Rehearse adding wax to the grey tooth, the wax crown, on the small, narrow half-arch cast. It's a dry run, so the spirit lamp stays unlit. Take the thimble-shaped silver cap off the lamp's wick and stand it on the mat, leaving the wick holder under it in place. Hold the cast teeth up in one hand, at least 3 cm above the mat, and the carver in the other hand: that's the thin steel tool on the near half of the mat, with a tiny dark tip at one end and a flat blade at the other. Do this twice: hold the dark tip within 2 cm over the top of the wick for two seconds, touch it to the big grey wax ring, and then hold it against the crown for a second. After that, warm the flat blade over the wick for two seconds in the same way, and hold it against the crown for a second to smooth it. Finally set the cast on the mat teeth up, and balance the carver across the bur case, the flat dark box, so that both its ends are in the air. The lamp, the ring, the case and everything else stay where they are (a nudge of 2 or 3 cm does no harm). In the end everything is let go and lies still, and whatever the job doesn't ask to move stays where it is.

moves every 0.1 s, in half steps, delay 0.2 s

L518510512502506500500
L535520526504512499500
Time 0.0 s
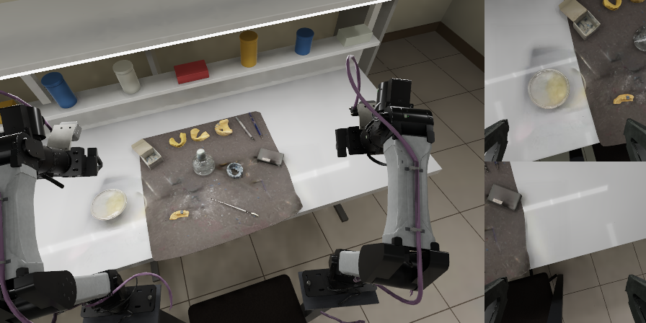C555 R572656369498588547600499505090 L395656358499588547600499503090

L563540547507522497495
L582548565511528496495
L599556583517534496495
L608558597519536496495
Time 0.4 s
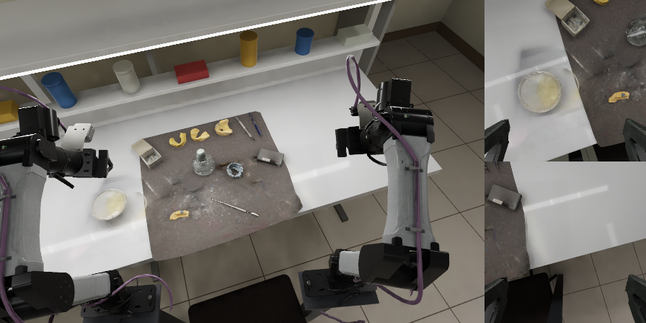C555 R572656369498588547600499505090 L406664363506589546599498489086

L614560607522538495495
L619558612524540493495
L619558612526540491495
L621556610527542490495
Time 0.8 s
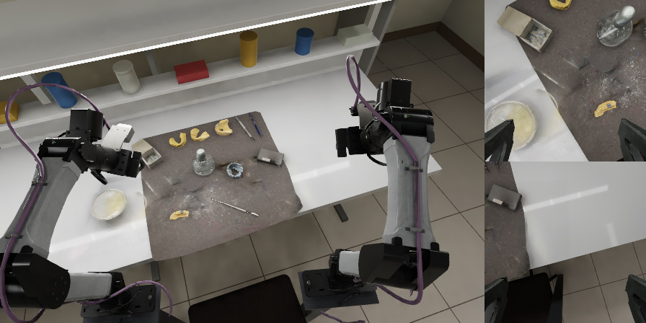C555 R572656369498588547600499505090 L422676373516587546596498471080

L618550606527542490495
L615544603526542491495
L605538591524540491495
L598532585524538491495
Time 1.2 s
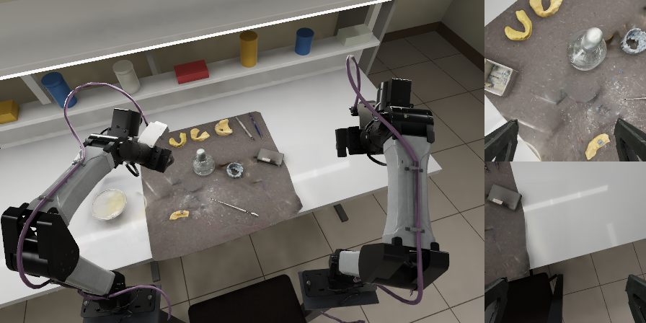C555 R572656369498588547600499505090 L441690388530584546586497449072

L583520578524530491495
L574516572523526491495
L557518559520516492495
L542522550516510493495
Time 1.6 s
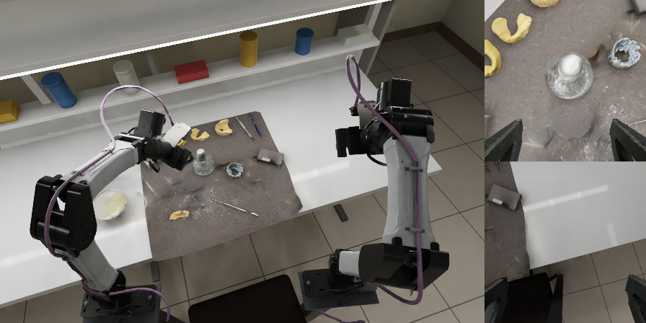C555 R572656369498588547600499505090 L451699396537581545579498439067

L530516539513506495495
L526512530511506494495
L520504523509504496495
L517498518507504495495
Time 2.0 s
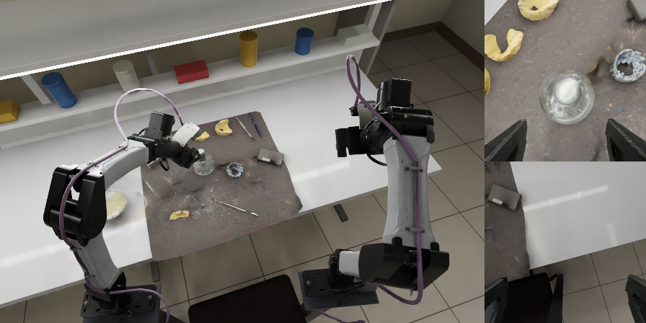C555 R572656369498588547600499505090 L455704401539579547577499437060

L514498511505504497500
L512498511505504497500
L512498509505504497500
L512498509505504497500
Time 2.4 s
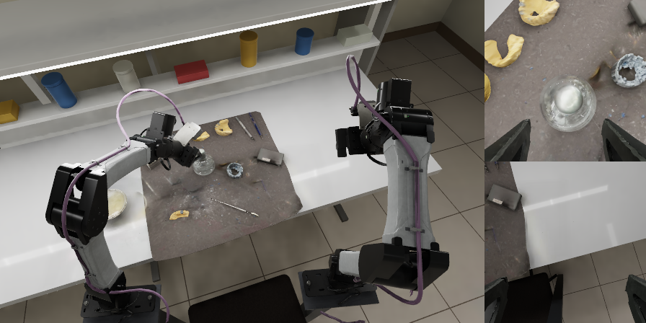C555 R572656369498588547600499505090 L456704402540578548577500436056

L510498508
L507498506
L503496503
L502494502
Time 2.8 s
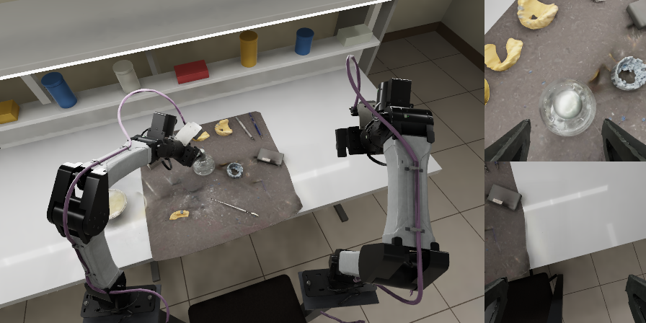C555 R572656369498588547600499505090 L457704402541577548576500435056

L502494502
L500496502
L500496502
L500496502
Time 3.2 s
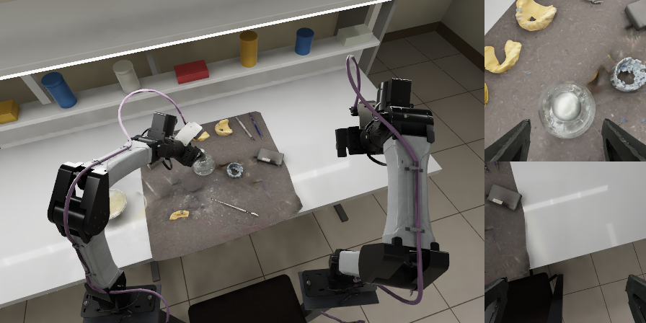C555 R572656369498588547600499505090 L457704403542577548576500435056

L500496502
L500496502
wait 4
L505516505
L512532511
L515544516
L517550516
L515542516
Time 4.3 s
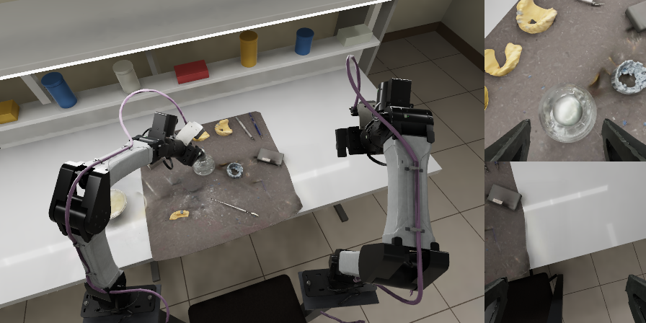C555 R572656369498588547600499505090 L459707404542577548575500434056

L513530517
L509520514502498500495
L505514513502496500495
L502510509500496500495
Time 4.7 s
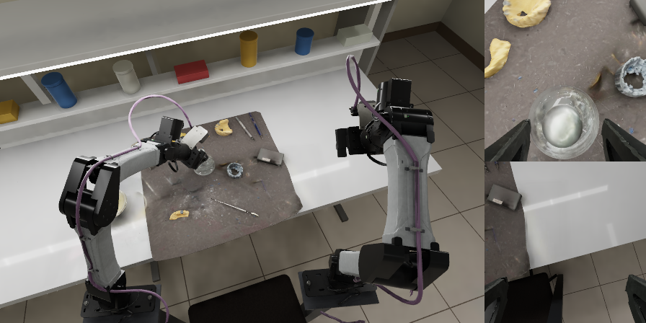C555 R572656369498588547600499505090 L461712405542577547575500433054

L499510506500496500495
L499510504500496500495
L498510502500496500495
L498510502498496502495
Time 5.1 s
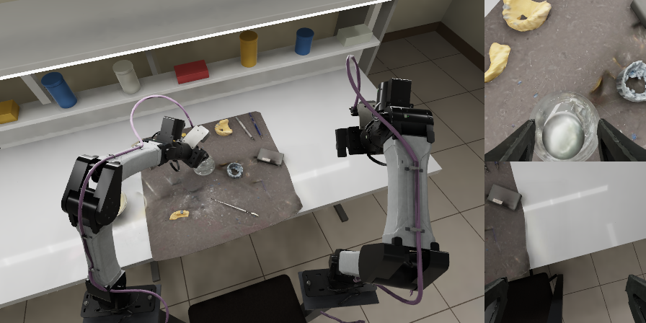C555 R572656369498588547600499505090 L461712406543576548575500433047

L496512499498496502495
L497514497498496502495
L497510497498498502495
L498506498498498502495
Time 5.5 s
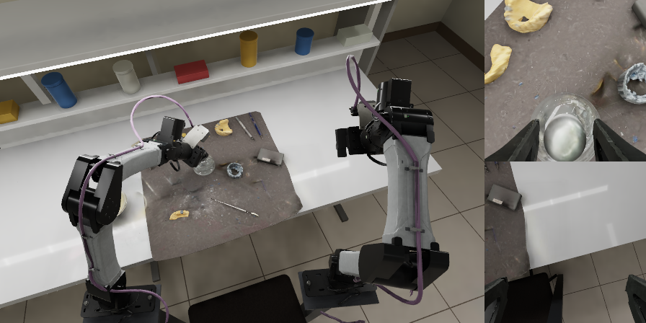C555 R572656369498588547600499505090 L461713407542576549575500434039

L498506498498500502495
L499506496498500502495
L499504496498500502495
L498502498500500500495
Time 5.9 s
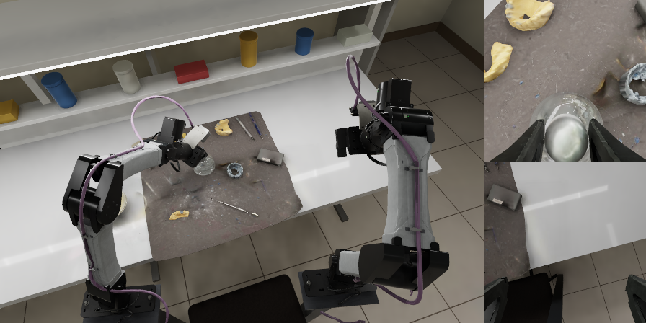C555 R572656369498588547600499505090 L461713407542577549576500435033

L498502498498500500495
L498502498498500500495
L499498496498500502508
L497492493
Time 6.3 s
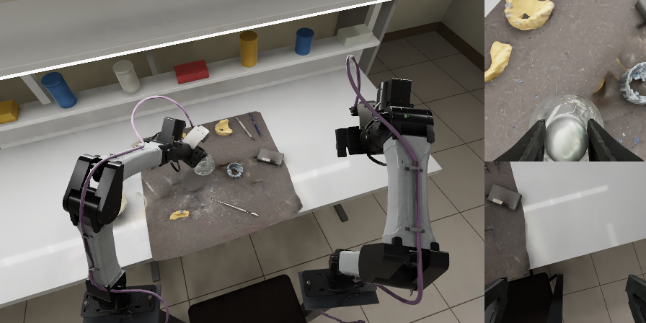C555 R572656369498588547600499505090 L461713407542577549576500435032

L497480493
L497468493
L497456495
L499442496
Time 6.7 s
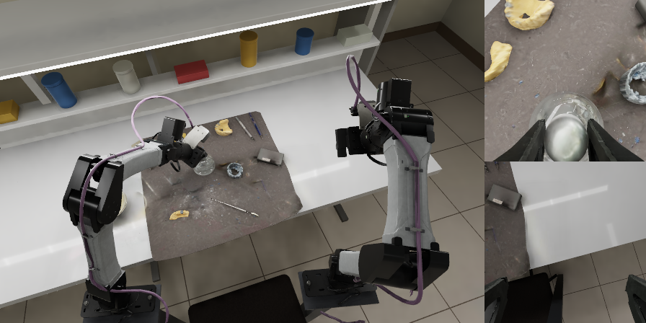C555 R572656369498588547600499505090 L461713406541578547576500435032

L500434498
L502426502
L501430504507500497500
L501436504509500496500
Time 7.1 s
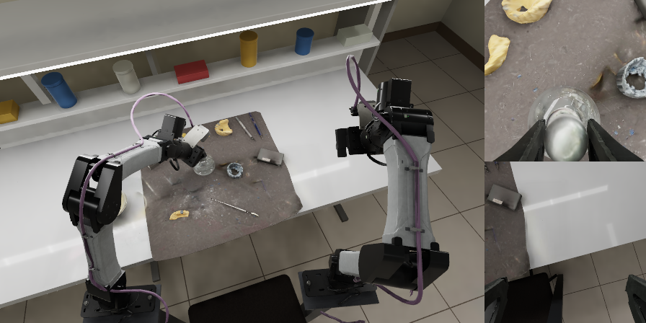C555 R572656369498588547600499505090 L461711405540580545576498435032

L502446502509500496500
L502452502509500498500
L501454504509500498500
L501456504507500497500
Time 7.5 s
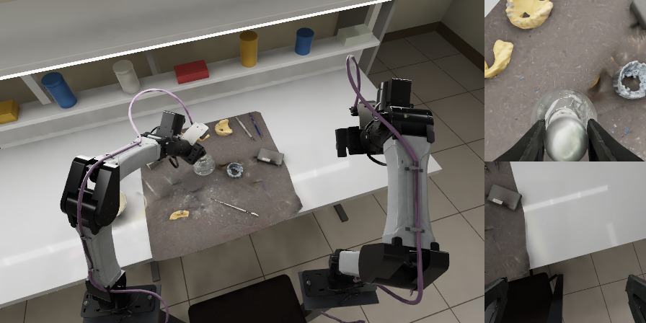C555 R572656369498588547600499505090 L461709406540580545576498435032

L503454505509500496500
L503458507509500496500
L503468507507500497500
L503484505
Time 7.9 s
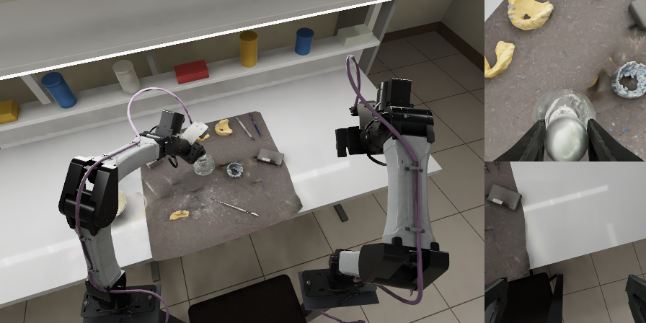C555 R572656369498588547600499505090 L461705405541579547576499435032

hold
L500508498
L500510498
L500508498
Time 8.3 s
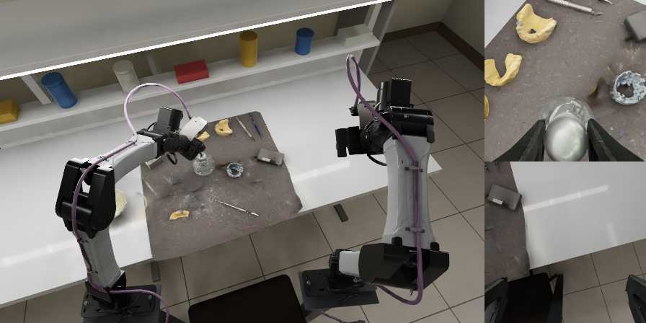C555 R572656369498588547600499505090 L461702406541577548576500435032

L500508498
L500506500
L500506500
L500506500
L500506500
L500506500
L484506480500510500500
L468508460500518500500
L452524430500536500500
L438528417502548498500
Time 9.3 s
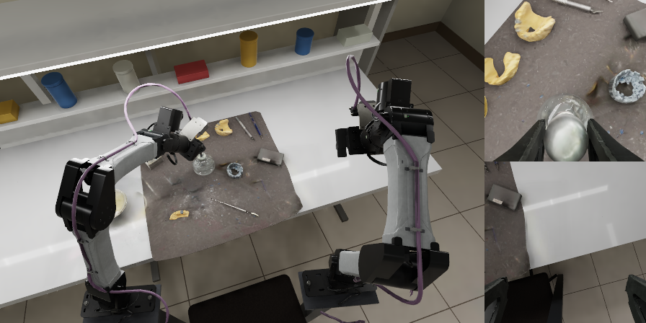C555 R572656369498588547600499505090 L460705402543579544573499431032

L446542427507552497500
L465558435509556496500
R480514500498492500500 L483570447509554496500
R462528498498484498500 L491572457507550495500
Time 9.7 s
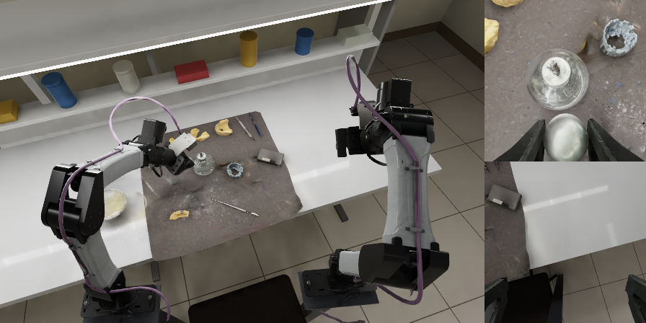C555 R572656369498588547600499505090 L450712393550579535560498420032

R429550495497472497491 L494574472507536495500
R407560494499464496491 L495578474503524497500
R395562495501458494491 L498566479503514497500
R392566499501458494500 L499556487503508495500
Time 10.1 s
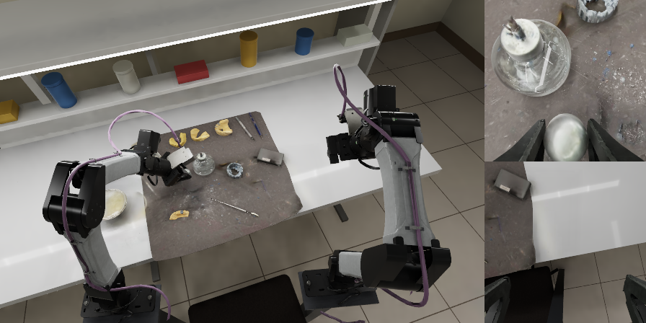C555 R560666367491591540598500522081 L449723388556579527544499410032

R391566503503460495493 L497542493503506495500
R390568505503460495495 L497534493501504496500
R390570507503460495493 L498524491499504496519
R388574508501458494495 L496520489499502496519
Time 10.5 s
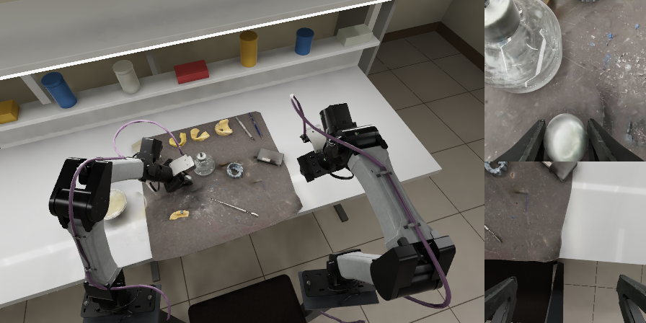C555 R544678364484593534590499544074 L449728388557578527542501409032

R386576508501458496493 L489498483497504493511
R384576507500458498495 L482478478495506493500
R382576507502456498493 L468450458499510487500
R378576506502454498495 L459420442501516484500
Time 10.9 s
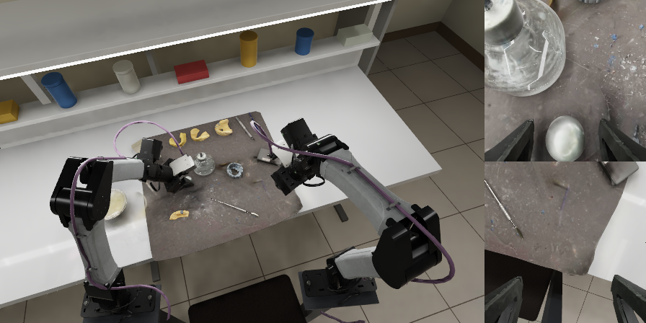C555 R526691363480595525576499565065 L448728388558577527542501409050

R379576502500452498493 L460430409507526477500
R379576502500452500500 L467460378508536471500
R385570501500454500493 L476502358502542472500
R388562506501454504500 L484516357500542471500
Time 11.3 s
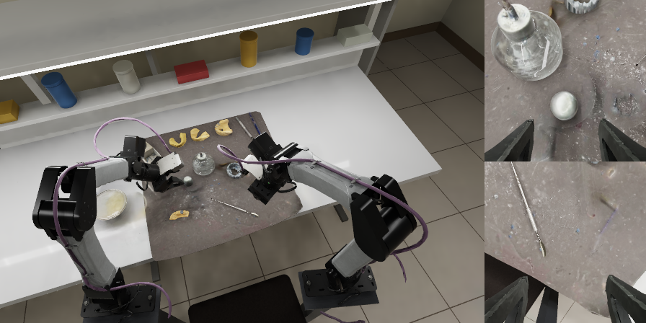C555 R507709361480597515556499583056 L440718378566570525534502406050

R405554512503466507493 L491510381506540471500
R424556512505476507500 L498502395510538472500
R444552512505486507493 L513510423509528475500
R457548511505492507500 L525522440506520481500
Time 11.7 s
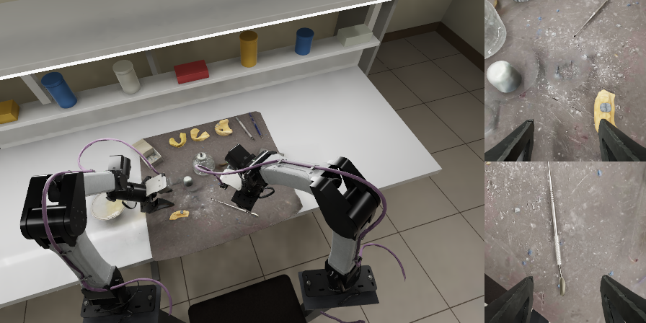C555 R496719361478597510544501590048 L437721364575564516519501402050

R467538509505494507493 L530528455499512485500
R476532505503496505500 L525528471498506489500
R484522499 L520514482498504491500
R489516495 L514508483496502491500
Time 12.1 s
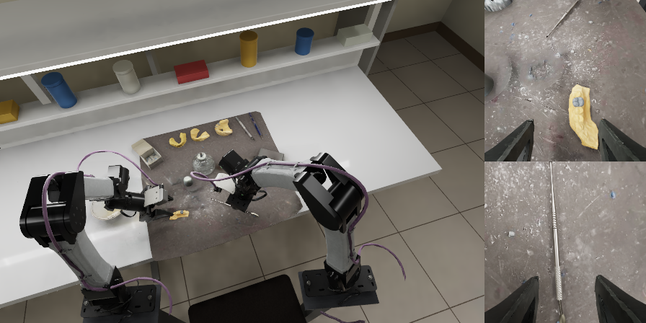C555 R491725364476596512542499591040 L439725359579561513512505401050

R493512492 L511504480494500490500
R496510491 L509504477490500490500
R496512489 L510504474490500490500
R498512489 L510504474488500489500
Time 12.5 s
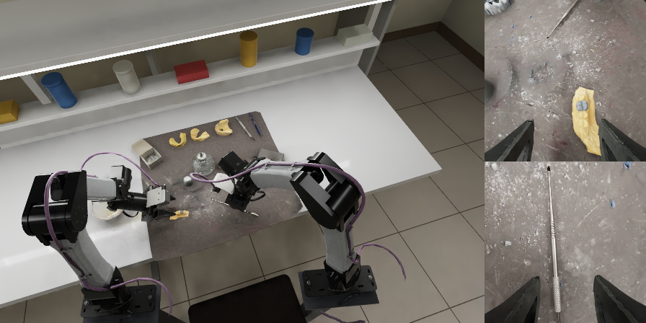C555 R490726364475596513542499591040 L439725360579560514511508401050

R498510489 L508504475490500492500
R499506494 L505502485493500494500
R499502496 L502500490
L501500494
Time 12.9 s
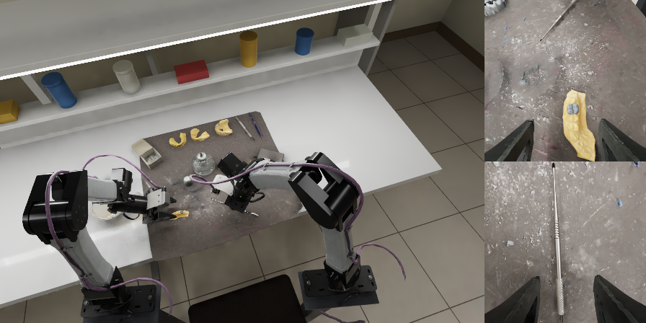C555 R490727363475596512541499591040 L440726358581558512511504401050

hold
hold
hold
hold
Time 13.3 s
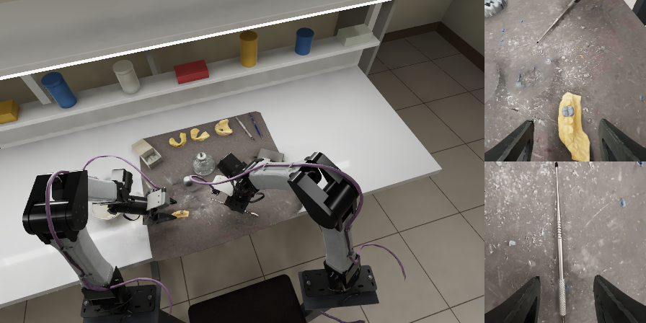C555 R490727363475596511541500591040 L441725357581557511511503401050

hold
R498510500 L508512500500496502500
R494520499 L516524500500492502500
R492524498498500500494 L520528504502490502495
R490522498500500502494 L517528514505490503495
R491514502502500502492 L509520524510490502495
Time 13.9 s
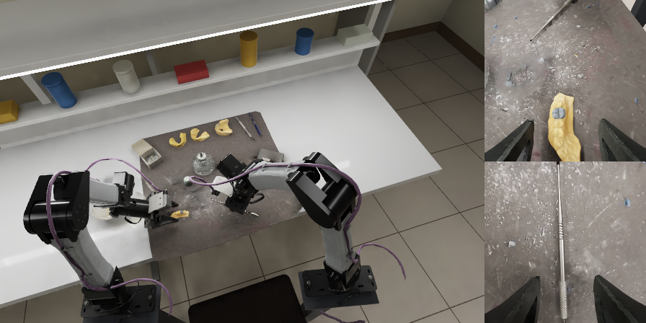C555 R489730362476597510540500592038 L443728354582557510513499401049

R491510504502500502495 L502518527511492505500
R493506505502502502493 L499512524511494505495
R495506505 L497510522511496505495
R495504503502502502494 L498506518509498506495
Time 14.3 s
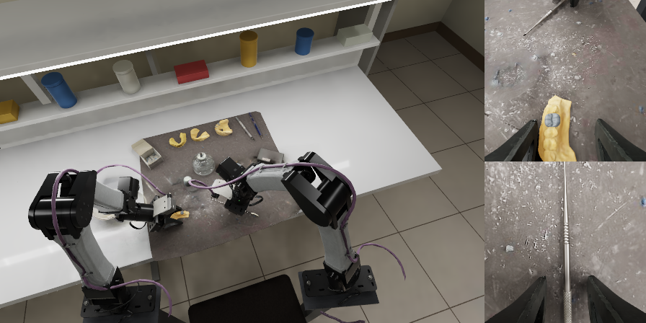C555 R489732362476596510540500592029 L445731354582556513517499401043

R498504502 L497506516507498506495
R498504502500502502475 L497506514507500506495
R500504502500502500477 L497506512507500506495
R502506502500502500492 L495506511505500505495
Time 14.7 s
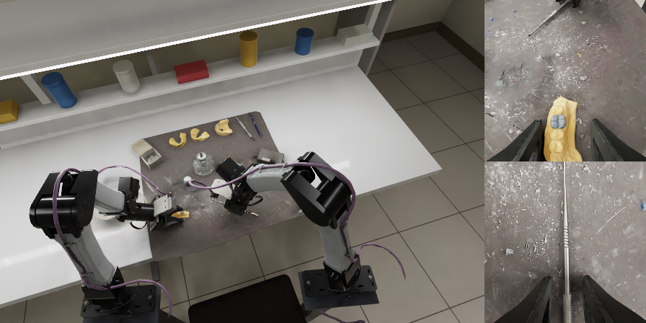C555 R488732362474596511539500592008 L445731355582556515518500402036

R502506500500502500496 L496506509505500507495
R502506500500502500496 L496506509505500507495
R502506500500502498495 L496506509503500507495
R502506500 L496506509503498507495
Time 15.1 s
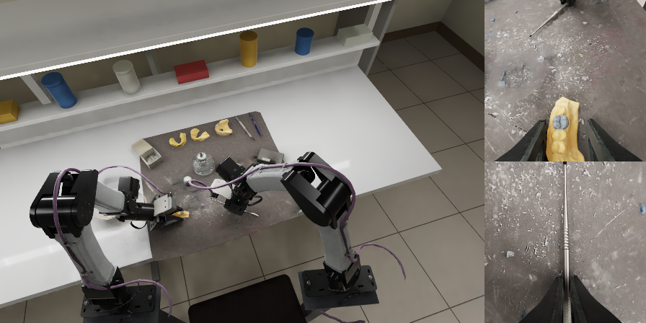C555 R488732362474596511539500592005 L445731356582556515517501402029

R502504500 L494506509503498505495
R502506500 L494506507503498505495
R502504500 L495506505503498505495
R502504498 L495504505503498505495
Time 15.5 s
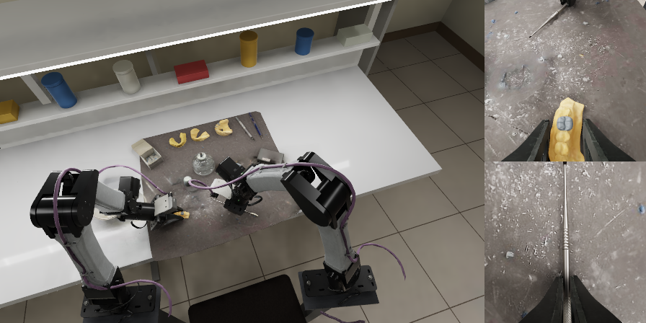C555 R488732363474596511540500592005 L445731356582556515517501402026

R502504498 L495504505503498505495
R503482503 L497480505502500502508
R505458507 L497458505
R499420522494508501495 L511440515501506496500
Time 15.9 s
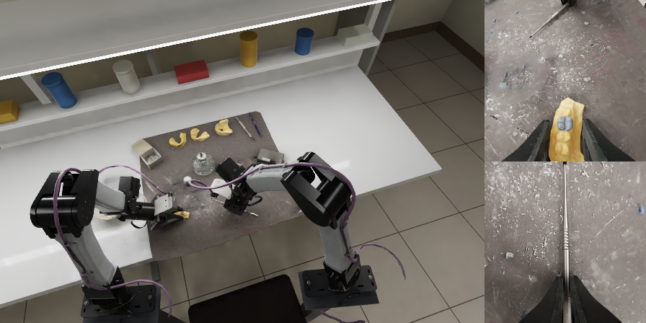C555 R488732363474596511540500592005 L445731356581557515518501402025

R492382537489516504495 L528426521501512484500
R470364561483532511495 L546430524498518473500
R464368570474546515495 L556436516493522466500
R468398563464552513495 L556446506490522461500
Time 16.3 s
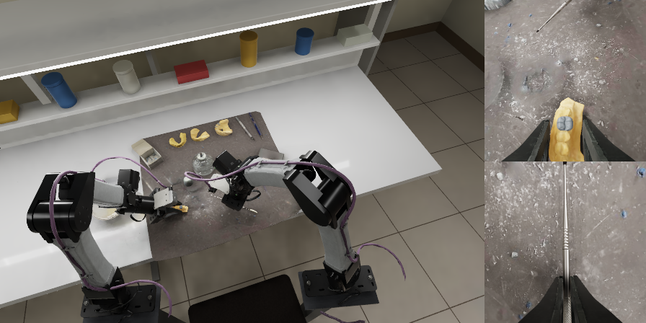C555 R484719370473596511548504587005 L446726364579559516515506401025

R475426548459552509495 L552452497488520461500
R482448537460548506495 L545454491489518465500
R481454533464542506495 L541452493491516467500
R483458531470536508495 L531454488492512470500
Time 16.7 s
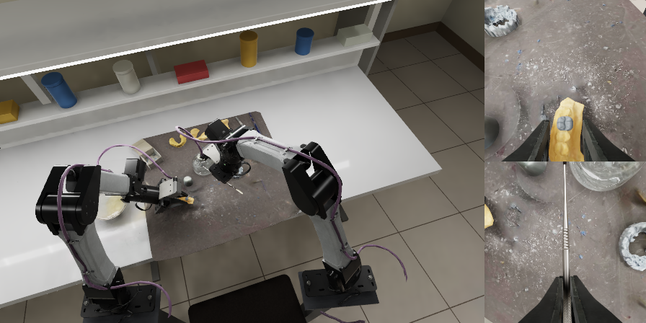C555 R477711382470595504568518571005 L451724367584553509508503400025

R485462530474532509495 L524458485492508472500
R491466521478524507495 L521462480491506474500
R495466515484520507495 L520464482493506476500
R501466506489512506495 L518466482493506476500
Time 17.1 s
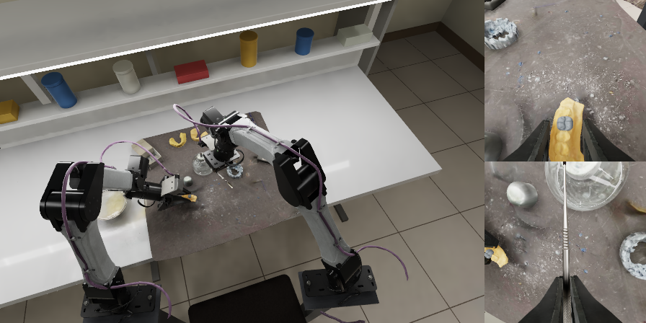C555 R473710388468595499578527557005 L452723368586551507507503400025

R504466501493506505495 L518466482493506478500
R506466499495504505495 L516468483493506478500
R506468501 L515472487496504483500
R506468501 L512476492499504485500
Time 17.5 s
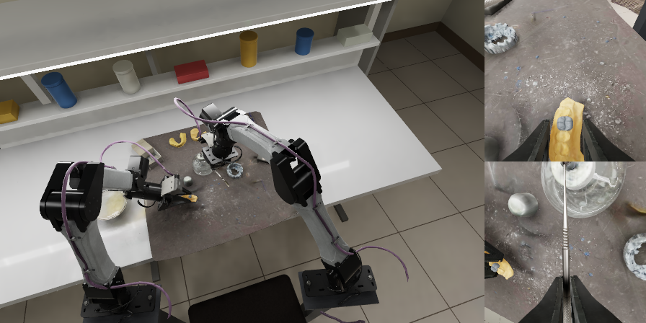C555 R472710388467594497579529553005 L453722366588548505506500400025

R506468501 L509482498500502490500
R505472503 L504486499501502494500
R502476502 L502492500
R498480502 L500494502
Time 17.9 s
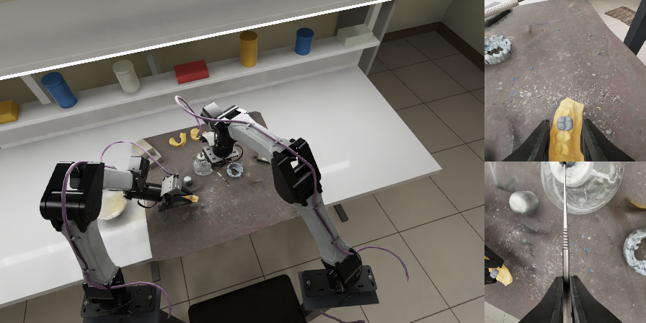C555 R473708388467594495580531551005 L454719365590543503504498400025

R496480501 L499496504
R496484501 L499496504
R498488502 L499496506
R498490502 L499496506
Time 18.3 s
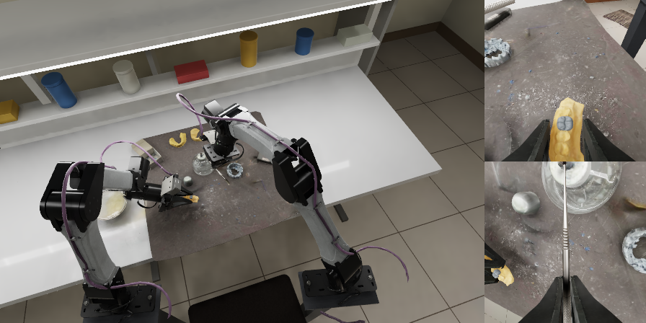C555 R473707388466594495580531551005 L454719365591542503504498400025

R500490502 L499498504
R498490502
R500490502
R500490502
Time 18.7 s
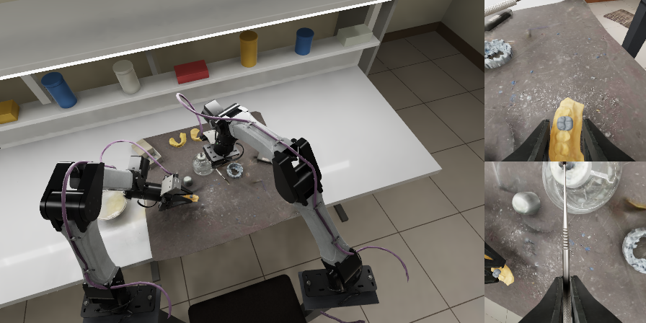C555 R473707388466594495580531551005 L454719365591542503504499400025

R500490502
R500494502
hold
hold
hold
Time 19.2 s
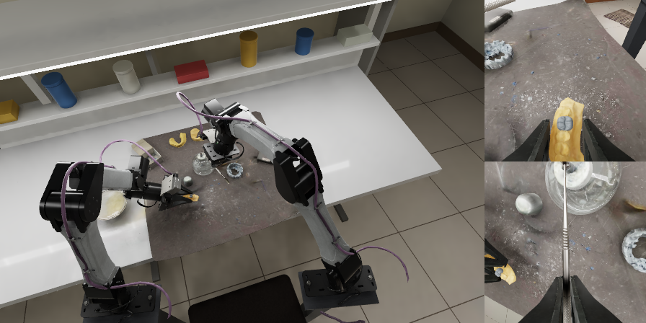C555 R473706388466594496580532552005 L454718366591542503504499400025

hold
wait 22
R516496485498502498495
R531490472495506497495
R557500447487514495495
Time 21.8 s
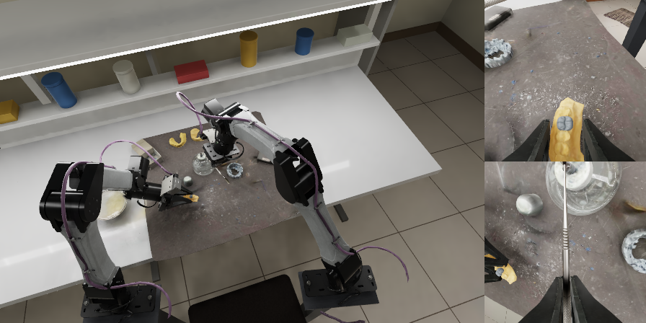C555 R474706388466594495580531552005 L454719365590543503504499400025

R572506432483520494495
R567532435482524496495
R553554444482526498495
R535570463486520499495
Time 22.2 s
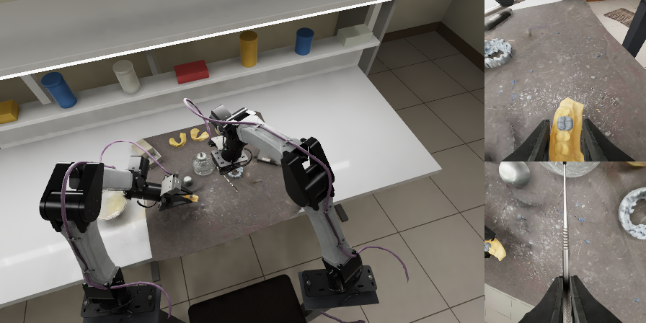C555 R485709377470595490585531543005 L454719365590543503504499400025

R526574473489516502495
R519562488495510503495
R516552493499506506495
R509534498501504506495
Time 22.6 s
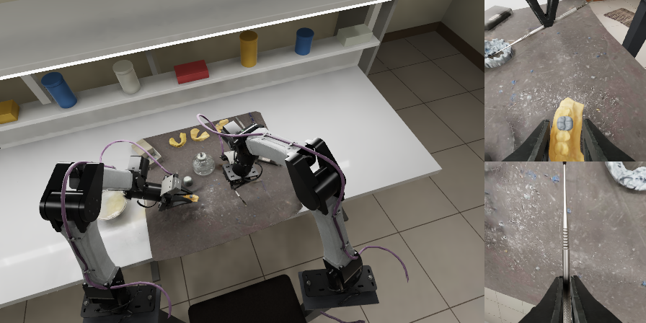C555 R490720372472595487588531536005 L454719365590543503504499400025

R507528497499504504495
R505516495
R504510493
R506510489
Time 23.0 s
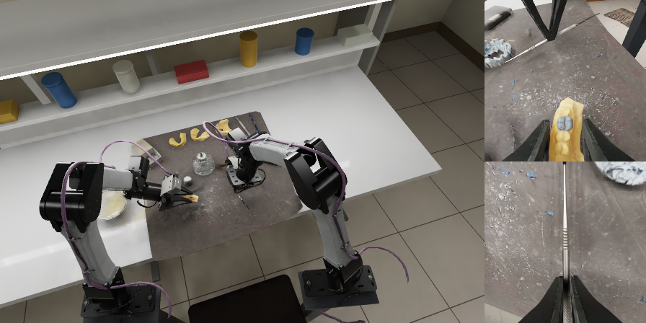C555 R491724373470595489588532536005 L454719365590543503504499400025

R507508487494502501495
R509510486494502501495
R510510484494502499495
R507506485494502499495
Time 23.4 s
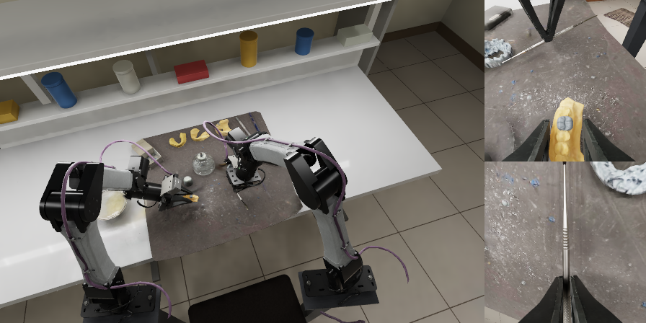C555 R491724374469595490587533536005 L454719365590543503504499400025

R502498492
R498496498
R500496498
R500496498
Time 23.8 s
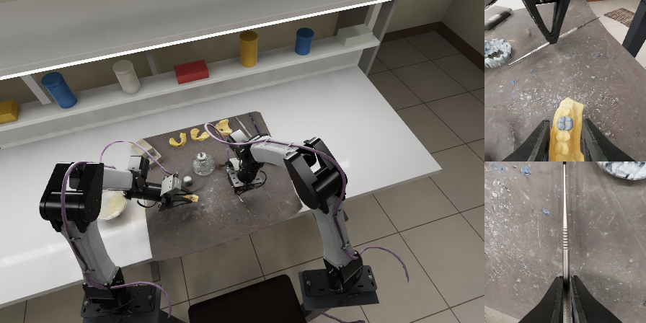C555 R492725372469594488588533535005 L454719365590543503504499400025

hold
hold
hold
hold
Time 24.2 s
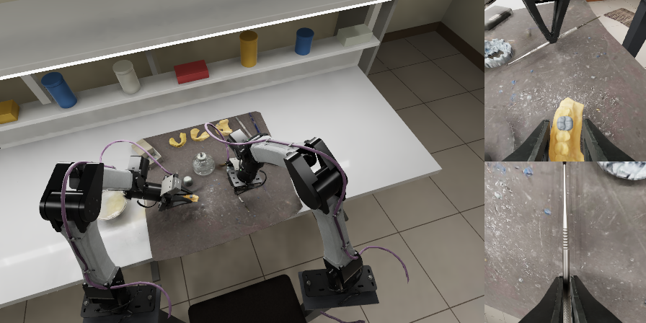C555 R492725372469594488588533535005 L454719365590543503504499400025

hold
R505500505
R512500511
R517500514
R519500516
R515500514
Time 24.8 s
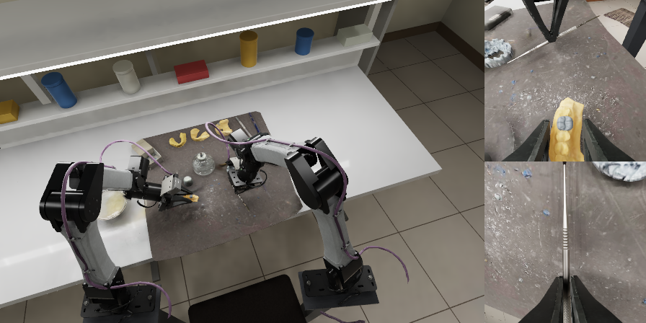C555 R493725373469594488588533533005 L454719365590543503504499400025

R512500511
R505500507
R503500507
R499500504
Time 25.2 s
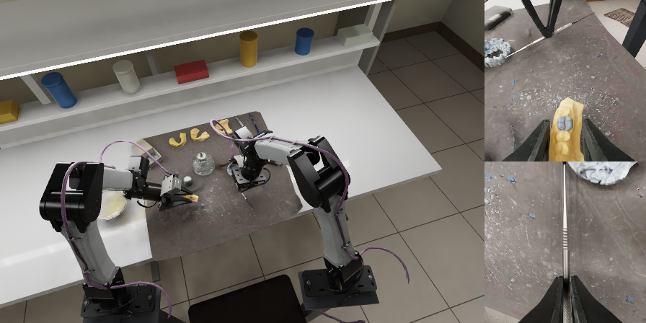C555 R495725375469594488588533533005 L454719365590543503504499400025

R499500506
R499500506
R499500506
R499500506
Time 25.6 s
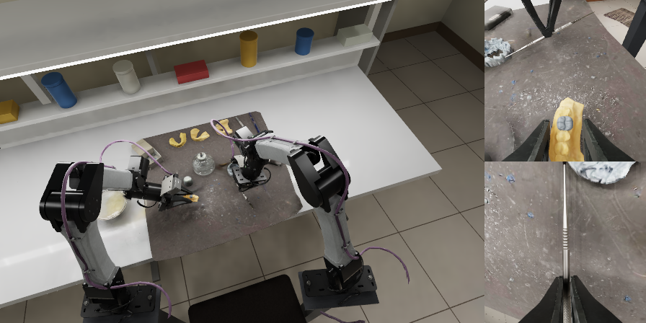C555 R495725375469594488588533533005 L454719365590543503504499400025

R497502503
R500504502
R500506498
R500506498
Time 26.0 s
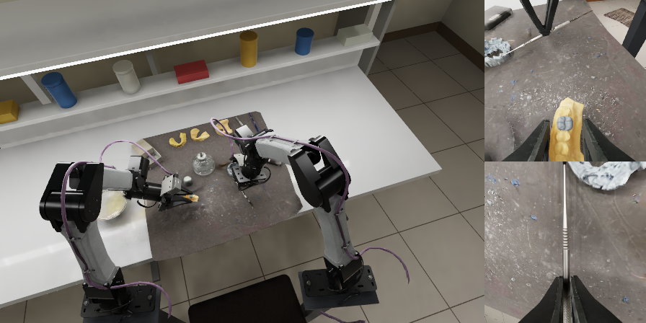C555 R495724375468594489588533535005 L454719365590543503504499400025

R500508498
R500506498
R487490485
R475472474
R459448444497498503495
R443426414498494508495
R438406392499494514495
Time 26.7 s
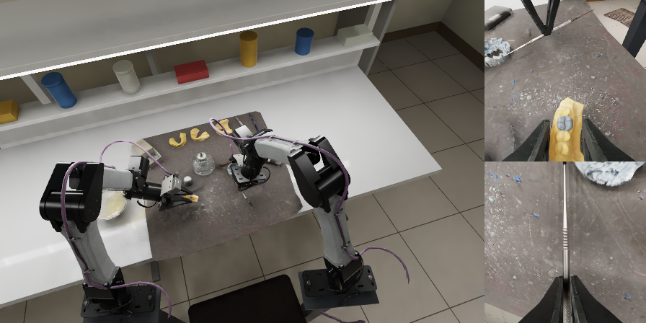C555 R493723373469594487588533535005 L454719365590543503504499400025

R442398381499496516495
R442414393497498516495
R439434407495500513495
R432462436494500511495
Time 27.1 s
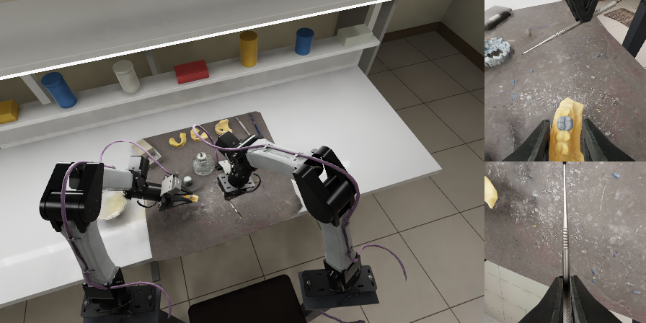C555 R481708355463592485582540542005 L454719365590543503504499400025

R425478459494502511495
R427490486497504512495
R435512498498504508495
R459530501
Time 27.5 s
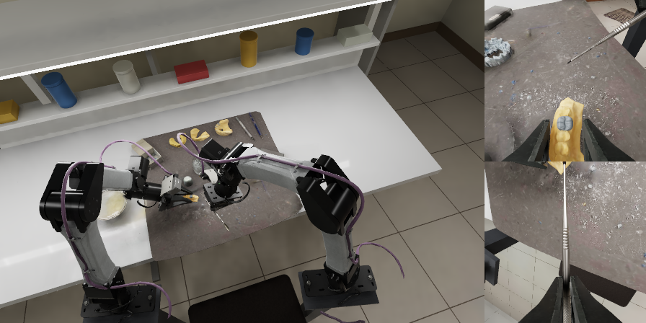C555 R470704348459589482579545542005 L454719365590543503504499400025

R471532504
R479516504
R483504502503502505495
R485500501
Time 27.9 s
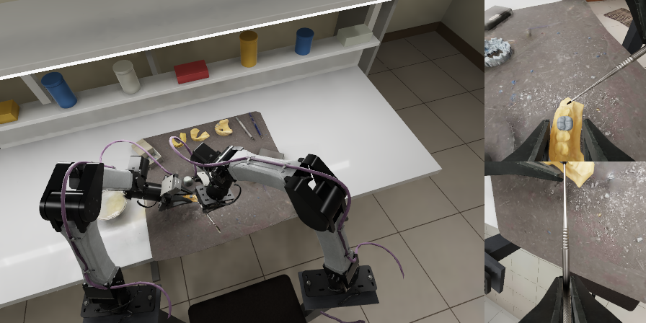C555 R467709348459589481580545541005 L454719365590543503504499400025

R488502499
R488502497
R488502497
R492502498
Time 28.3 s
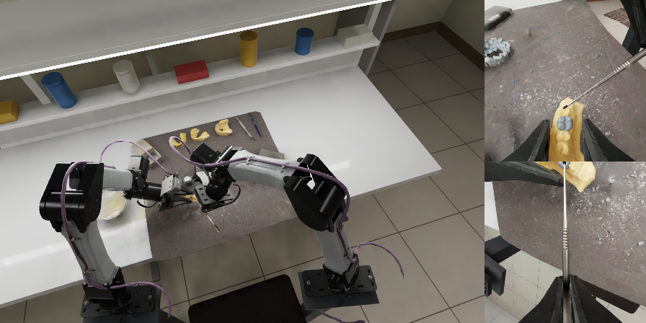C555 R467708349459589482579545541005 L454719365590543503504499400025

R496504499
R500504500
R502504500
R504506499
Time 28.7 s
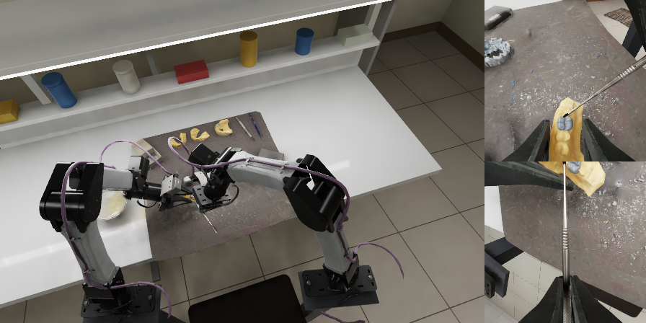C555 R465708348457589483579546541005 L454719365590543503504499400025

R504506499
R504506499
R504504499
R504504499
R502502498
R502502500
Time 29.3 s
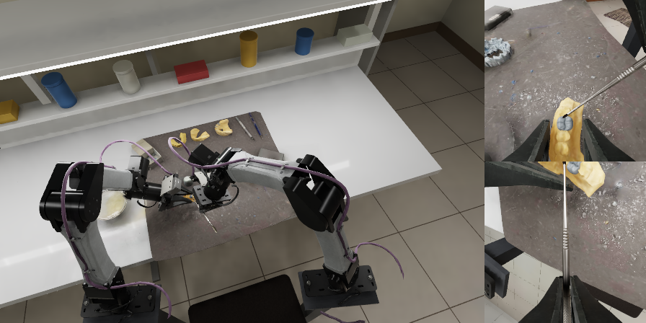C555 R466709348458589482579546541005 L454719365590543503504499400025

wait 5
R502504500
R502510500
R502514500
R500518502
R497514503
R497512505
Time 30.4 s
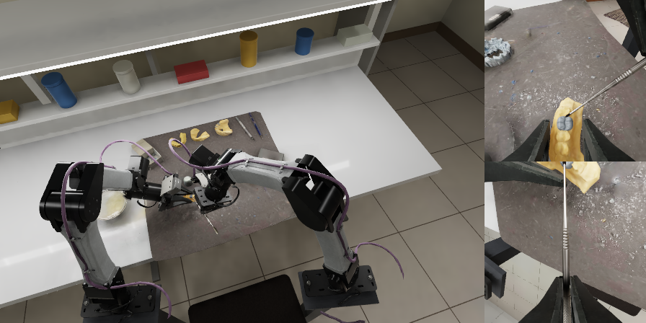C555 R466711348459589482580545540005 L454719365590543503504499400025

R497510503
R497508503
R497506503
R497506503 L502496500
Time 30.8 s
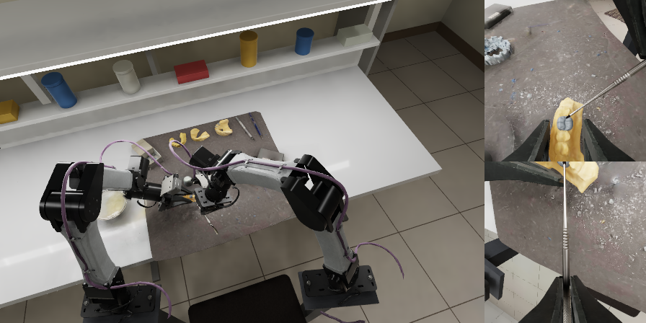C555 R466711348458589482579545541005 L454719365590544503504499400025

R497506503
R497506503 L502496500
R497506503
R497506503 L502496500
R498506502 L502496500
R500504502 L502496500
R500504502 L502494500
L502494500
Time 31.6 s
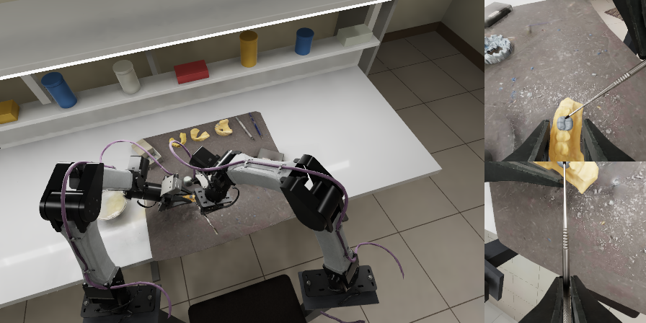C555 R466712348458589482579546541005 L454720365590544504504499400025

L502494500
R500500500 L504494501
R502498500 L504494499
L504494501
L504494499
R500490500 L504494499
R500484500 L504496499
R500472500 L504496499
R502462500 L502496498
R512450509 L502496498
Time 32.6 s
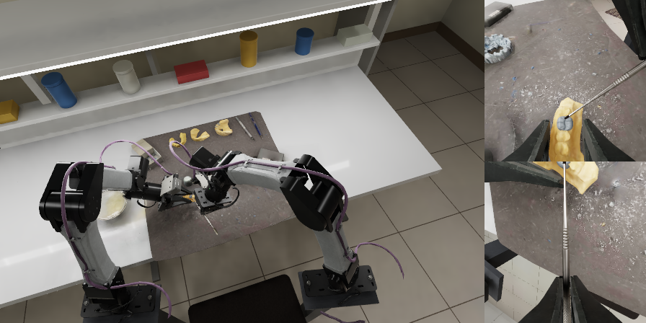C555 R466712348458589482579546541005 L454719366590544504504499400025

R525440518
R534444550508498500495
R543450583513498497495 L495508503
R544456606517496496495 L489514506500496510500
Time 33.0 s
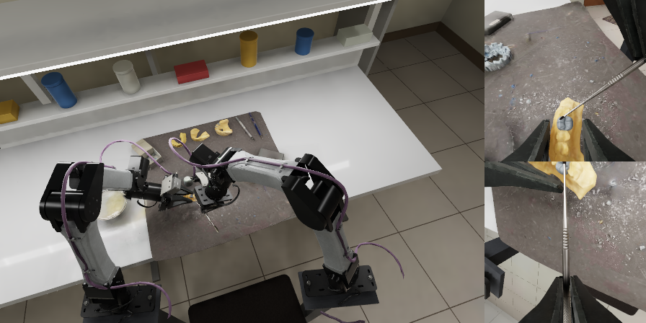C555 R469708353459590483580544541005 L456717365592538502502499400025

R545468612518492494495 L488516508500496510500
R538482598517490489495 L488516508500496510500
R530484588515488489495 L490516506502496511500
R512482574512490490495 L492514507500498508500
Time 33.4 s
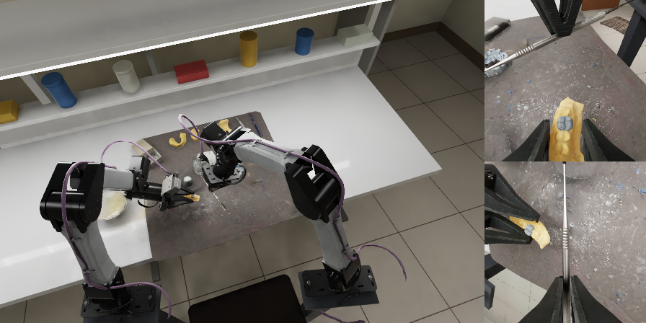C555 R473707371460591490580540544005 L456717365592539502502499400025

R502480564512490492495 L493510503501498506500
R498478549510492494495 L495506503
R499480541508494493495 L496504501
R502478529506496493495
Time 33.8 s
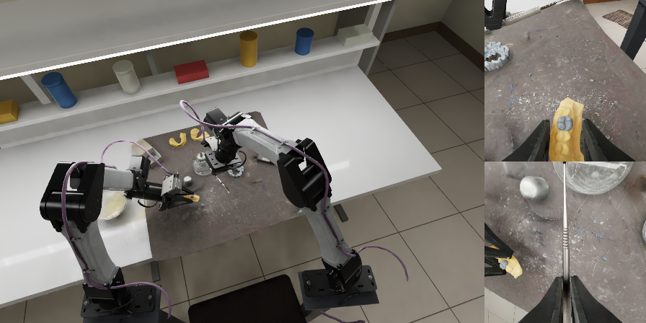C555 R473708384463593495579534550005 L455719365591542503503500400025

R505476522503498495495
R510474510
R512474501
R511472496
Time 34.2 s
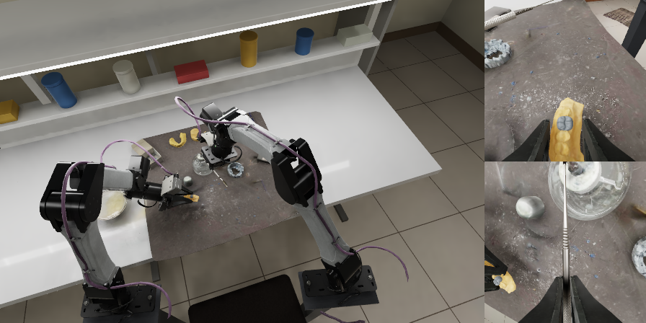C555 R471709389465594497579532553005 L455719365590543503504500400025

R509472496
R509472498
R507472497
R506474499
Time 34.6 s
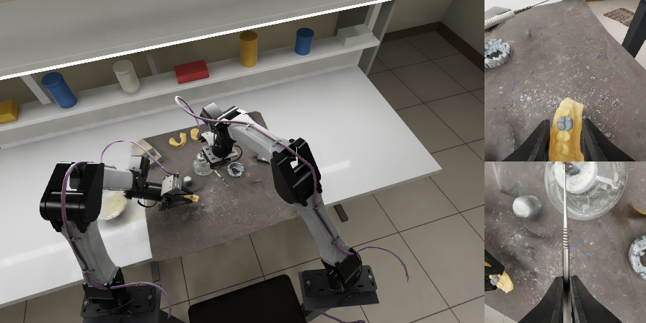C555 R472709388466594496579531553005 L455719365590543503504500400025

R504480499
R502482498
R500484500
R498484502
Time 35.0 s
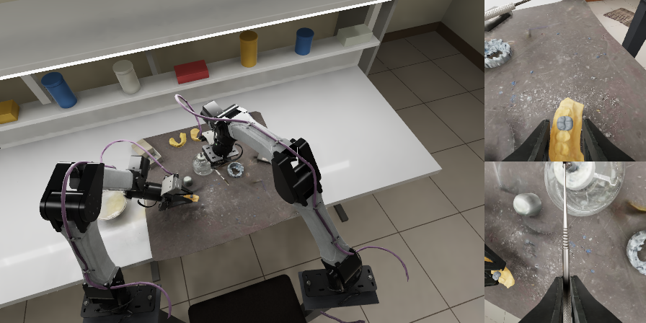C555 R473708388467594495580531552005 L454719365590543503504500400025

R498486502
R498488502
R498488502
R498488502
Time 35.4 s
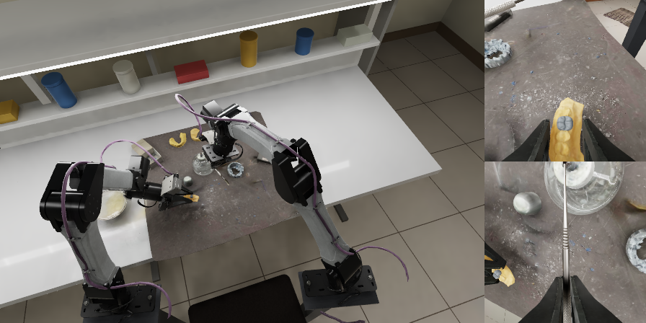C555 R473707388467594496580531552005 L454719365590543503504500400025

R498490502
R498490502
R500494500
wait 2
R500506500
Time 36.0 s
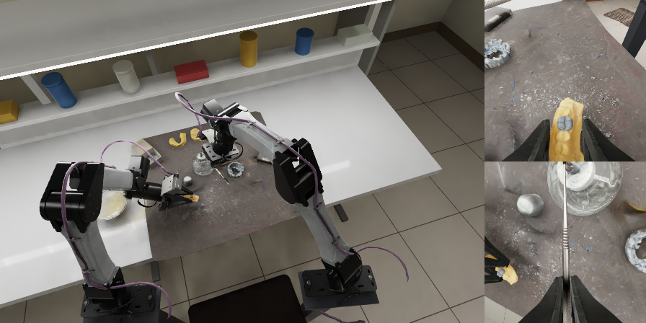C555 R473705388466594497579531553005 L454719365590543503504500400025

R500506500
R500506500
R500506498
R500506498
R500506498
R500506498
R500506498
R500506498
R502506498
R502506498
R500506498
hold
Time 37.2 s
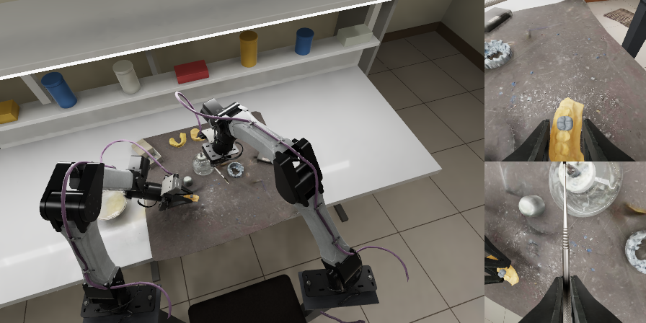C555 R473705388466594497579531553005 L455719365591542503503500400025

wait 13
R517496487496504499495
R534490475494506499495
R558496451486514497495
R572488444488520499495
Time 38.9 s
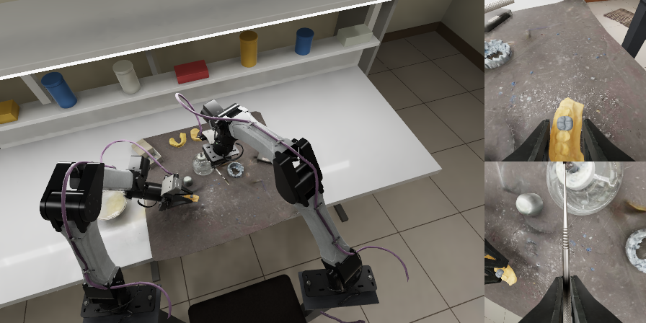C555 R475709386468595494580530551005 L455719365591542503503500400025

R563502448489522502495
R547524455489522504495
R529544471492518507495
R520554482494514507495
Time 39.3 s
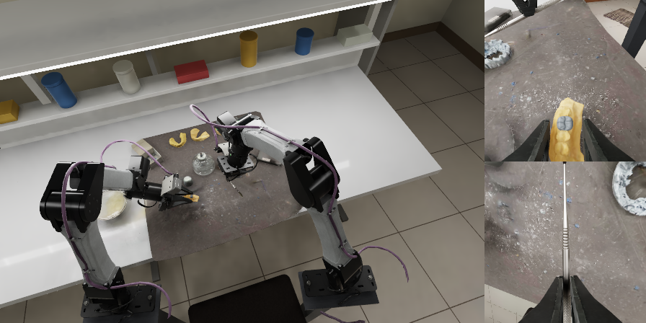C555 R488712376472595488587530540005 L455719365591542503503500400025

R513542497500508508495
R505526507506504510495
R497512512508502510495
R498508510506500510495
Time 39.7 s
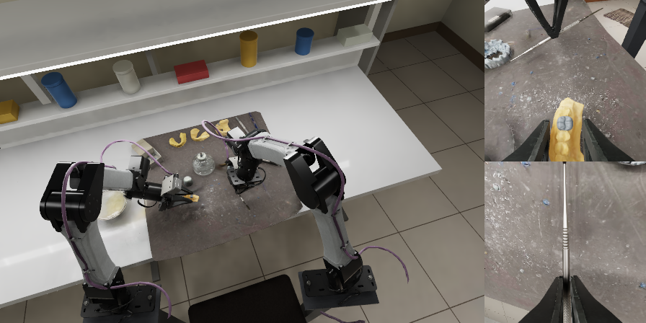C555 R493724371473595485589530533005 L455719365591542503503500400025

R496498507504500509495
R495492505503500507495
R496488501
R498488500
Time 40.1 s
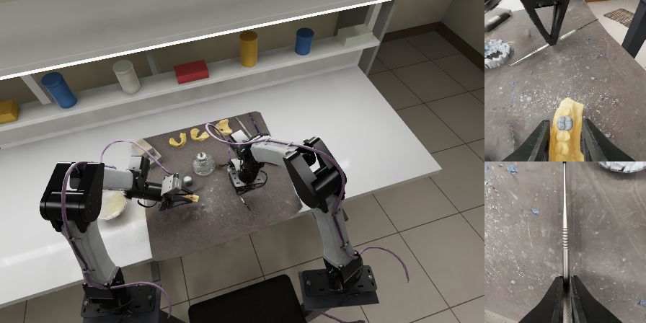C555 R493727373471595488589532533005 L455719365591542503503500400025

R498488498
R498488498
R498488500
R498488498
R498488500
R500490500
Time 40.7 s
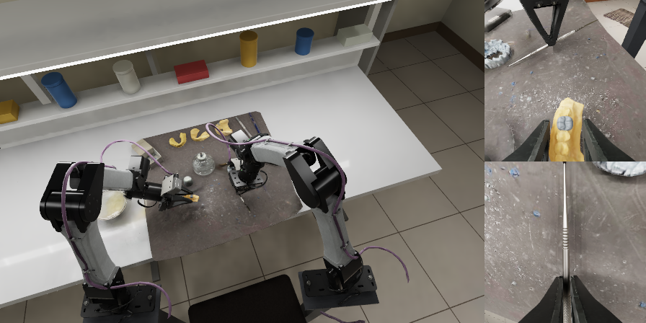C555 R493726373470595488589532533005 L455719365591542503503500400025

R500496500
hold
hold
hold
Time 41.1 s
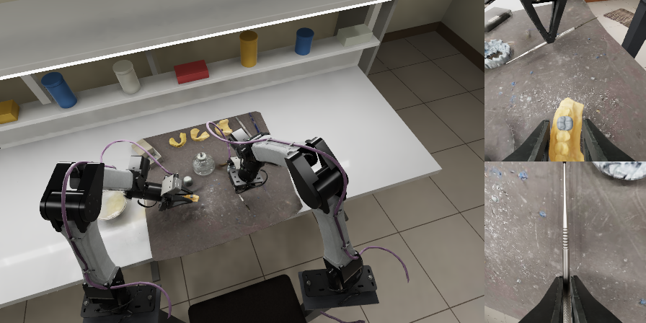C555 R492725373469594488588533534005 L455719365591542503503500400025

R505502505
R510502508
R515500514
R517500514
R514502511
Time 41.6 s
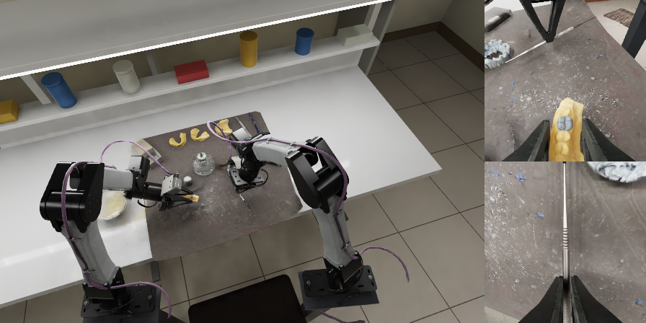C555 R494725374469594489588533534005 L455719365591542503503500400025

R508500508
R503500507
R499500504
R497500503
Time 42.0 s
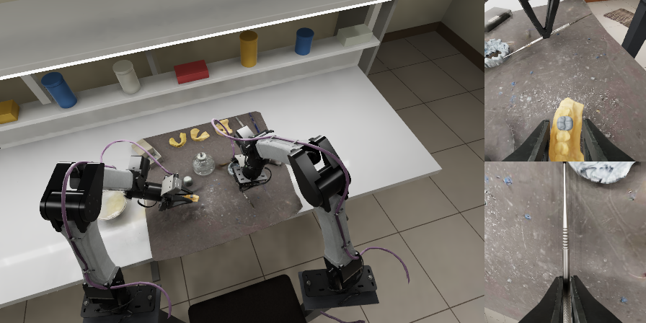C555 R496725375469594488588533534005 L455719365591542503503500400025

R497500503
R497500503
R497500505
R497502503
R498504502
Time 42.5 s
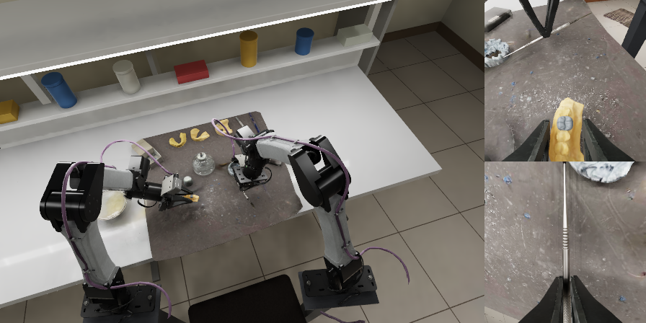C555 R496724375469594489588533534005 L455719365591542503503500400025

R500508498
R500508498
R500508498
R500508498
R500508498
R500506498
R500504500
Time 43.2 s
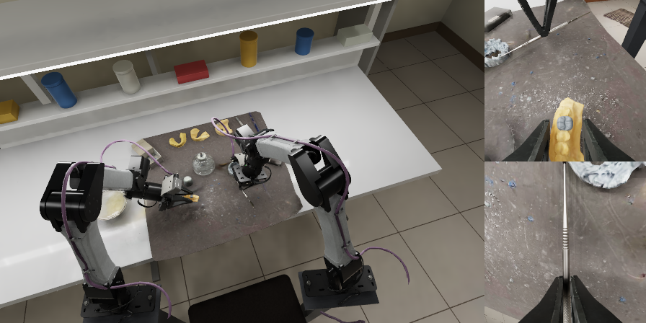C555 R496725376469594489588533534005 L455719365591542503503500400025

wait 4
R487482487
R473466474
R458442442499496504495
R443418414500494510495
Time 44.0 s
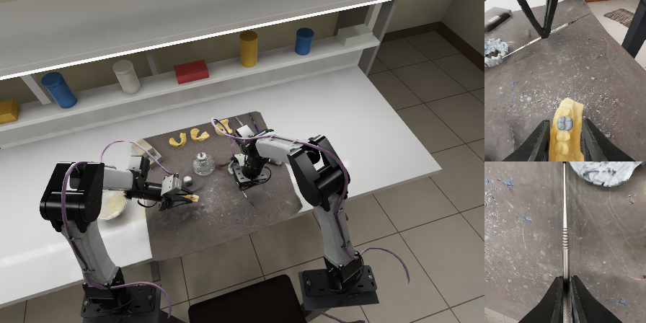C555 R495725375469594488588533534005 L455719365591542503503500400025

R440396393501494515495
R444392383498494518495
R442410391497496516495
R439430405495498515495
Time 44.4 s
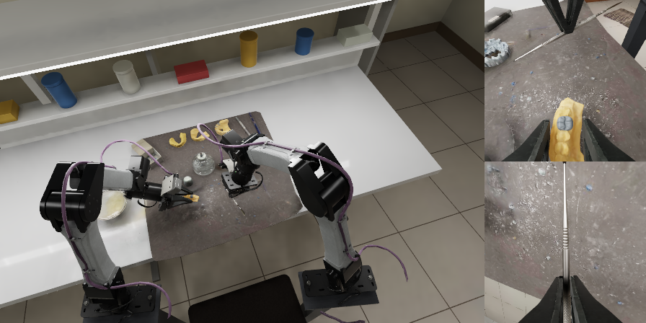C555 R484713361465593486584537540005 L455719365591542503503500400025

R435458433494500511495
R427472457495500511495
R432486485497502512495
R437506498500502510495
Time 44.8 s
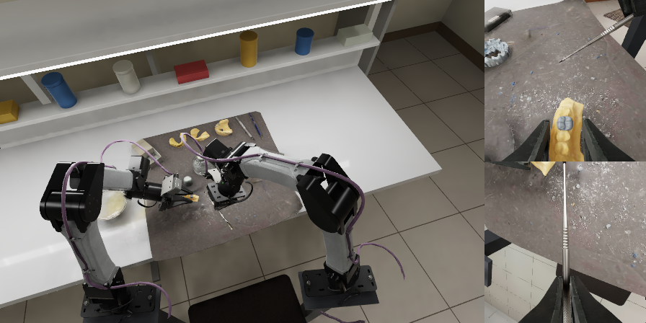C555 R475705348461590482580543542005 L455719365591542503503500400025

R459524501499504504495
R473528502
R479510504
R483498504503502507495
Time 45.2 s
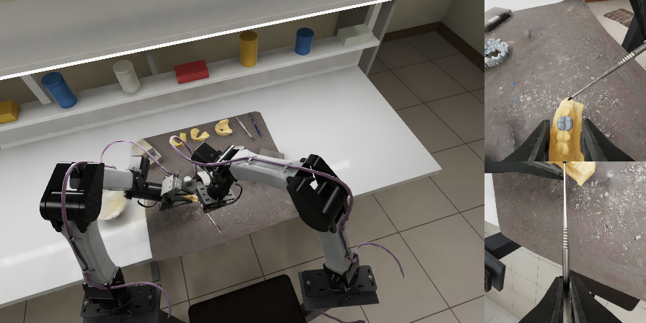C555 R468709348460590481580544541005 L455719365591542503503500400025

R487494503503502505495
R489496502
R489496502
R489496502
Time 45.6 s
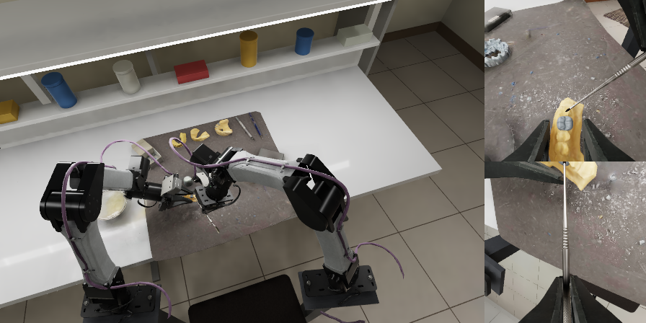C555 R467709348459589481580545540005 L455719365591542503503500400025

R492496500
R494496501
R498498502
hold
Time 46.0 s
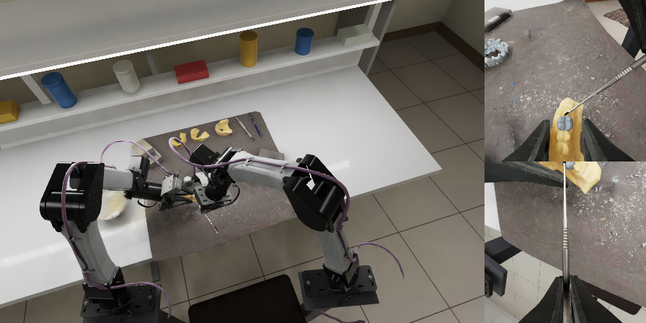C555 R466709348458589482579546541005 L455719365591542503503500400025

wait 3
R500504500
R500508502
R500514502
R500518502
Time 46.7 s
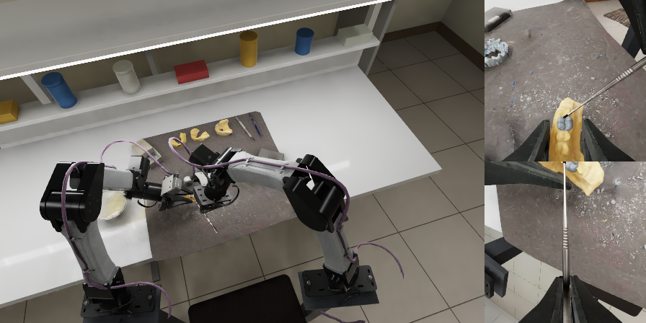C555 R466709348458589482579546541005 L455719365591542503503500400025

R502522500
R504524499
R507524497
R509522496
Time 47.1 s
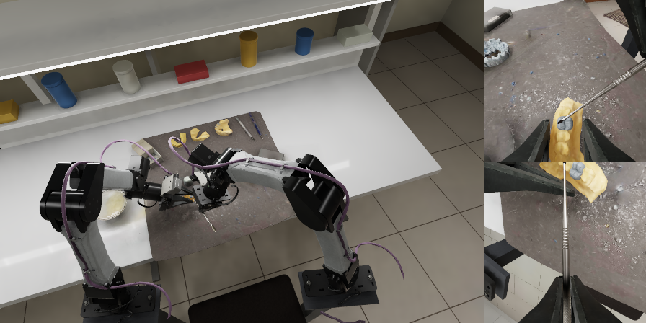C555 R465709349456588483578547541005 L455719365591542503503500400025

R510522494
R510522494
R510522494
R509518496
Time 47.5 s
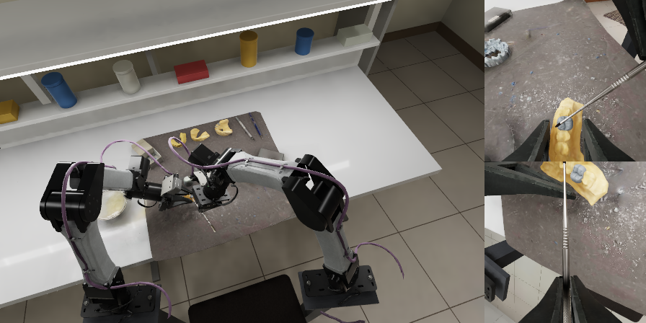C555 R465710349456588483578547541005 L455719365591542503503500400025

R505510497
R502504498
R504504499
R504504499
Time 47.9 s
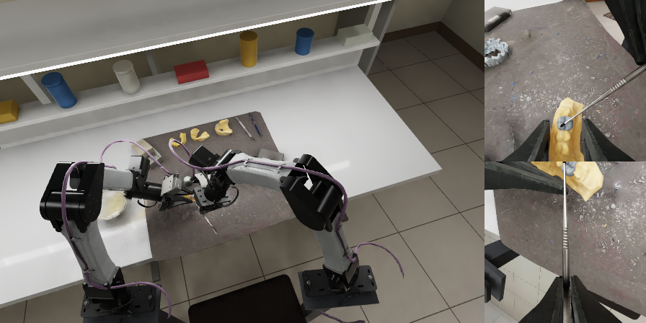C555 R465711349457589482579546541005 L455719365590542503503499400025

R504504499
R504502499
R504502499
R504502499
R504502499
R504502499
R504502499
R504504499
R502504498
R502504498
R502504498
R502504498
R502504500
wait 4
R500496500
R500488498
R500476500
R500466498
R514452509502504500495
R526440520503508503495
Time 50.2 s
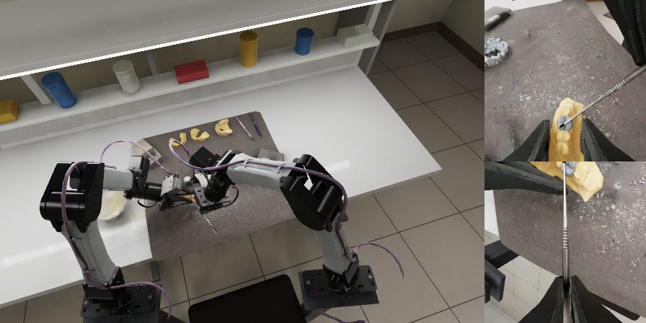C555 R465711349458589482579546541005 L454719365590543503503499400025

R537442565509528506495
R546442608516548510495
R547446650526566514496
R540446671533574517495
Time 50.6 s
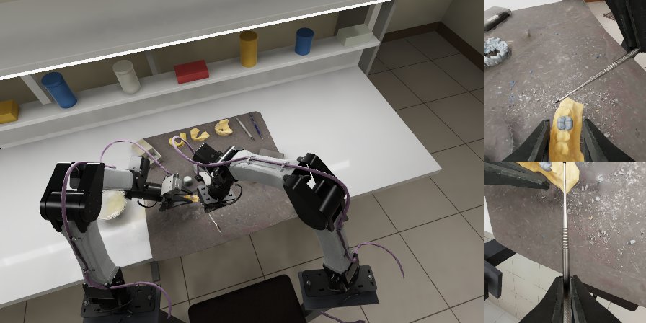C555 R472710354460591485585542533005 L455719365591542503503499400025

R519442682538578521495
R505436692542580524495
R484432693542578524495
R469434696542576522495
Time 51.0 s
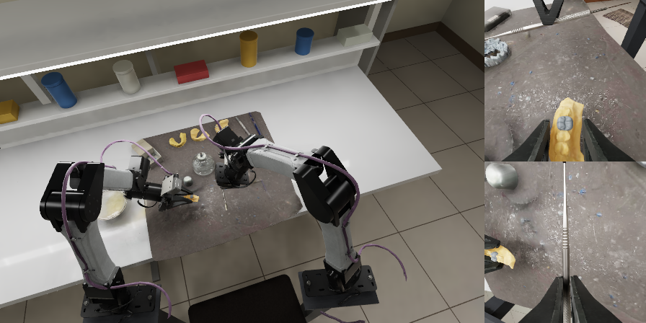C555 R482710376460591510592540503005 L455719365591542503503499400025

R459440686540572521495
R465444670537568518495
R468446647533562517495
R467446632531556517495
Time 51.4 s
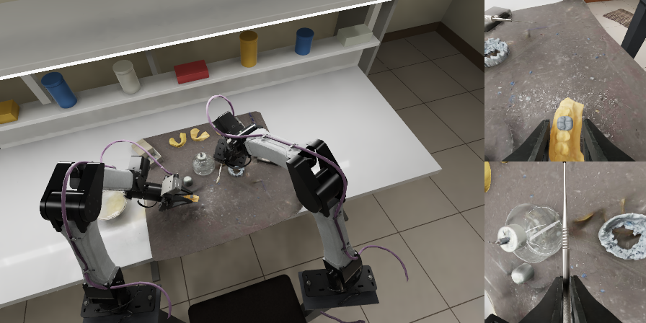C555 R479710400466587535588543478005 L455719365591542503503499400025

R468448610529546517495
R471452596527540516495
R475454576524532513495
R478454563522526513495
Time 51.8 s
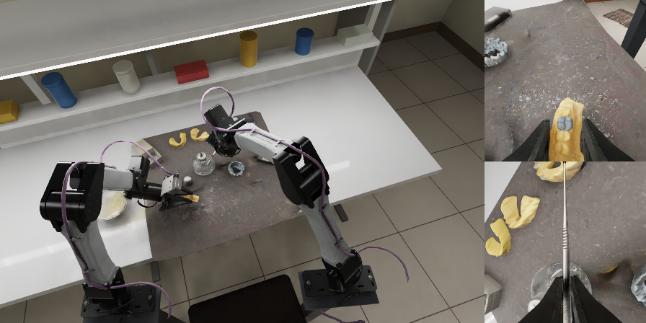C555 R475711417475583550579547461005 L455719365591542503503499400025

R482450545518518510495
R485450532516512510495
R484448525514508509495
R483450523514504509495
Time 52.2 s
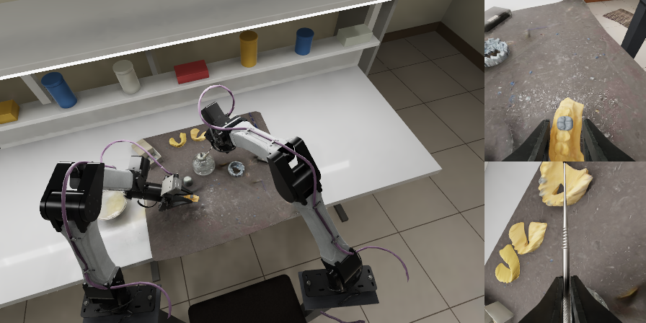C555 R475711421479581554576549457005 L455719365591542503503499400025

R481450522514504509495
R481452522514502509495
R484458519512502509495
R489472512509502506495
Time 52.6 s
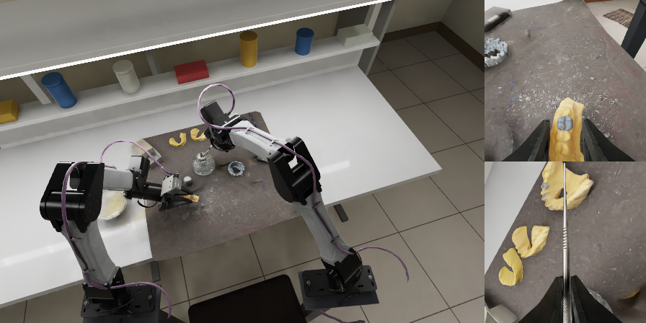C555 R474708422479580556575551457005 L455719365591542503503499400025

R494482509507500506495
R495486505505500503495
R495488503
R498492502
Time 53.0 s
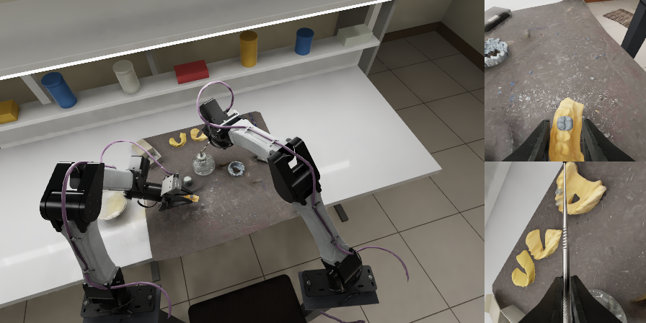C555 R473706423477577559573554458005 L455719365591542503503499400025

R500492500
R500494500
R500494500
R500494500
R500494498
R500494500
R500494500
R500494498
R500494498
R500496498
R500496500
R500496500
R500496498
R500496500
R500496500
R500496500
R500496500
R500496500
R500496498
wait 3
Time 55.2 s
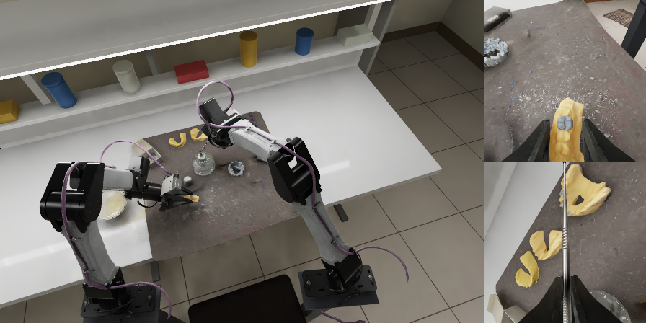C555 R473705424477577560573554458005 L455719365591542503503499400025

hold
R500506498
R500506498
R500506498
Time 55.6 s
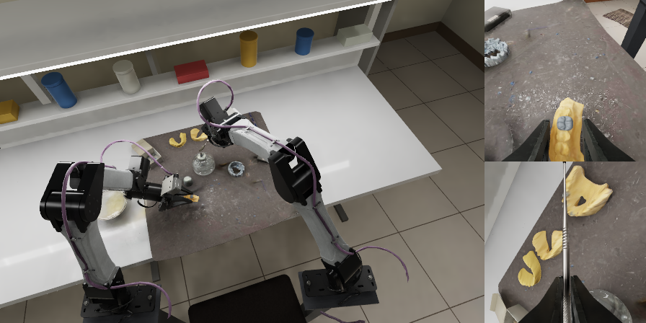C555 R473705424477577560573555459005 L455719365591542503503499400025

R502506498
R502506500
R500506500
hold
R506498483
R514494464
R516488428
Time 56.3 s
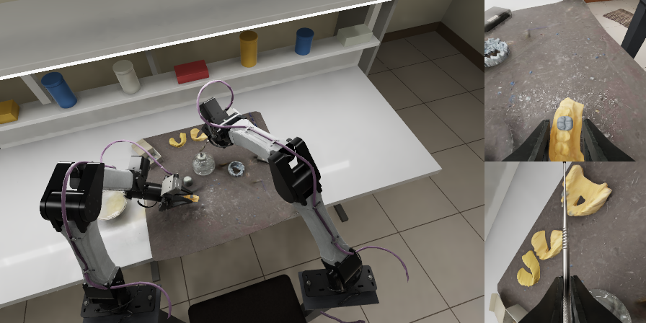C555 R473705423477577560573554458005 L455719365591542503503499400025

R508474408501502504495
R487474399504502509495
R469482399506504511495
R464496410504506509495
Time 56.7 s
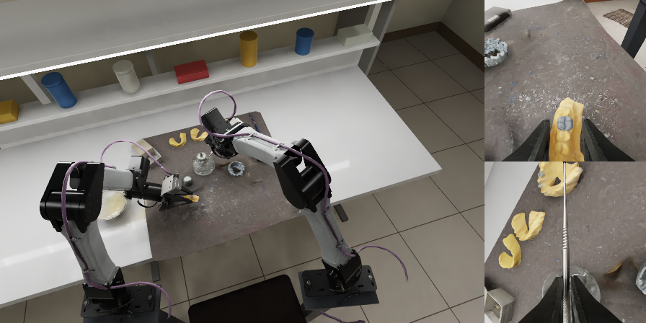C555 R475704405477579557575551459005 L455719365591542503503499400025

R467508417501508506495
R476512433501510506495
R482510441501512504495
R489514459503512505495
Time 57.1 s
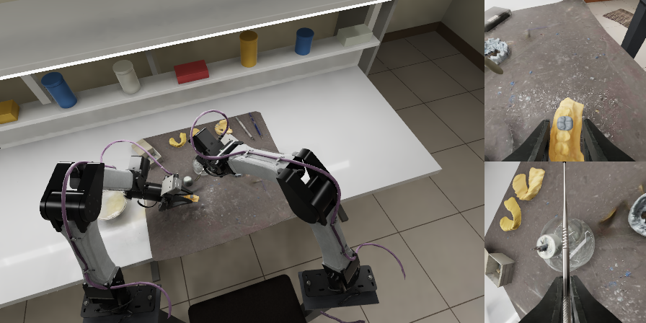C555 R469706391475579556576552461005 L455719365591542503503499400025

R490520473503512505495
R496524489503510505495
R498524498501510504495
R501518504502508502495
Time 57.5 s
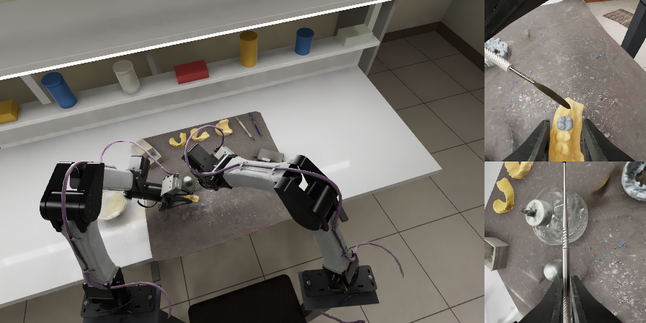C555 R467708383475578557574553460005 L455719365591542503503499400025

R499512506502508502495
R501512504
R503514503
R503516503
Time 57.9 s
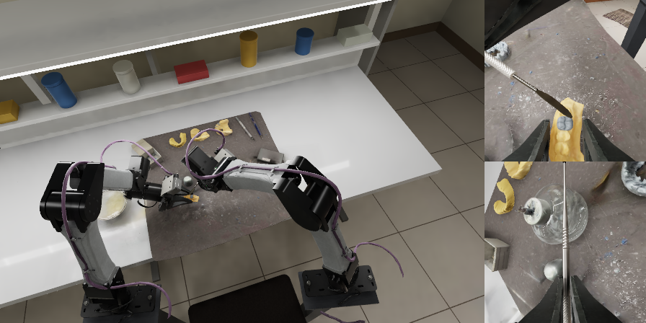C555 R466708384474577558573555459005 L455719365591542503503499400025

R503516503
R504516501
R504516501
R502516500
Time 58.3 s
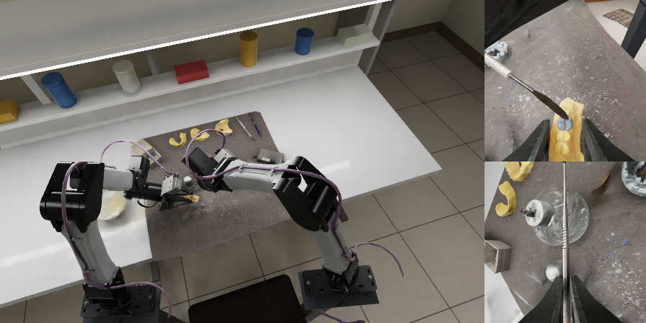C555 R466708384475577559572556458005 L455719365591542503503499400025

R502516498
R500514498
R500510498
R500506500
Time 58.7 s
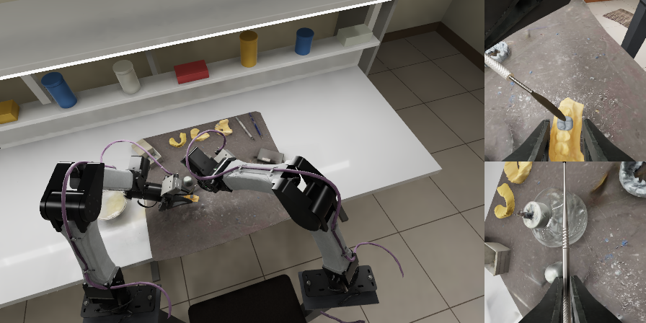C555 R467710384476577559572555457005 L455719365591542503503499400025

hold
hold
hold
hold
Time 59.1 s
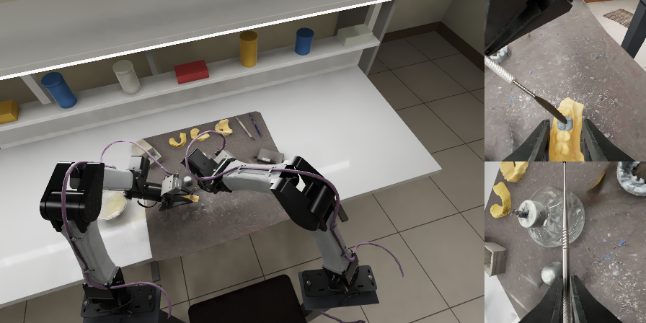C555 R466710384476577559572555457005 L455719365591542503503499400025

R502504500
R503510503
R503514503
R503518503
R503514503
R503510503
R503508503
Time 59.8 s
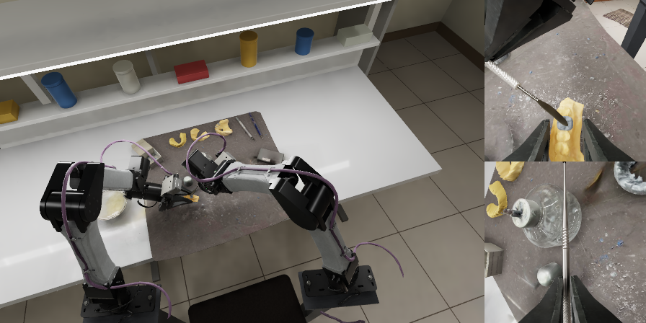C555 R467712384476577559572555457005 L454719365590543503504499400025

R503508503
R504506501
R504506501
R506506501
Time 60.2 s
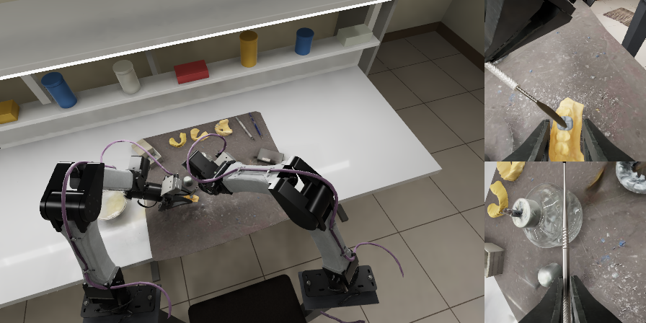C555 R466713384475577559571556457005 L454719365590543503504499400025

R506506501
R506506501
R504506499
R502506498
R503506497
R502506498
R502506498
R503506497
R501506496
R503506497
R503504497
R502504498
R503504497
R502504498
R502496498 L502504500500500502500
R502490498 L502510500499500506500
R503478497 L500518500500500510500
R503468497 L500524500499500512500
R524458503498498498495 L500530500500500516500
R545448512498498498495 L498536502500498518500
R580454536492494490495 L498536502500498518500
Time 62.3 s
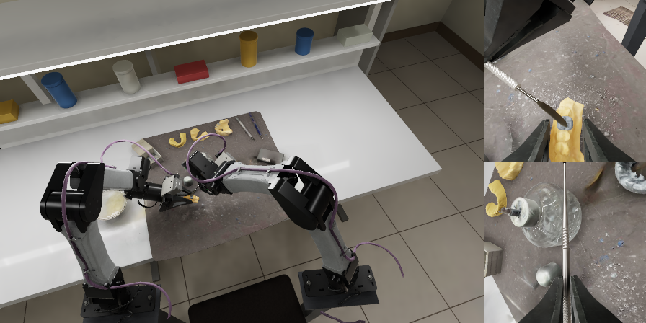C555 R467713383477578558573553457005 L454720365590545503503499400025

R604456558487492485495 L496540499498498520500
R614460576485488482495 L497544495497498522500
R614464578484482480495 L495546495495498521500
R600460575484478480495 L495548495495498521500
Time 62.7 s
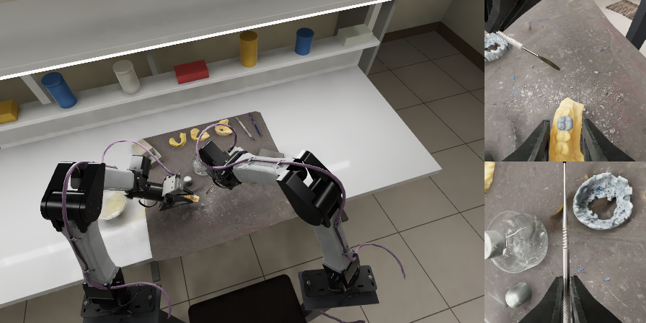C555 R489716392489588547581535452005 L455721366588548504504501400025

R589466571484474480495 L493548492495498521500
R582482563484476480495 L493548492495498521500
R583498553482476478495 L493548492494498519500
R578504546482480480495 L493548492494498517500
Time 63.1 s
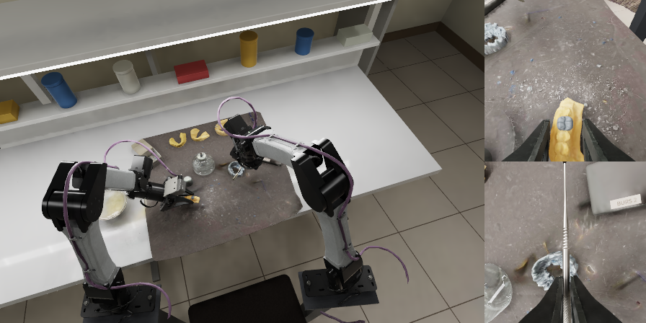C555 R504714402495592538587522456005 L455723366586551504504502400025

R570502546486482481495 L494548490495498515500
R558502543489484485495 L496544491495500513500
R551504538491486486495 L496542491495500513500
R537510535496488491495 L495540493495500513500
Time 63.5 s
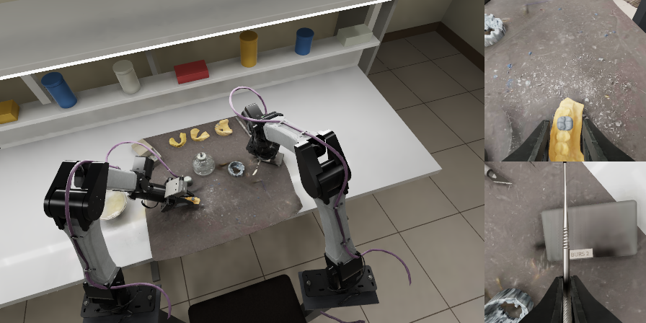C555 R518720409505597526592506461005 L454725366585553504504501400025

R526512532499492494495 L495538493497500512500
R512510529505496497495 L495536495497500512500
R501506531510498502495 L495536495497500512500
R495496534514502503495 L495534493497500512500
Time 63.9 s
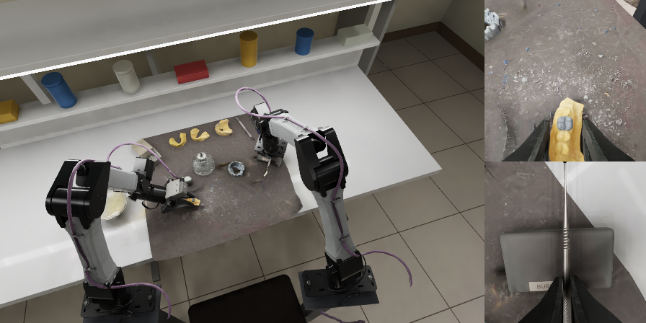C555 R525727410509598518594497467005 L454727366585553504504500400025

R494498529511502505495 L495532493497500512500
R495498523509504504495 L495532493497500512500
R495498521507504504495 L495532493497500512500
R496498520507504504495 L495532493495500511500
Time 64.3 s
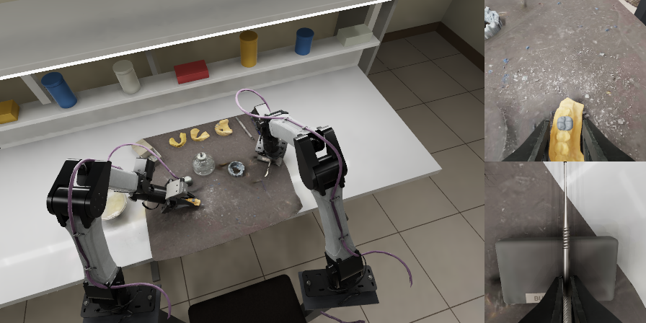C555 R525727411509597521595498468005 L454727366585553504504500400025

R496496520507504504495 L495526493495500511500
R496498520507504504495 L497518493498500508500
R496496518507504504495 L497508495
R496496518507504504495 L498504498
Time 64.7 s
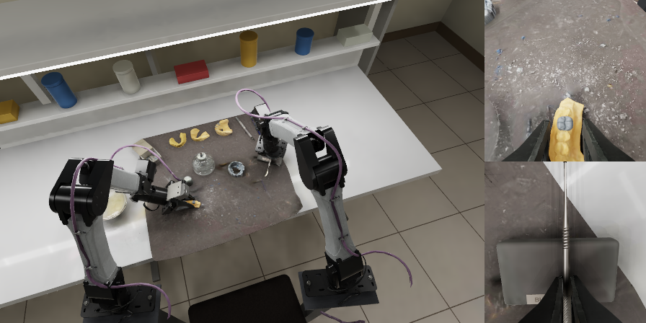C555 R525728412509597521595498468005 L454731365582557503504499400025

R497496512505504503495
R498496508
R499496504
R500496502
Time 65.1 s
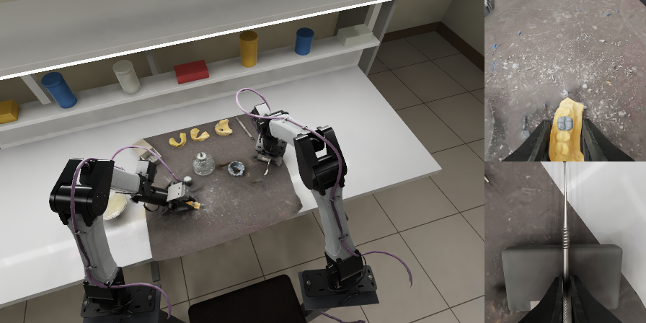C555 R524728414508597524595500468005 L454731365582557503504499400025

R498496502
hold
hold
hold
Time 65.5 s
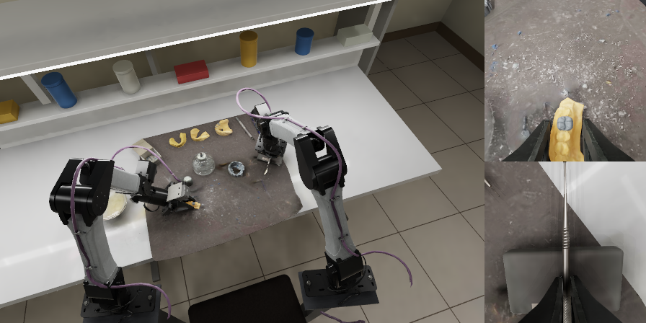C555 R524728414508597524594500467005 L454731365582557503504499400025

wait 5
R500496498500500500515 L500498502500500500528
R500496498500500500515 L500498500500500500528
R500498498500500500513 L500500500500500500516
hold
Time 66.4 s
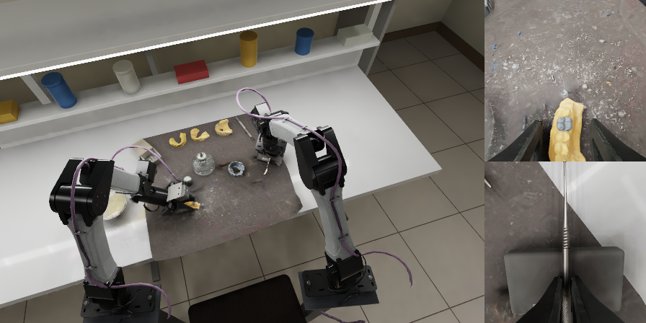C555 R524728414508597524594501467019 L454731365582557503504499400052

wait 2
R500478498500500500505 L496480501
R500458498500500500505 L491462502
R497432495500500500508 L477438503
R491408494502498500506 L467416503
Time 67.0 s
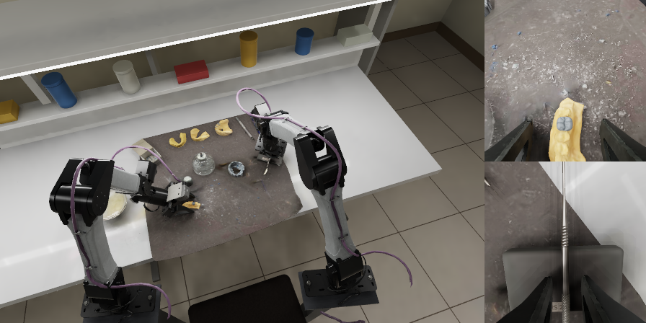C555 R524727413508597522594500467024 L454731365582558502504498400052

R492400488504500501509 L452414504
R496396483504500501506 L447426497
R494404480506500501508 L454444488
R492414482506498501505 L463452484
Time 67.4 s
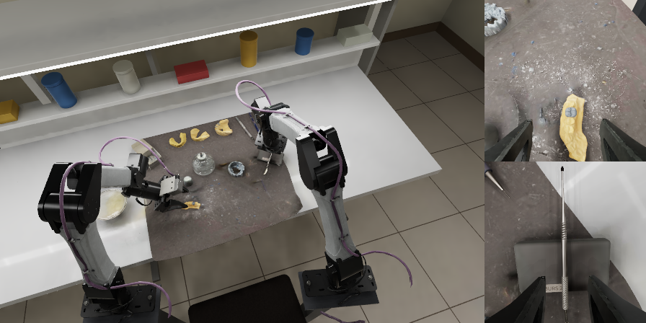C555 R524717413509597521594499466035 L446721367581558504505501400052

R493438486 L479460485
R495454493 L492466490
R497462497 L499470494
R496464499506500501500 L500474498
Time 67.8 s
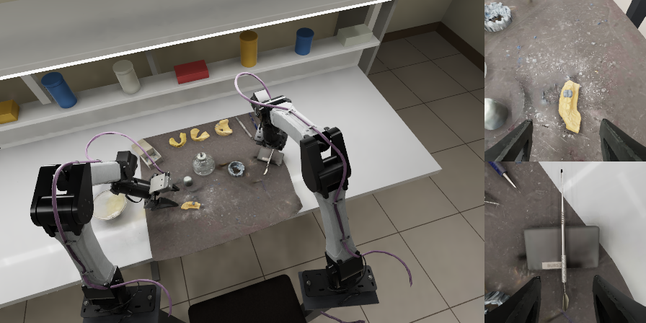C555 R524712411509597521594499466039 L443718365581559502503498400052

R495464503508500502500 L500474502
R493464503508500502500 L499474504
R495468503508500502500 L499476504
R495474503506498501500 L499482504
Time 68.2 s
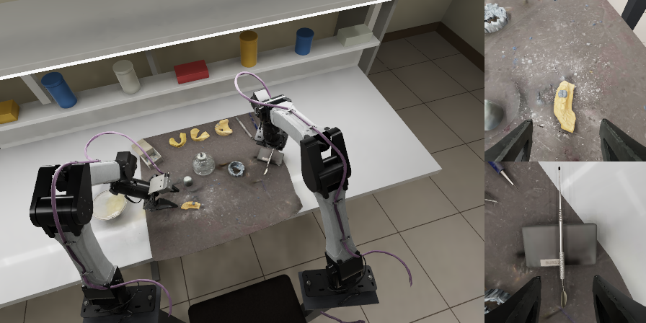C555 R524711411509597521594499466039 L443717364581559501503499400052

R499486504 L502490500
L502496500
R504506499
R504506499
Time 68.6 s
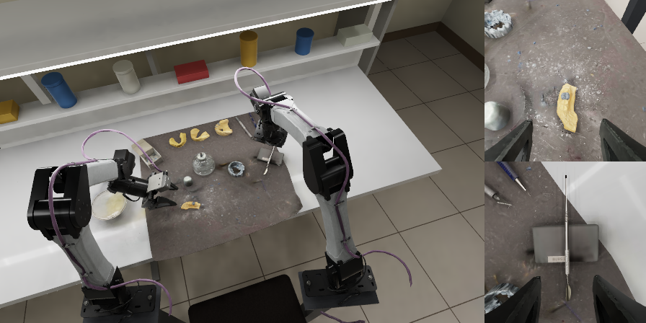C555 R523707411507597524594501466039 L443715365582558502503500400052

R504506499
R502506498
R502506498
R502506498
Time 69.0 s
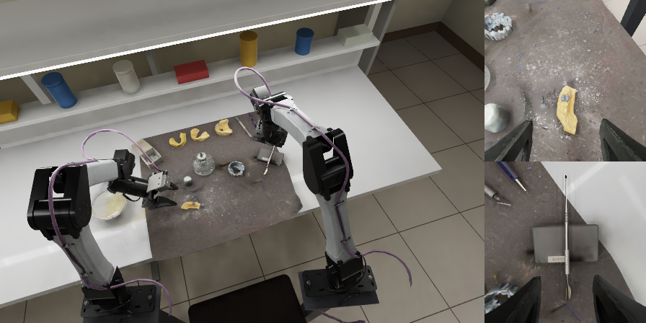C555 R523707411508597524594501467039 L443715365582557502503500400052

R502506498
R502506498
R502506498
R502506498
R502506498
R500506498
R502506498
R502506498
R500504498
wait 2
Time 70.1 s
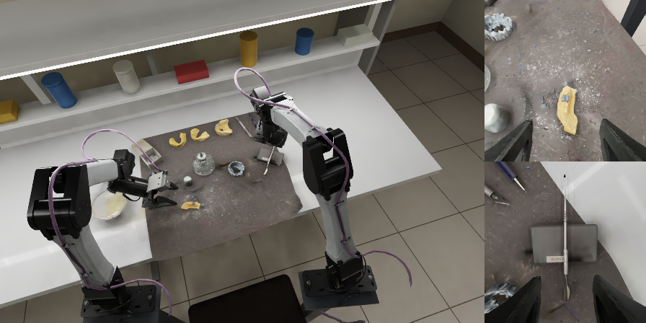C555 R523707411508597523594500467039 L443715365582557502503500400052

hold
hold
hold
hold
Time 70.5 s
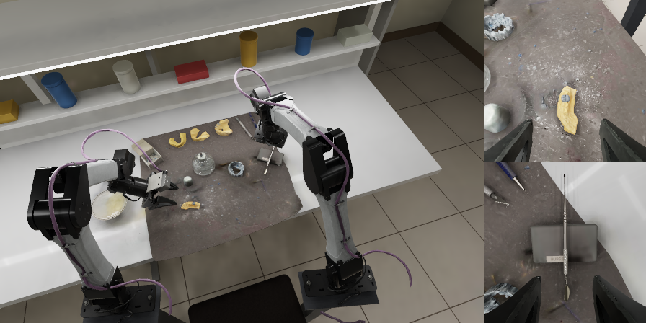C555 R523707411508597523594500467039 L443715365582557502503500400052

done
